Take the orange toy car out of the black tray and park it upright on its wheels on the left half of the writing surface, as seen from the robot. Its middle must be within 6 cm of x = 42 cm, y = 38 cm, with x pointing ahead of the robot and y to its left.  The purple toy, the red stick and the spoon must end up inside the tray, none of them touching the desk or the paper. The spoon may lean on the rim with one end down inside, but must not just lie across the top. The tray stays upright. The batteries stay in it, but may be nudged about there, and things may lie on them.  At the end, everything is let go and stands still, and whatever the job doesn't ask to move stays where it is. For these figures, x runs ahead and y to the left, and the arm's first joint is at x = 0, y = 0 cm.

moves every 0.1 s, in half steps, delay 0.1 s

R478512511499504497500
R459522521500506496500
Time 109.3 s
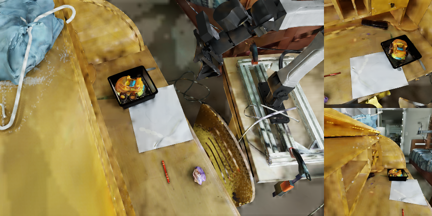C557 R526655389428569496497503600075

R435534531499508493500
R423546538500510491500
R422546535499510493500
R422542535499508493500
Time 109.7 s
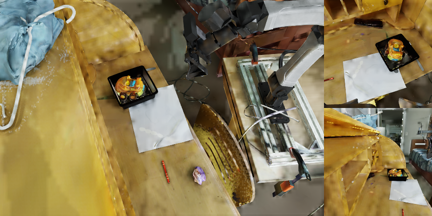C557 R517660394431572500503503600075

R422538535500508496500
R421536537500508496500
R421542537500508496500
R423544538499510493500
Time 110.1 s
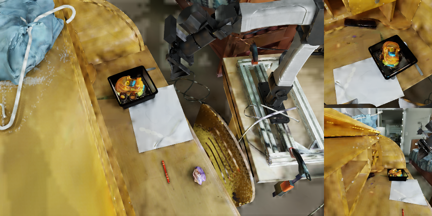C557 R505666400433574503508503600075

R424546539499510493500
R426550540500512491500
R429552539500512491500
R431556540499512490500
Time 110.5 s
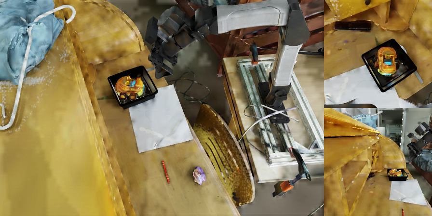C557 R493672405435576506512503599075

R442568537499512490500
R455574533499512490500
R470574527499510488500
R474566522500510491500
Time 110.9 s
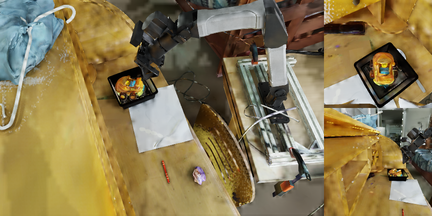C557 R483680409438578508516503599075

R479548518500508496500
R485540515501508498500
R490538515501506498500
R492542514502506496500
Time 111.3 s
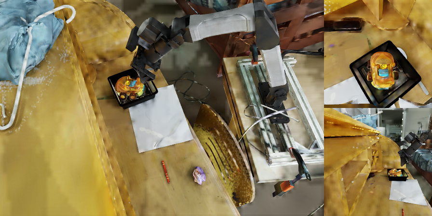C557 R481685410440579508517503598075

R498552512501506494500
R503558511500506491500
R506560510499506490500
R509564509499506490500
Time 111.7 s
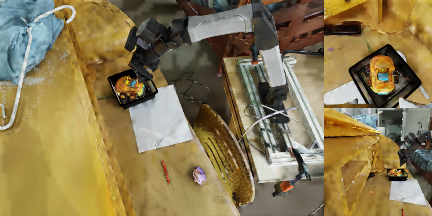C557 R479686411437577509518503598075

R510562510499504490500
R511558508499504488500
R511552508499504488500
R511546508499504490500
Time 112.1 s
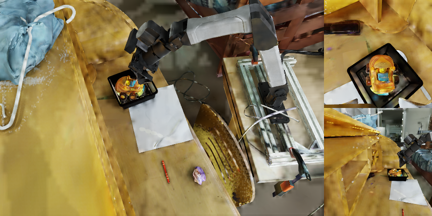C557 R478688411437577510518503598075

R511544508499504490500
R511542508499504490500
R512540507499504490500
R512530504499504493500
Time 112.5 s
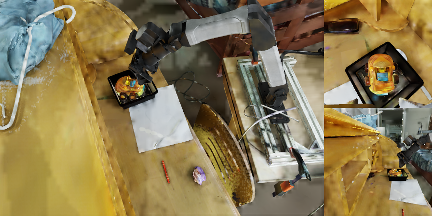C557 R478690412438578510519503598075

R506514501
hold
R496494500
R496494498
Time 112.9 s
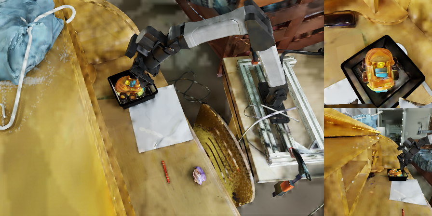C557 R480695413442581510521502598075

R496494498
R498494499
R498494499
R499496497
R499496497
R499496497
R500496500
R500496500
hold
R500496500
R500496500
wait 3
R474506506
R448516513
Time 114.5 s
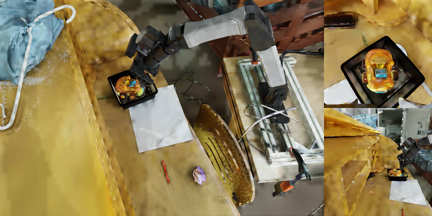C557 R480694413441580511521502598075

R450516512
R457536513500498496500
R470548513500500491500
R465548515500500491500
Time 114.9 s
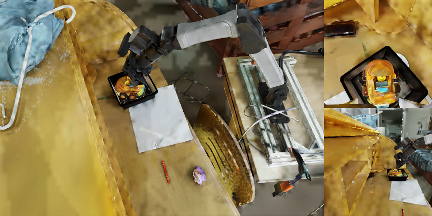C557 R471695414438578511521503598075

R471546516500500491500
R488536514500500491500
R498536512502500492500
R504536509501498494500
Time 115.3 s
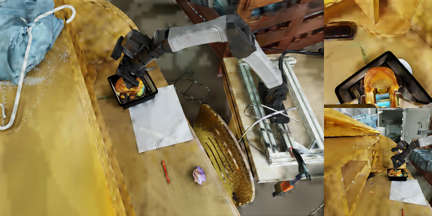C557 R466699415439579511521503598075

R502538508501498494500
R502544508501498494500
R502550508501498494500
R502554508501498494500
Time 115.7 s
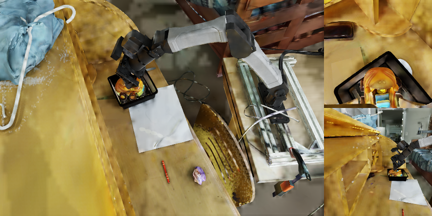C557 R466700415439578511521502598075

R505554507499500493500
R505548507499500493500
R505542507499500493500
R505536507501500494500
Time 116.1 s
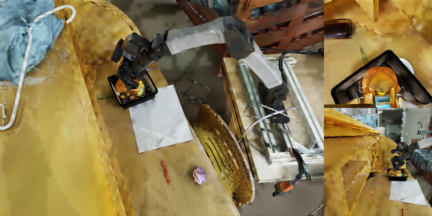C557 R465703415439579511521502598075

R505534507501500494500
R505534507501500494500
R507534508501500494500
R508532507501500494500
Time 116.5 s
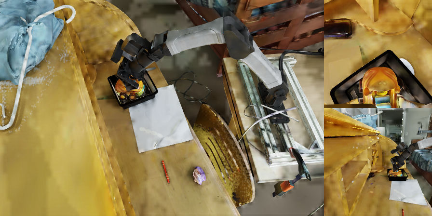C557 R465704415439579511521502598075

R506522506
R503508504
hold
R498492499
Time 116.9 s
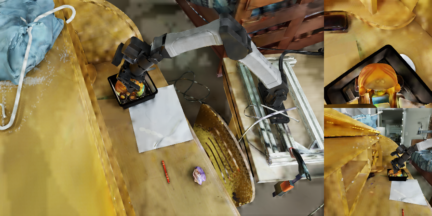C557 R466708416442580512521501598075

R498492499
R498494499
R498494499
R498494499
R498494499
R498494499
R498494499
R498494499
R498494499
R498494499
R498494499
R498494499
R498494499
R498494499
R498494499499500502493
R498496499500500500493
R498496499500500500487
R498496499499500502487
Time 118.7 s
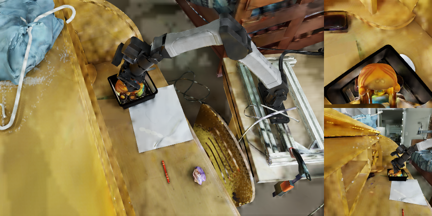C557 R466708416442580512521501598066

R498494499499500502487
R498496499500500500487
R498496499500500500493
R498496499500500500493
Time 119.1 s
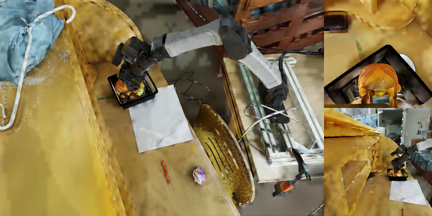C557 R466708416442581512521501598061

R499484502499500502493
R497470501
R498452499
R496432500
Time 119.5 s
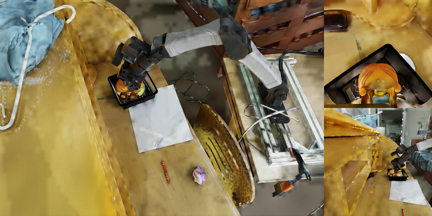C557 R467707416443581512521501598061

R496404500
R498380499
R501382498
R505394498
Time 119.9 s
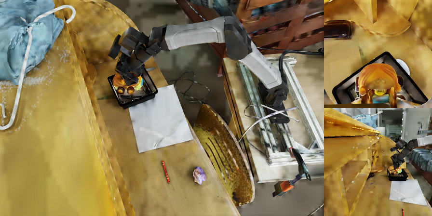C557 R465696416441580512521501598061

R513436498
R518472496499500493490
R520498497498498492490
R517502498498500492490
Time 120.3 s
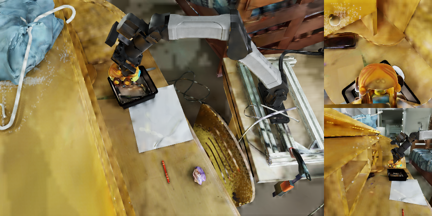C557 R464685417440579512521501598061

R508498498
R503496499
R498494499
R497496501
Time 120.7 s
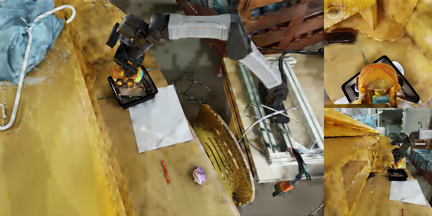C557 R466685416442581512521501598061

R497498501
hold
hold
R504476488499496502490
R508452477499494502490
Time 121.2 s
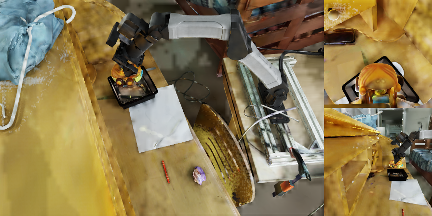C557 R466685416442581512521501598061

R519456449499488502490
R528466427499482502490
R539486403499476502490
R528490415499478502490
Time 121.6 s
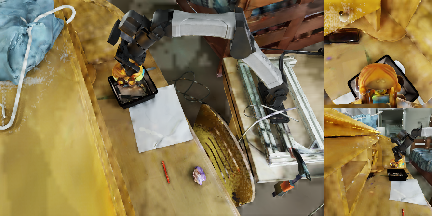C557 R469681412443581509518501598061

R519488419498480508490
R513484425499480511490
R525488420499480511490
R518484437499482511490
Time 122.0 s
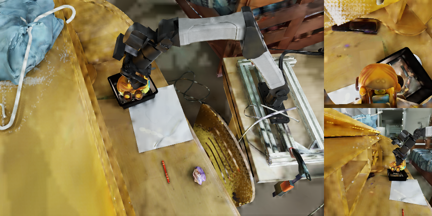C557 R475682398444583502508502600061

R516482429499480511490
R515484422498480512490
R524488413499478511490
R521490427498482508490
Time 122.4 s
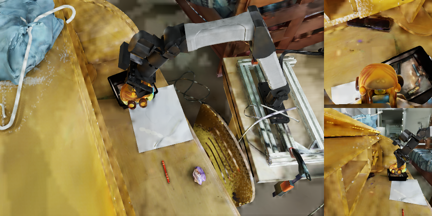C557 R478682388442582497499503600061

R520490425497480510490
R520490425497480510490
R530494419498478508490
R522490434498482508490
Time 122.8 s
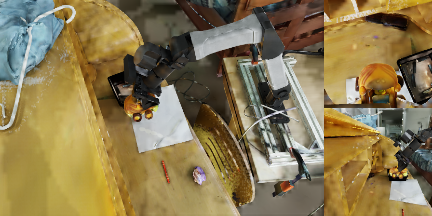C557 R483683376442581491490504599061

R524490426497480510490
R526492423497480510490
R531494417498480508490
R524492431498482508490
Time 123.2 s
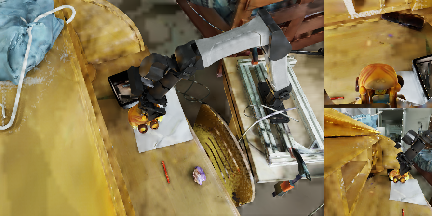C557 R487684364443581485480504598061

R525492429498482508490
R527494428496482507490
R532496420496480507490
R526494435496484507490
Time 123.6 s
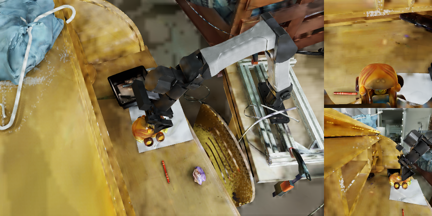C557 R491684353444580479471505596061

R528494427496482507490
R529494425496482507490
R534496416494480506490
R529496434494484506490
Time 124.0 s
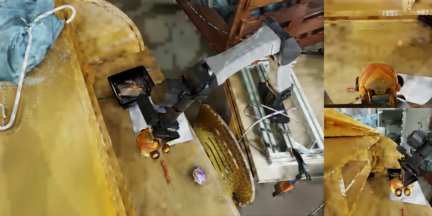C557 R495685341445580474462505592061

R531498430494484506490
R532500429495484504490
R535500419495482504490
R527502433495486504490
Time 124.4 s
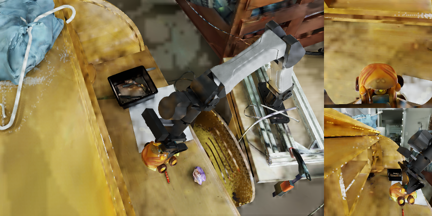C557 R500685330447579468453505588061

R528504427495484504490
R526506423495484504490
R529510413495482504490
R518512428496486503490
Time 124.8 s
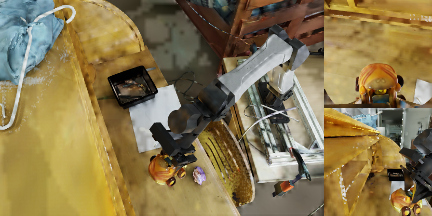C557 R505685321449578463446505584060

R519516422496484503490
R520522420496484503490
R525524411495482502490
R518522428497486501490
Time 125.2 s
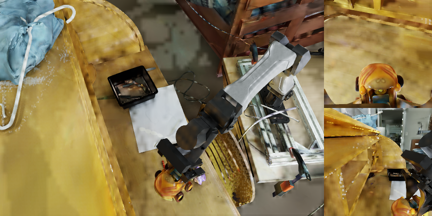C557 R510685308452577457438505578060

R520536429497486501490
R518552433497486501490
R515562438497486501490
R510578451497490501490
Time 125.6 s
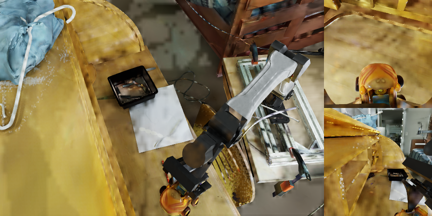C557 R514689299455576453433505574060

R507582465497492501490
R504578480497496501490
R505574487
R506568489
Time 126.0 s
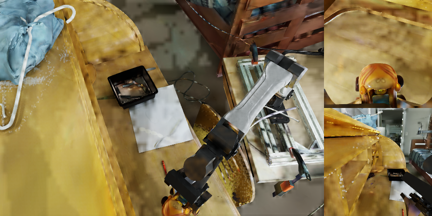C557 R514697294456576451431506572060

R505560491
R505556491
R507552492
R508552493
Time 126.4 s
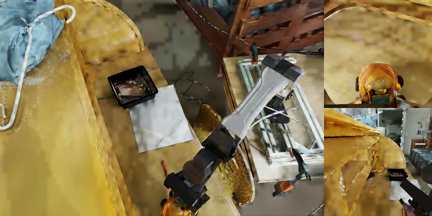C557 R514702294456575451430506572060

R509554496
R511554497
R513554498
R513548498
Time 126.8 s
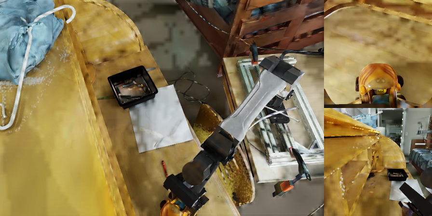C557 R514705293455575451430506572060

R513542498
R513536498
R513536498
R513536498
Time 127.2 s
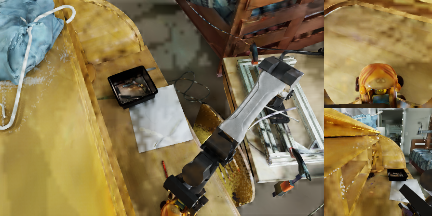C557 R513706293455574450430506572060

R514536499
R513534500
R511524501
R504508497
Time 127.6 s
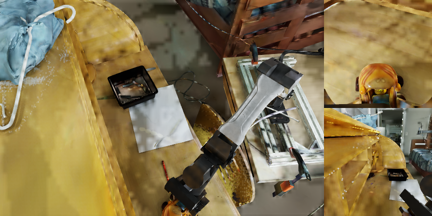C557 R515710293457576451430506571060

R497494496
R498496499
R498496499
R498496499
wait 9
R500498500500500500515
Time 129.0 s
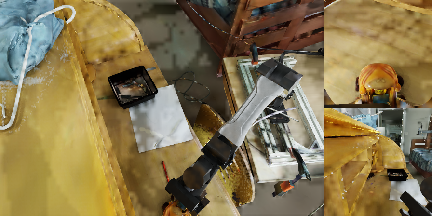C557 R515711293457576451430506571060

R500498500500500500515
R500498500500500500512
hold
hold
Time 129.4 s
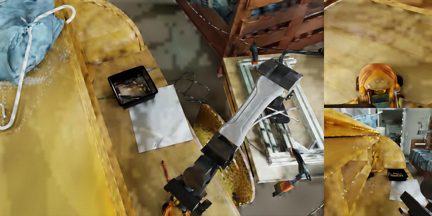C557 R515711293457576451430506571075

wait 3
R502474501
R502448501
R497410510500494500500
R497380519500490500500
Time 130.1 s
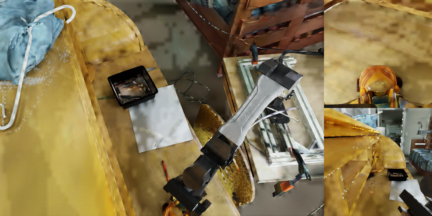C557 R515708292457576451430506571074

R494396545499476502493
R485424569501464503493
R481470590504454502492
R484506596507448499500
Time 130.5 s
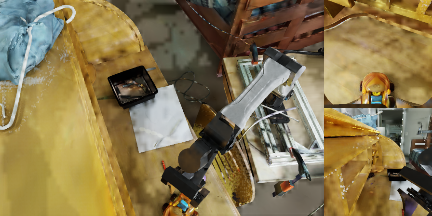C557 R511692296460572443423507563064

R495520588508442498491
R505518580505438498500
R507516575505436498493
R502512572502436501500
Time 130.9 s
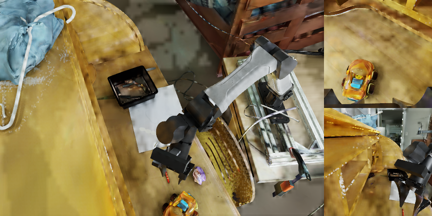C557 R506692310473573437411506544052

R495514572502436501489
R498526576504436497495
R504536577506436494490
R512538579504436493500
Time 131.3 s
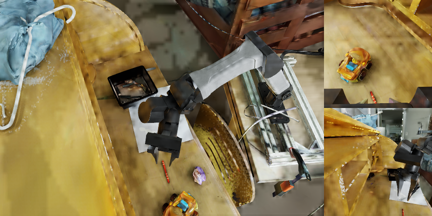C557 R499690321487571431402501519039

R521552570503442490491
R528562558503450490500
R532566547504460488500
R530560532502468488500
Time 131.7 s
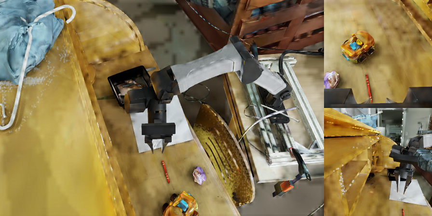C557 R496693331501572431400499497027

R525550520500476491500
R521540511499484493500
R518536510498490495500
R514538508498494495500
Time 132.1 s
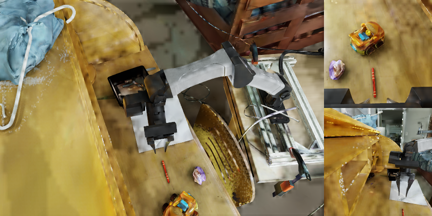C557 R498699335512572432401501484030

R513544509499496493500
R510546510501496494500
R507544508501498494500
R507544508501498494500
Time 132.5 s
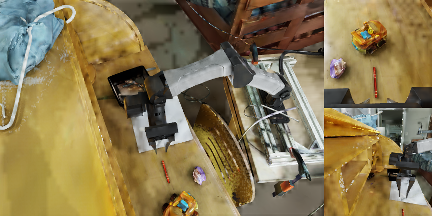C557 R499701335513572432402501482030

R510542507501498494500
R511538508501498494500
R510534507501498494500
R508530507501498494500
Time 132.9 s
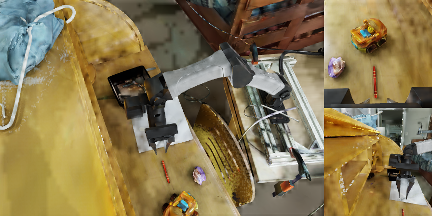C557 R499703335513572432402501482030

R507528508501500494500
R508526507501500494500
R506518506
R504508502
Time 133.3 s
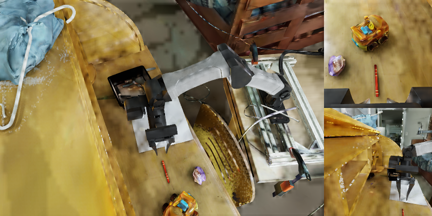C557 R500706336515572433402503482030

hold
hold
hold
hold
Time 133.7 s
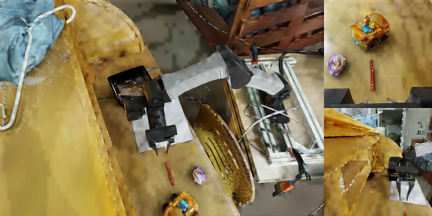C557 R500707336515572433402504482030

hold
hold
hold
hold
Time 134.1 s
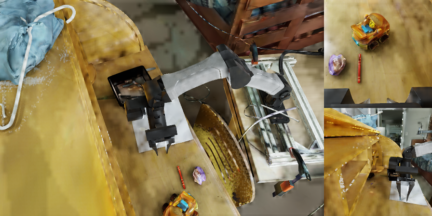C557 R500707336515572433402504482030

R505514482
R509530466502500501500
R511540454504500502500
R508534447504500505500
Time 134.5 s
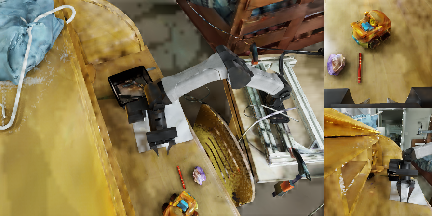C557 R501711335517572433402506482030

R500526450505502507500
R493518467505504507500
R487518482506506506500
R488520489506506506500
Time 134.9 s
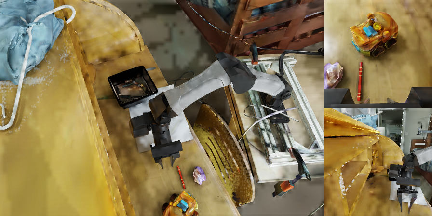C557 R504716327518572433402505479030

R489522494507504504500
R495526497508504502500
R494522499506504501500
R496526498506504501500
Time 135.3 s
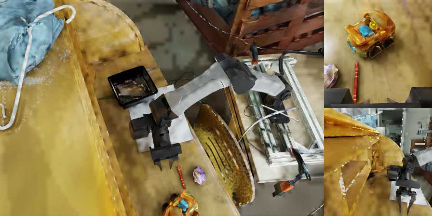C557 R503717326516572433402503481030

R499530497507502499500
R502532496507502499500
R501528498507502499500
R501520498507502499500
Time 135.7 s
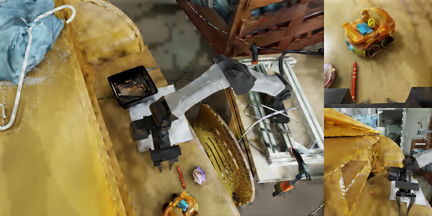C557 R503719325515572433402503481030

R497514501506502501500
R497512501506502501500
R499514502507502499500
R501514503507502499500
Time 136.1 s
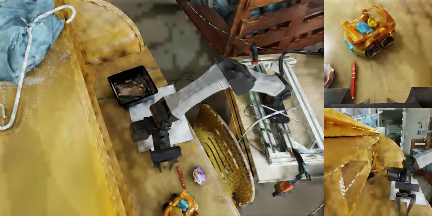C557 R503720325515572433402503481030

R502512501507502499500
R500508500
R500508500
R503484499
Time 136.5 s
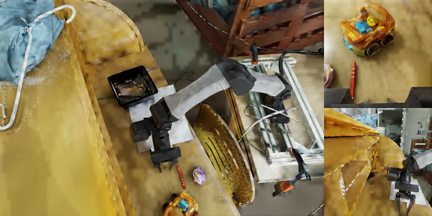C557 R503721325515573433402504482030

R505458498
R531450489506496501500
R557444479506494501500
R558442477505494503500
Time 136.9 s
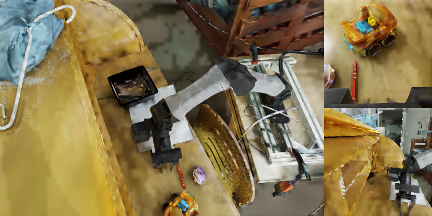C557 R505720325516575436402506482030

R554450472503494506500
R532458474499496511500
R523468483498498512500
R508468489498500512500
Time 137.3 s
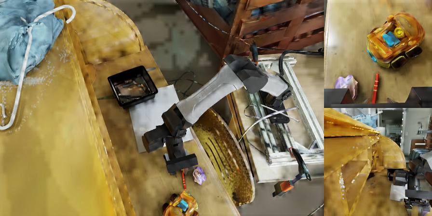C557 R517719321522577439403509477030

R491472491495502513500
R483476493495502513500
R483482493496502512500
R483488493496500512500
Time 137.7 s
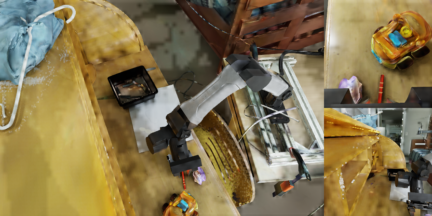C557 R519720321521577440403509478030

R483488493496500512500
R483494493496500512500
R483500493496500512500
R483506493496498512500
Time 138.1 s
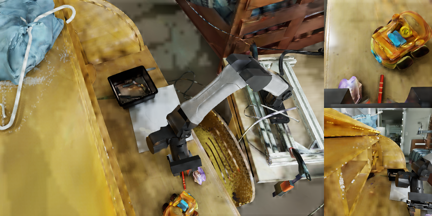C557 R519720321521577440403509478030

R483504493496498512500
R484504491497498510500
R485504494497498510500
R483504493497498510500
R485504494497498510500
R485504494497498510500
R483504493497498510500
R485504494497498510500
R485504494497498510500
R491502495497498510495
R496500498497498510495
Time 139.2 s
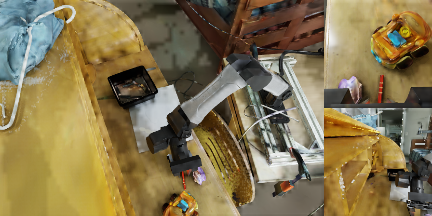C557 R519720320520577439403508478029

R498500499497498510495
R504500500499498506495
R503500499500498504495
R508500502500498500495
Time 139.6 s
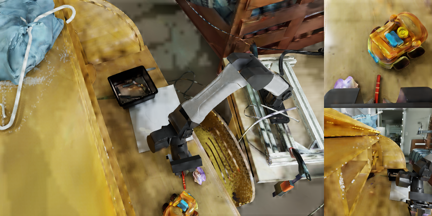C557 R518721320517577438402504478017

R509498500500498500495
R509498500500498500495
R514498503502498496495
R508498502503498499495
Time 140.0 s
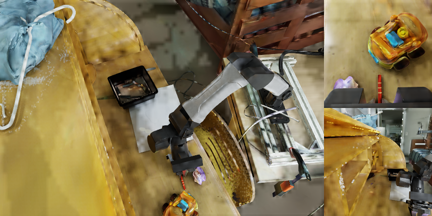C557 R517721320516576437402502478008

R510498503502498496496
R510498503
R510498503
R510498503502500496508
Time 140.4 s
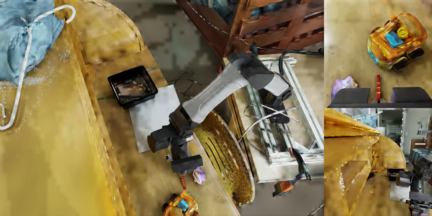C557 R517721320516576437403502478004

R510486503
R508474502
R506452501
R500428500
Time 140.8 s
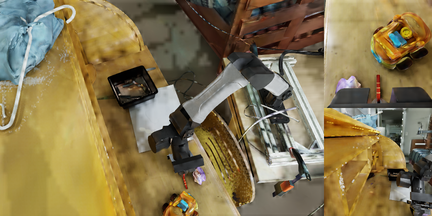C557 R520721321518577439403505477004

R486388497497502505500
R466350491493504512500
R457364486490504518500
R463376489490504518500
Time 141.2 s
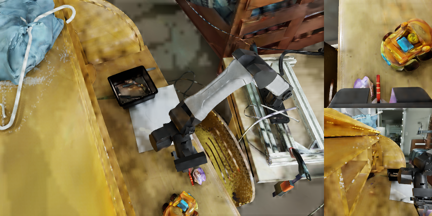C557 R523711321523578442403511476004

R473398495492504511500
R479430498493504508500
R475446496494504511500
R473458495492504511500
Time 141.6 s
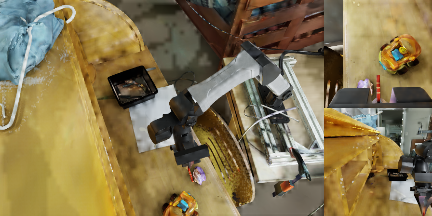C557 R522701321522578441403510476004

R470460493491504513500
R465460490490504515500
R463460489489504517500
R465462488490504518500
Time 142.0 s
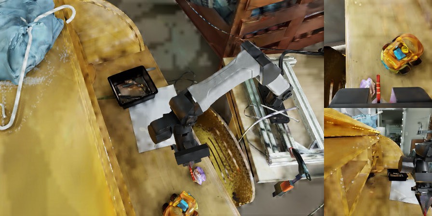C557 R522700321523578442403511476004

R473470490492502514500
R481480492494500511500
R488494496
R497504501
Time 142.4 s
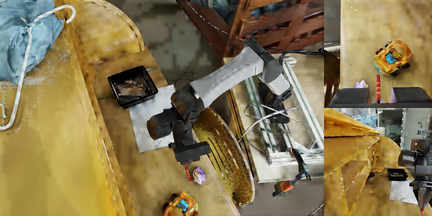C557 R519695319518577439403504477004

R501506503
R503506504
R503506504
R503506504
R503506504
R503506504
R503506504
R504506502
R504506502
R504506500
R504506500
R504506500
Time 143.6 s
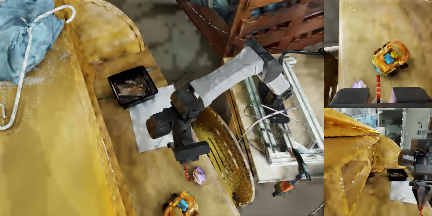C557 R518695319516577438403502477004

R504506500
R504506500
R502478505499502497500
R499452511499504497500
R482438533499512497500
R465432552499520502500
R460440565499526502500
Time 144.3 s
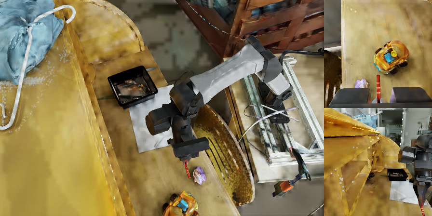C557 R517691322516577438402504479004

R462460575500530500500
R459466576499532502500
R457474575498532504500
R469480554498524504500
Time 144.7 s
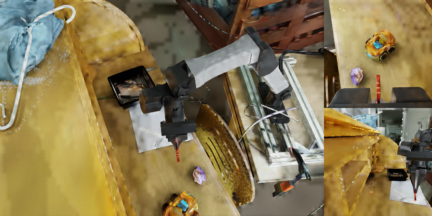C557 R511688334509577437400506494004

R465488552499524506500
R459490555499526506500
R452490567501530507500
R458484552500524509500
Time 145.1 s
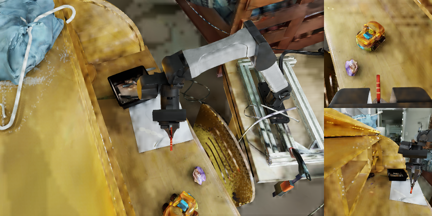C557 R506689344502577436400508506004

R454486559500526509500
R455486562501528507500
R450488571501532507500
R459488555502524508500
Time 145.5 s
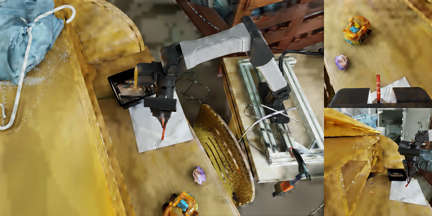C557 R501689354494577436402507518004

R456492560503526506500
R455494562503528506500
R449498573502532505500
R456496556502526505500
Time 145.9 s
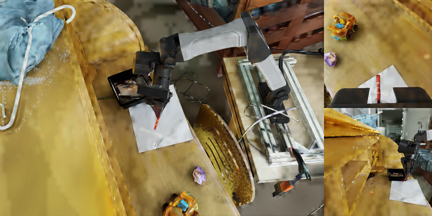C557 R496689363486577438405506529004

R452500563502526505500
R447504565503528504500
R439508574503532504500
R448510558503526504500
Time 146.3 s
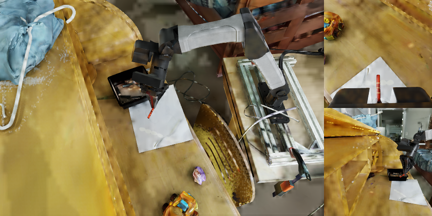C557 R490688374476577440410505542004

R451514565504528502500
R448514567502528501500
R440512577502532501500
R451512562503526504500
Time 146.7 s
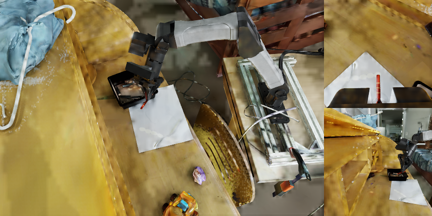C557 R484690384469577444416505554004

R455512567502528501500
R452514567502528501500
R443516576502532501500
R456516560503526499500
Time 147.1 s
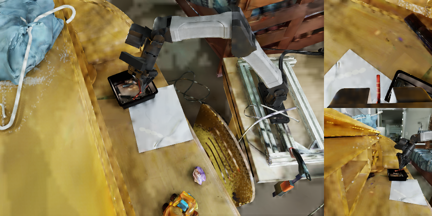C557 R478691394461577449423504564004

R459518567503528499500
R456518569503530499500
R449520577500532500500
R454544577501532498500
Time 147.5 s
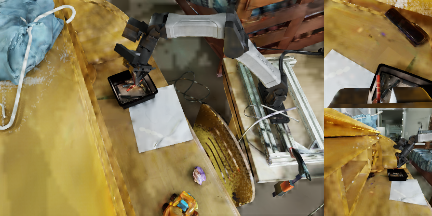C557 R472692405455577455431503573004

R464566571500530496500
R473572554501526494500
R475574534501518498500
R476566519501512503500
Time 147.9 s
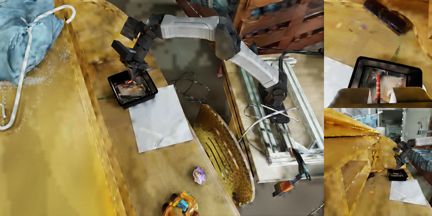C557 R468701415452578460441505581004

R477560513502508505500
R480552512503508504500
R480544512502506505500
R483542511503506504500
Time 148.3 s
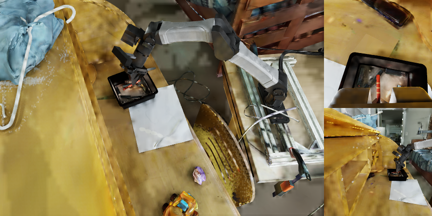C557 R467708416451578461443504582004

R488546509
R491544509
R493544508
R494546506
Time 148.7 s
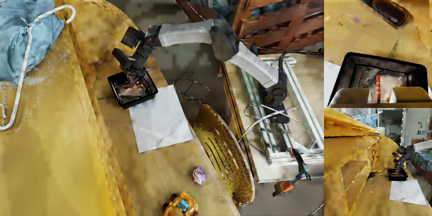C557 R466711416449577462443503582004

R496546507
R494542506
R494534506
R494530506
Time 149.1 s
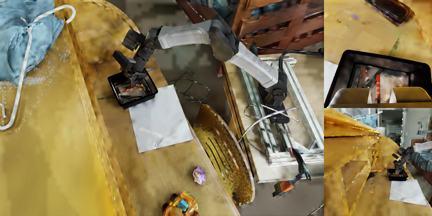C557 R466714416449577462443503582004

R496526507
R496526507499506497500
R497528505499506497500
R499524506
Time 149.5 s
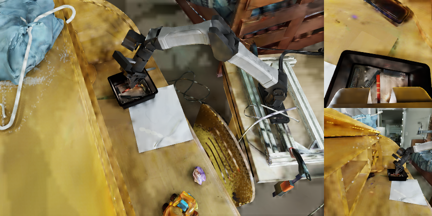C557 R465715416449577462444503583004

R500516504
R498504504
R498498504
R497496501
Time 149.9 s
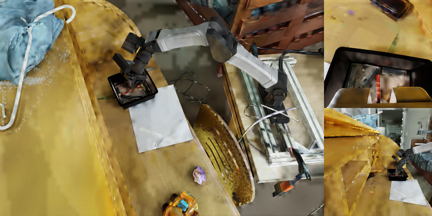C557 R466718417449578463445504584004

hold
hold
hold
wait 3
R501498498500498500519
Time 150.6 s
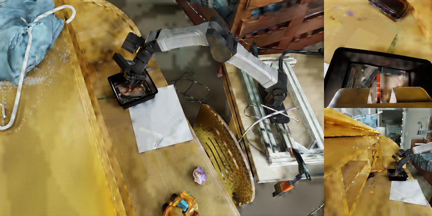C557 R465718417449578463445504584004

R500498500500498500519
R500498500500500500511
hold
hold
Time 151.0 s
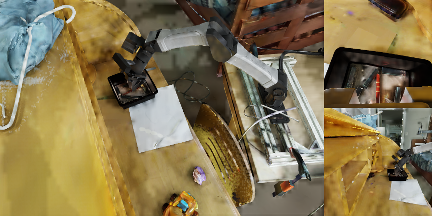C557 R465718417449578463445504584023

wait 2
R500470500
R500442500
R500398500
R498364499
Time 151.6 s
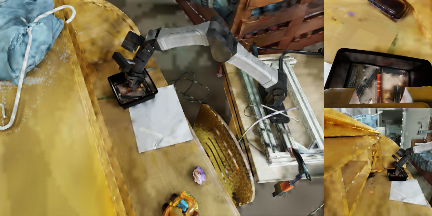C557 R465715417449578463446504584023

R520360472502488501500
R546378445501480498500
R575438420499472490510
R581468405499466490510
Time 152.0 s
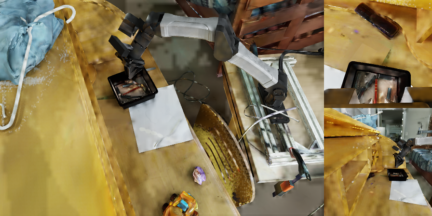C557 R466696416448577463443501582025

R571476398499462497500
R540474426499470506500
R530470432499470511506
R527468433499470515506
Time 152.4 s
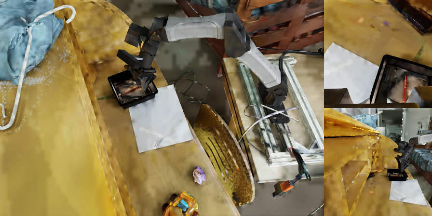C557 R478698402462581455432508573033

R538468425499468515500
R525464441500474516500
R521462432499470518505
R521466427498468520505
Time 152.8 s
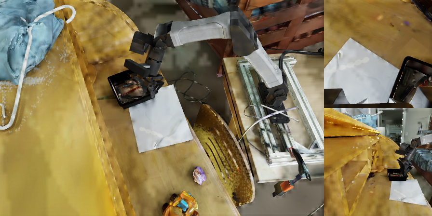C557 R486699394468581451424509564039

R537472420498466517500
R528472436497474514500
R526470435497472514506
R528472431498472517506
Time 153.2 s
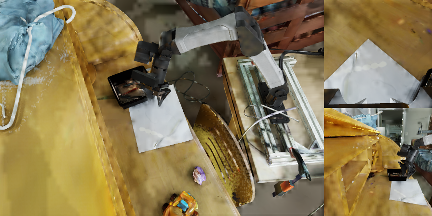C557 R492700384475581447416509553044

R540476422497468514500
R530474437497474514500
R525472432496472516506
R531476430497472514506
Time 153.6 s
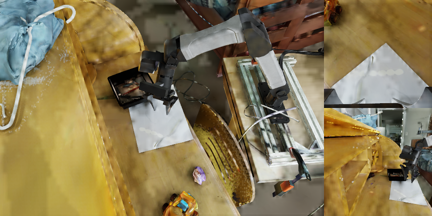C557 R499701375481581444410508542050

R542480423495468513500
R529476438495474513500
R532476433495472513506
R533478431495472513506
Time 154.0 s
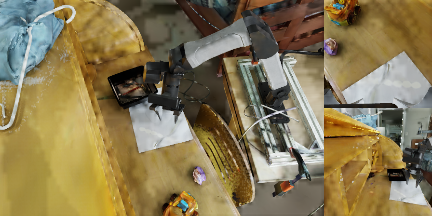C557 R505702366488580442405508531054

R545480422496468512500
R532478436494476511500
R533480434494474511506
R536482433494474511506
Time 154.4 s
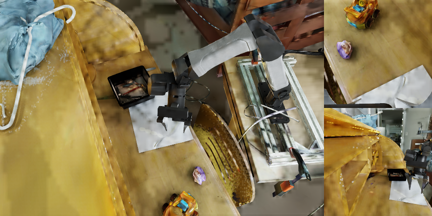C557 R512703355496581441402508517061

R544484426494470511500
R535480439494476511500
R536480433493474512506
R534480437492474511506
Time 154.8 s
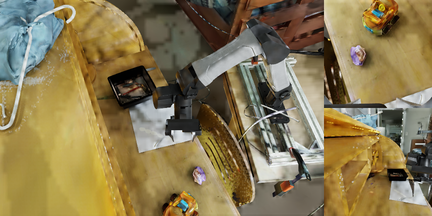C557 R519705346504581441400508505066

R534480437492474511500
R532480440493476510500
R523480453493482510500
R518480462493486508500
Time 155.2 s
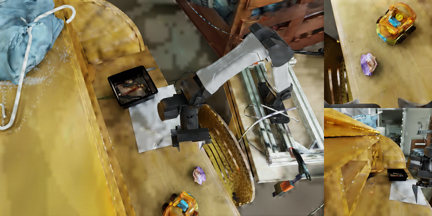C557 R525706339510581442400507494071

R515480467492488507500
R515480467492488507500
R514482469492488507500
R516482470492488507500
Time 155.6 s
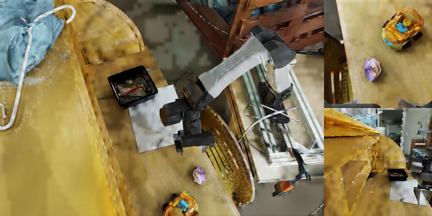C557 R526706336512581442401507490071

R515484472492488507500
R515484472493490505500
R513484471493490505500
R511482476493492505500
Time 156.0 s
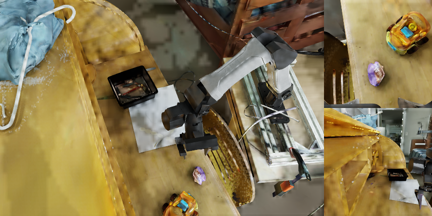C557 R529706333514581442401507486071

R508482481493492505500
R503482486493494505500
R503482486493496505500
R503482486493496505500
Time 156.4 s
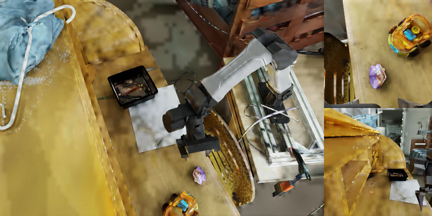C557 R529706332515580442401506484071

R503482486493496505500
R502484488494496506500
R502484492495496504500
R500488496
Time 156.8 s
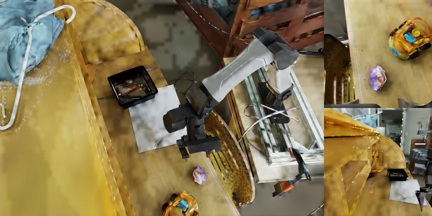C557 R530705331515580441402505483071

R499494497
hold
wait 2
R504520484
R508540468500496500500
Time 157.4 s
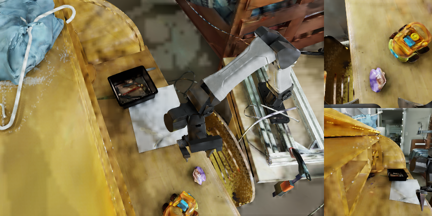C557 R530704330514579440402504482071

R513562450
R514580444504496497500
R508574461505500496500
R503574477506502494500
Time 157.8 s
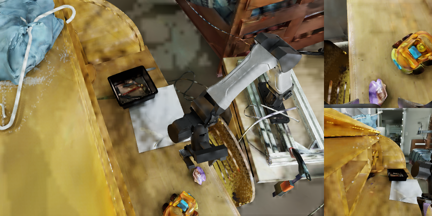C557 R532709322515578439403500476071

R499566488506506494500
R496558495505506496500
R499556502507506495500
R502550508508506493500
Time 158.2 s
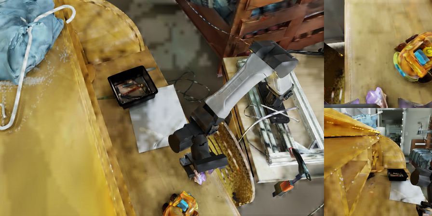C557 R532714318515578439403500475071

R502544508508506493500
R504542509508504493495
R506540510508504493495
R508540511509504491492
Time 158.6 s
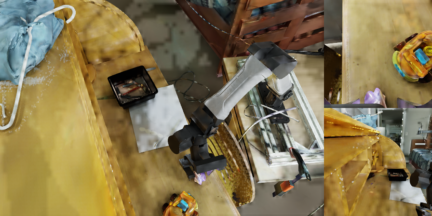C557 R532715318515577438403499476065

R508538511509504491492
R508538511509504491492
R506532510508504493492
R502518508506504497492
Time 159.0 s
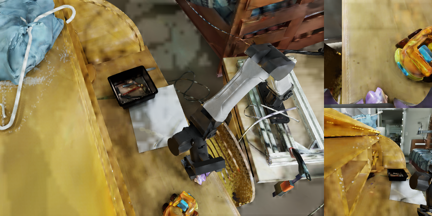C557 R533719318516578440403502476050

R500504504503502499492
R499500502502502501492
R500500500500500500492
R500500500500500500492
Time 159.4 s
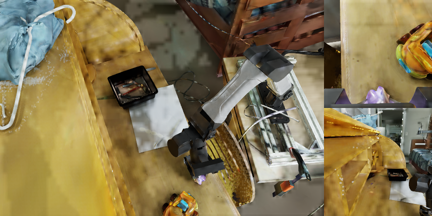C557 R533720319516579441403504478036

R500500500500500500495
R500500500500500500492
R500500500500500500495
R500500500500500500495
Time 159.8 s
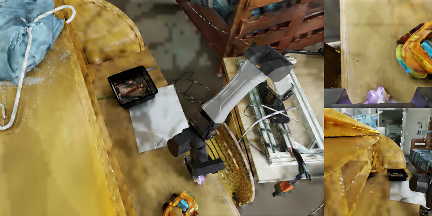C557 R533720319516579441403504478035

R500488500500500500506
R502476501
R500452500
R500428500
R498388499
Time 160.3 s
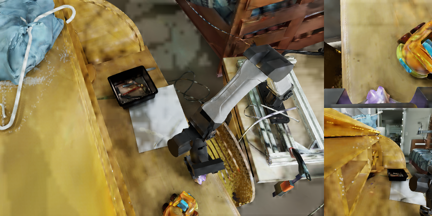C557 R533720319517579442403505478035

R493350496497500505500
R490344493493500508500
R496358495494500506500
R505408503
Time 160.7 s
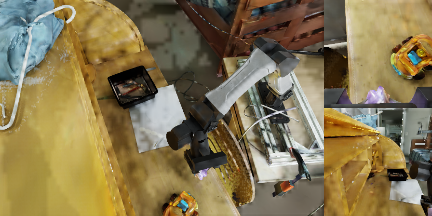C557 R531704318516579441402503478035

R512450507
R514472508
R507472504
R503472499
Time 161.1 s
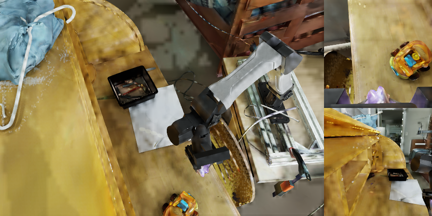C557 R532698319517580442403505478035

R499470497
R497470496
R496472495495500504500
R496476495495498504500
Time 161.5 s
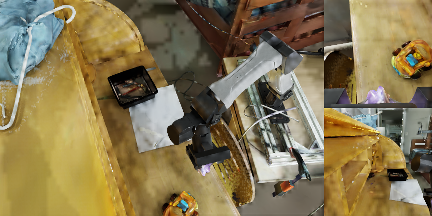C557 R533697319518580442403506478035

R496486495
hold
R503504499
R503506499
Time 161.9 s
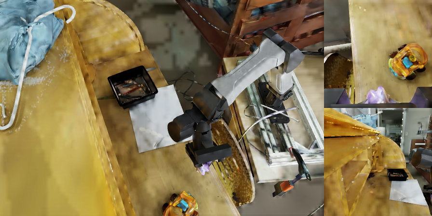C557 R532694319516579441402503478035

R502506501
R503506499
R502506501
R500506500
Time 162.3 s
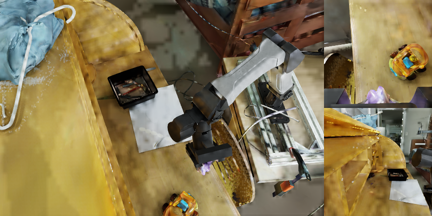C557 R532694319516579441403503478035

R502506501
R502506501
R502506501
R502506501
R502506501
R502506501
R502506501
R501506503
R483504527501510498500
R466502550501520498500
R469500545500518500500
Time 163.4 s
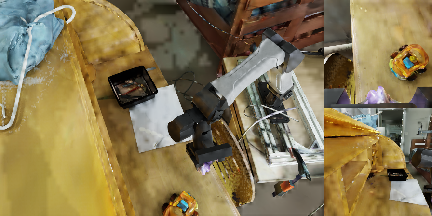C557 R532694319516579441403503477035

R456494556501524503500
R452484556500526504500
R444478565500530504500
R454478552499524506500
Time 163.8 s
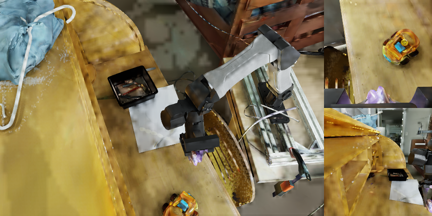C557 R526696329512579440401506489035

R451476558499526506500
R448472558501526507500
R442470566501530507500
R451470553501526507500
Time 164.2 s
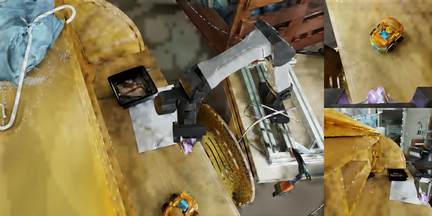C557 R520696338505579439400507501035

R444468558500528509500
R438466560501528510500
R429466568501532510500
R438468555501526510500
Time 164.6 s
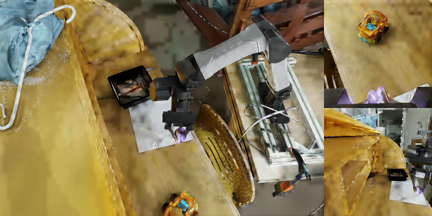C557 R513695347497579438401507514035

R442478562503528506500
R442486564504528505500
R436488572505532503500
R447494560505526503500
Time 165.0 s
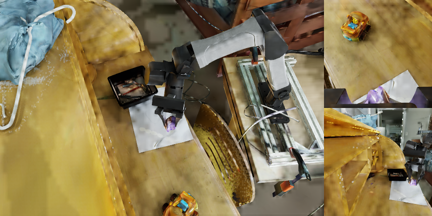C557 R505691356487578439404504526035

R449498565504528500500
R448500567505530498500
R437496575505534498500
R450498564505528498500
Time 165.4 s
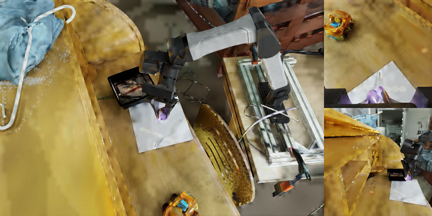C557 R498690366479578441408504538035

R454498568505528498500
R454498568505530496500
R445496577504534497500
R455498567504528497500
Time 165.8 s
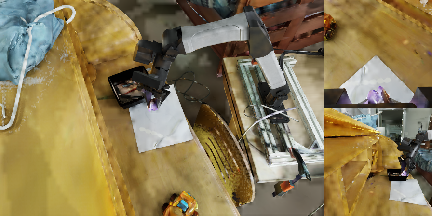C557 R490689375471578444413503550035

R460500569505530496500
R456500569503530495500
R447500576503534495500
R460502565503528495500
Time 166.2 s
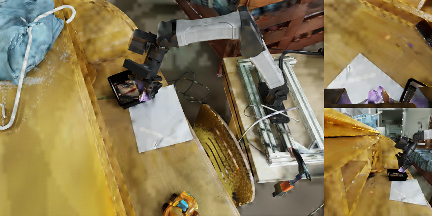C557 R482687385463578449420502560035

R465504570504530493500
R464502571504532493500
R451502578504534493500
R467504566504528493500
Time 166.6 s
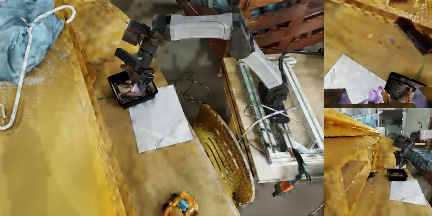C557 R474686395457578454428502570035

R475526568502530492500
R483546566501530489500
R477550560501530489500
R472566551501524494500
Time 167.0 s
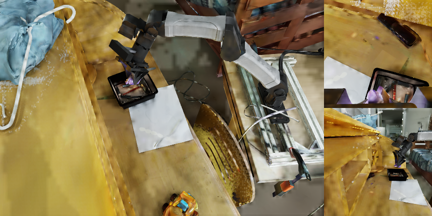C557 R469689404453578459437503578035

R477578538502518496500
R484570525504514497500
R483572518504510500500
R482566517504508505500
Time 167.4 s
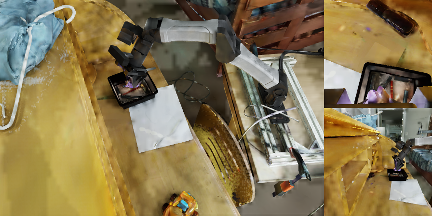C557 R468700408454580462442506582035

R483564516504508505500
R484550517504508505500
R480534516505508507500
R478528515505506507500
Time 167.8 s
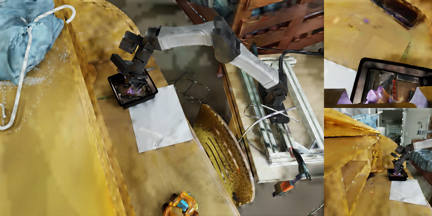C557 R468709408454580462443506582035

R485530515504506505500
R488530514504506502500
R493536512504506500500
R495536513503506499500
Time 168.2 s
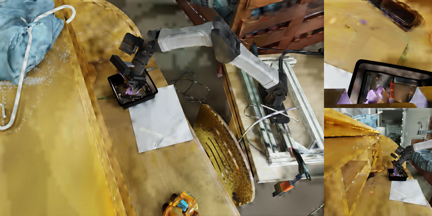C557 R466711408451579463443504582035

R498540512504506497500
R496536512504506497500
R496530512503506499500
R498526512504506497500
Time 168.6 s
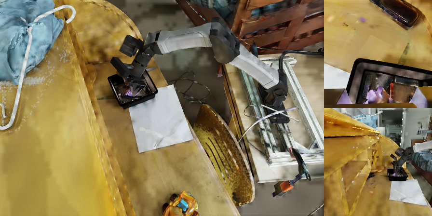C557 R466713408451579463443504582035

R499524511504506497500
R498518512504506497500
R498518512504506497500
R499518511501506498500
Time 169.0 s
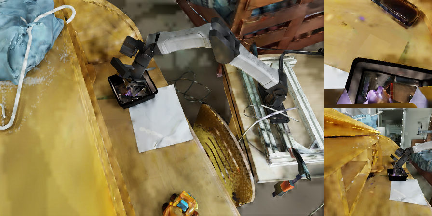C557 R466715409451579463443503582035

R498512508
R499504506
R500502504
R501502503
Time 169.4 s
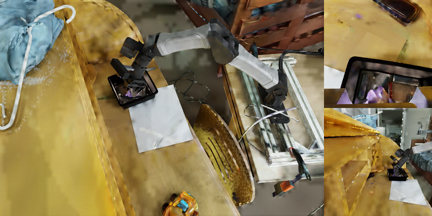C557 R465716410451579465445503583035

hold
hold
hold
hold
R503500499501500498519
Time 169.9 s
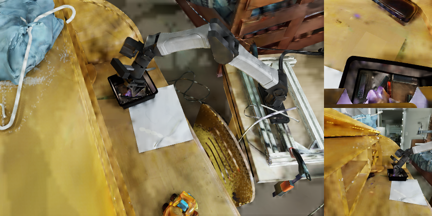C557 R465717410450579465445503584035

R501500498501500498519
R501500498500500500512
hold
hold
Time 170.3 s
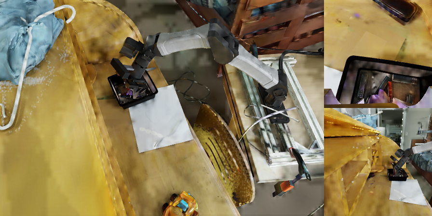C557 R466717410451580465446503584052

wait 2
R498466499
R498438499
R509394514498502504500
R513354527496504512500
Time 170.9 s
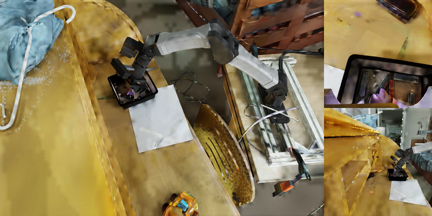C557 R466717410452580465446504584052

R530364550495510518495
R539372567491512525495
R542392573490514531500
R519418553491510529500
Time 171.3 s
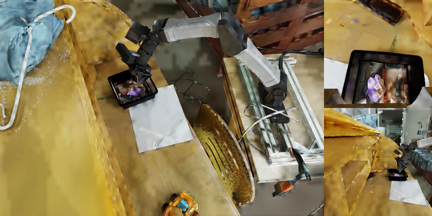C557 R473703418448578466451505587046

R512436550492508532492
R512440550492508536495
R523436554491508538500
R513426548493506537500
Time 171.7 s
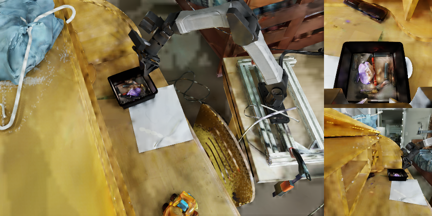C557 R480702428440573467458507591042

R507420563496508541492
R509424564495508543492
R520436563493508542500
R515442549494506536500
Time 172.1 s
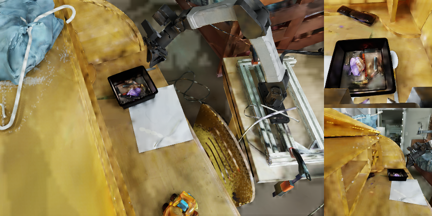C557 R485700439429563469465507594033

R508462545497504535495
R502476535500502534500
R503486529501500532500
R502486526501500528500
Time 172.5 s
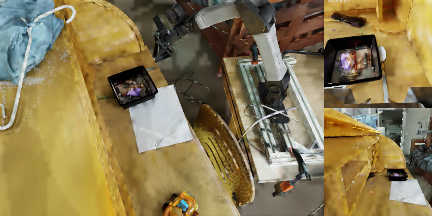C557 R490703447422555472471508595029

R494474524503500524500
R488480518505498521500
R487492507502496517500
R489504499501496512500
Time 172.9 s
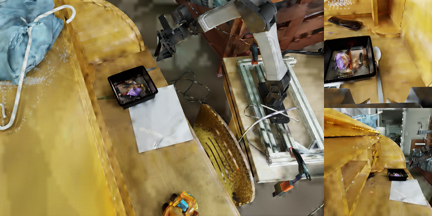C557 R491704451417549474473505596030

R495514497498496508500
R498516499499496506500
R498512499499496506500
R499508502499496506500
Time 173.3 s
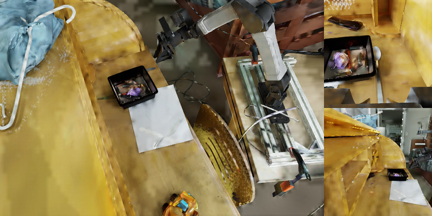C557 R491707451416547474473505596030

R497508501499498506500
R498504499499498506500
hold
R498496499
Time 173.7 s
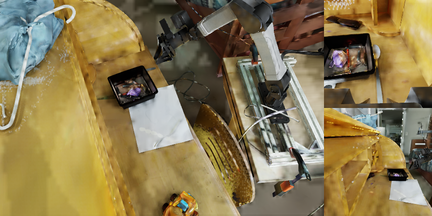C557 R491709451415547474473505596030

R496492500500496504500
R498494499
R498496499
R498496499
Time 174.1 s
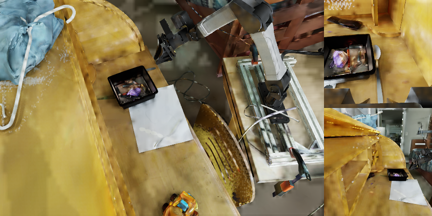C557 R491709451415546474472505596030

R497496501
R497496501
R497496501
R498496504
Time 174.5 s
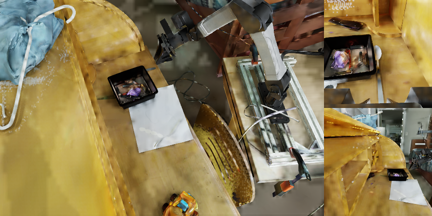C557 R491709450415545472471505596030

R498496504
R498498504
R498498504
R498498504
R498496504
R499498502
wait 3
R482516495499498502500
R466532491498496504500
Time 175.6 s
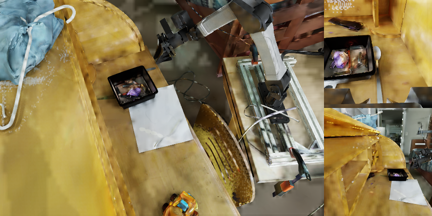C557 R491708451415545473471504596030

R469530490
R466530486
R463520480498496504500
R456514485501496507500
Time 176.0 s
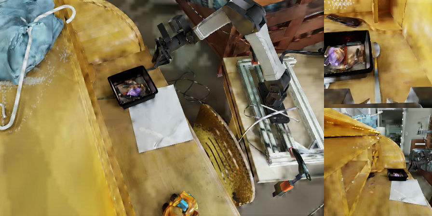C557 R488715451415545471470505595030

R466510486499498506500
R473508487
R476506489
R473504490
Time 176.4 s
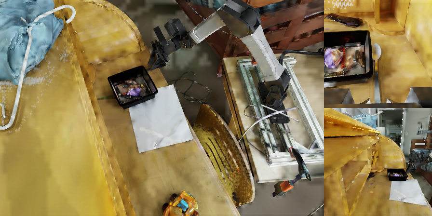C557 R483718450415543470469504595030

R474506488
R477508488
R479510489
R480510491
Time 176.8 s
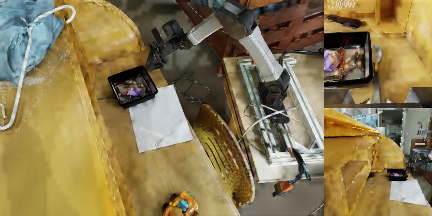C557 R481719449415542469468504595030

R482506495
R486502497
R490500497
R492500498
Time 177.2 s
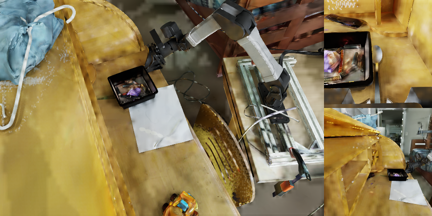C557 R479720448415542468467505594030

R492500498
R493502496
R495502497
hold
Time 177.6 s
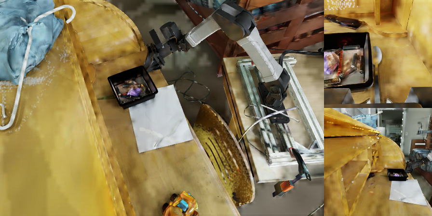C557 R478720448415542470468504595030

hold
hold
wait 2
R500502500502498501493
R501506498500498500493
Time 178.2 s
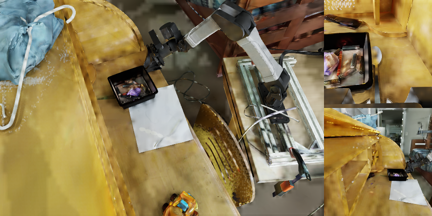C557 R478720448414542470469505595030

R501506498500498500487
R502506496500498500488
R502506496500500500491
R504506497500500500494
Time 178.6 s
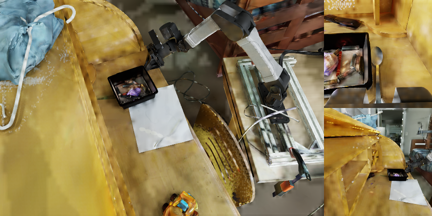C557 R478720448414542470469504595009

R504506497500500500495
R505506496500500500495
R505506496
R505506496
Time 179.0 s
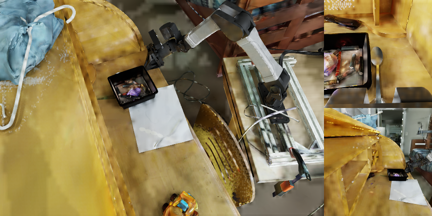C557 R477720448414541470469503595008

R505496498
R508486502
R509474512
R512462520
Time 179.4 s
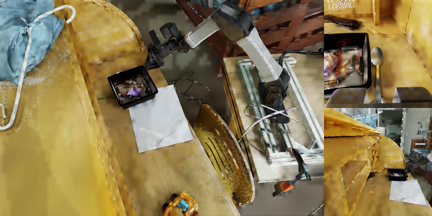C557 R477720448414541471469503595008

R513438523
R513414530
R508384527
R498358520503496504493
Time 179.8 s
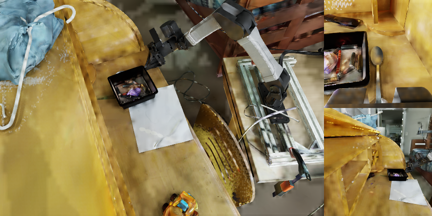C557 R480719450415544470470507595008

R493350510505494507493
R492356502506494510493
R498394499503494506493
R502428496502494505493
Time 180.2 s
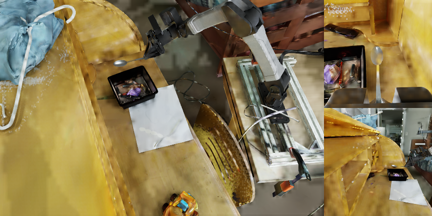C557 R478704453415544471471506595008

R503450495501494503493
R503456495502494505493
R501452498503494506493
R498450499504494509493
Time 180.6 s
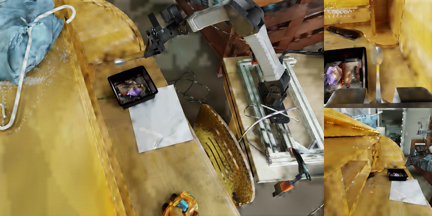C557 R479703452416545470470507595008

R497450501504496509493
R495452504504498509493
R494464506503498506493
R497484505
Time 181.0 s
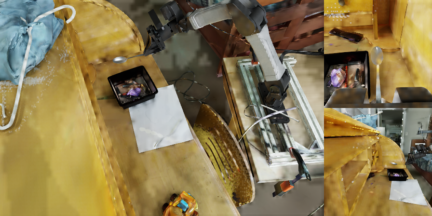C557 R479697451415542469468505595008

R501506503
R505518498
R506518497
R504516497
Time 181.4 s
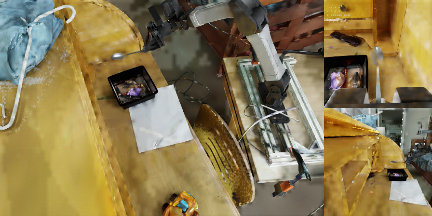C557 R478694452414541469468503595008

R504516497
R504514497
R503514499
R504514497
R503514499
R503512499
R501510498
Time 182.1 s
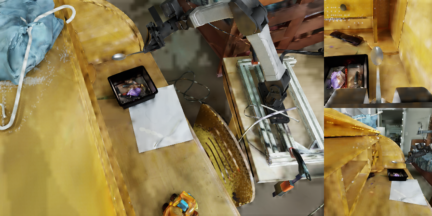C557 R478695452415542469468504595008

R500510500
R500508500
R500506500
R500506500
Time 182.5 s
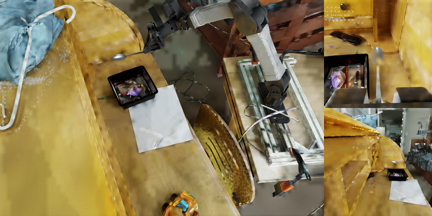C557 R479695452415542469468504595008

R503500481504500493493
R507494463506498485493
R514482440510496473493
R517464418515492467493
R512444427516492475493
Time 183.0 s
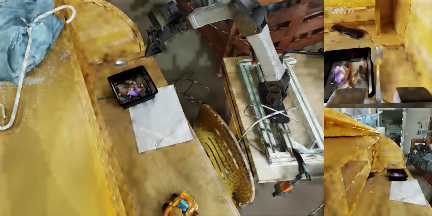C557 R481700447420551468467508594008

R510432435521492477493
R511434447525496475493
R513466464524498472493
R513492480522498471493
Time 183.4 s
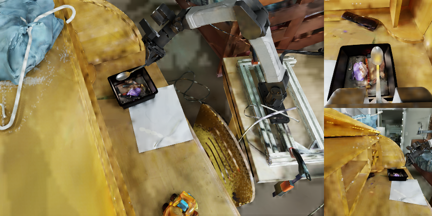C557 R482697434431564467462507592008

R512500491516498479493
R511514501513500484493
R506528506509500487493
R503534506509500487493
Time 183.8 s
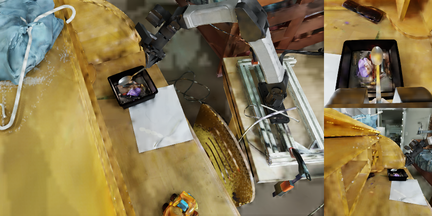C557 R484697431438573470461505592008

R502530505508500489493
R496516507508500493493
R491504504507500499493
R486500504508498502493
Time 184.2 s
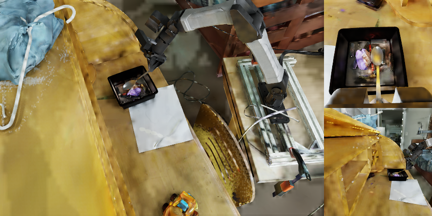C557 R486704432443577472462506592008

R486504501505498503493
R486508501505498503493
R486506501505500503493
R486502501505500503493
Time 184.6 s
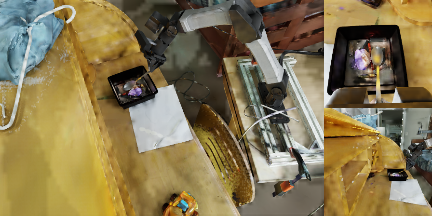C557 R486705432444578472462506592008

R487498500504500505493
R487498500504498505493
R488498498
R489498499
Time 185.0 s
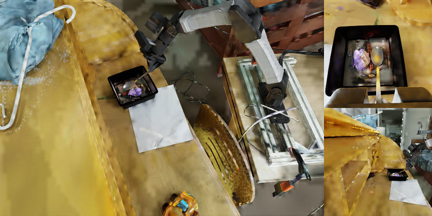C557 R485706432443578472462505592008

R492500498
R494500499
R496500503
hold
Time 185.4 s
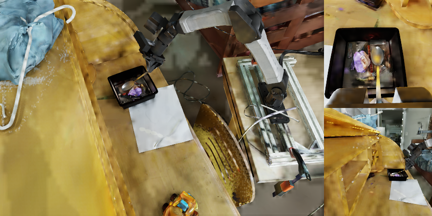C557 R484705432443577473461503592008

hold
hold
hold
hold
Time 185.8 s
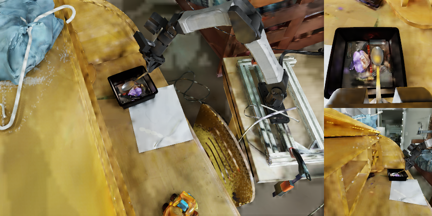C557 R484706432443577473461503592008

hold
R499498502500502500519
R500498500500502500519
R500498500500500500518
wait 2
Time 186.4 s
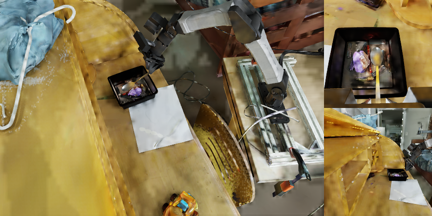C557 R484706432443577473461503592027

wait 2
R505472503
R510446503
R528408511500500500522
R543374517502500501522
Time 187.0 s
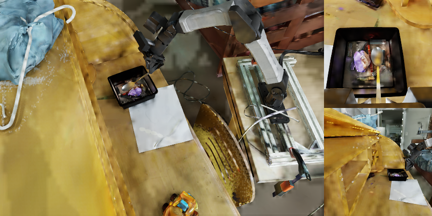C557 R485704432444578473461504592032

R557368524501500503537
R562370529502500505523
R548406517500498504514
R532446499
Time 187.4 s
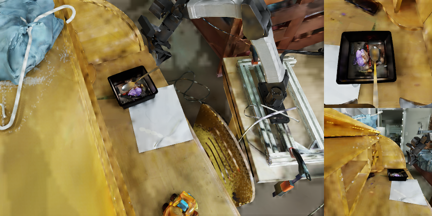C557 R491689437443578475463502593075

R518472487496494500500
R511480483496494500500
R508476486496496503500
R505476487497496505500
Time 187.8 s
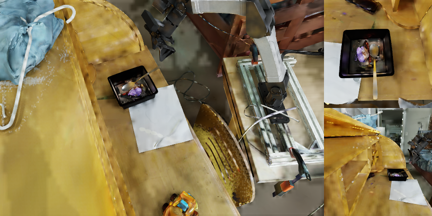C557 R494687438444579475463503593074

R501476489499496506500
R499476493
R500482496
R502492496
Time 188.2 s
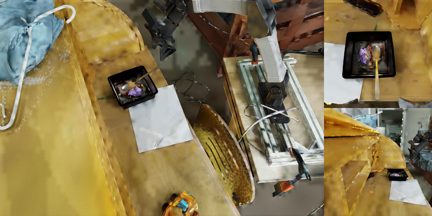C557 R494685437443578473461503592074

hold
R503506499
R503508499
R503508499
R502506501
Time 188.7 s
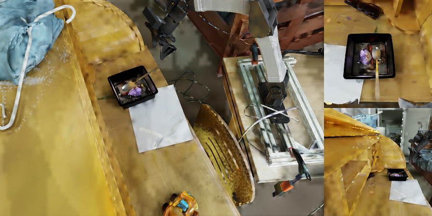C557 R494684437442577473461503592074

R500504500
hold
hold
hold
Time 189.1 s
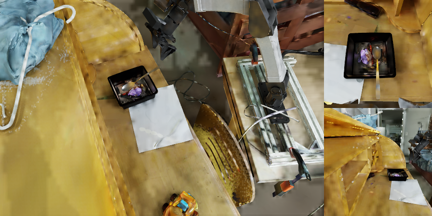C557 R494684437443577473461503592074

hold
hold
hold
hold
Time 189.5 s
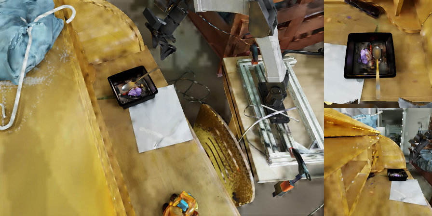C557 R494684437443577473461503592074

hold
hold
hold
hold
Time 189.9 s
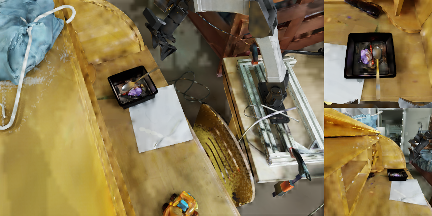C557 R494684437443577473461503592074

done
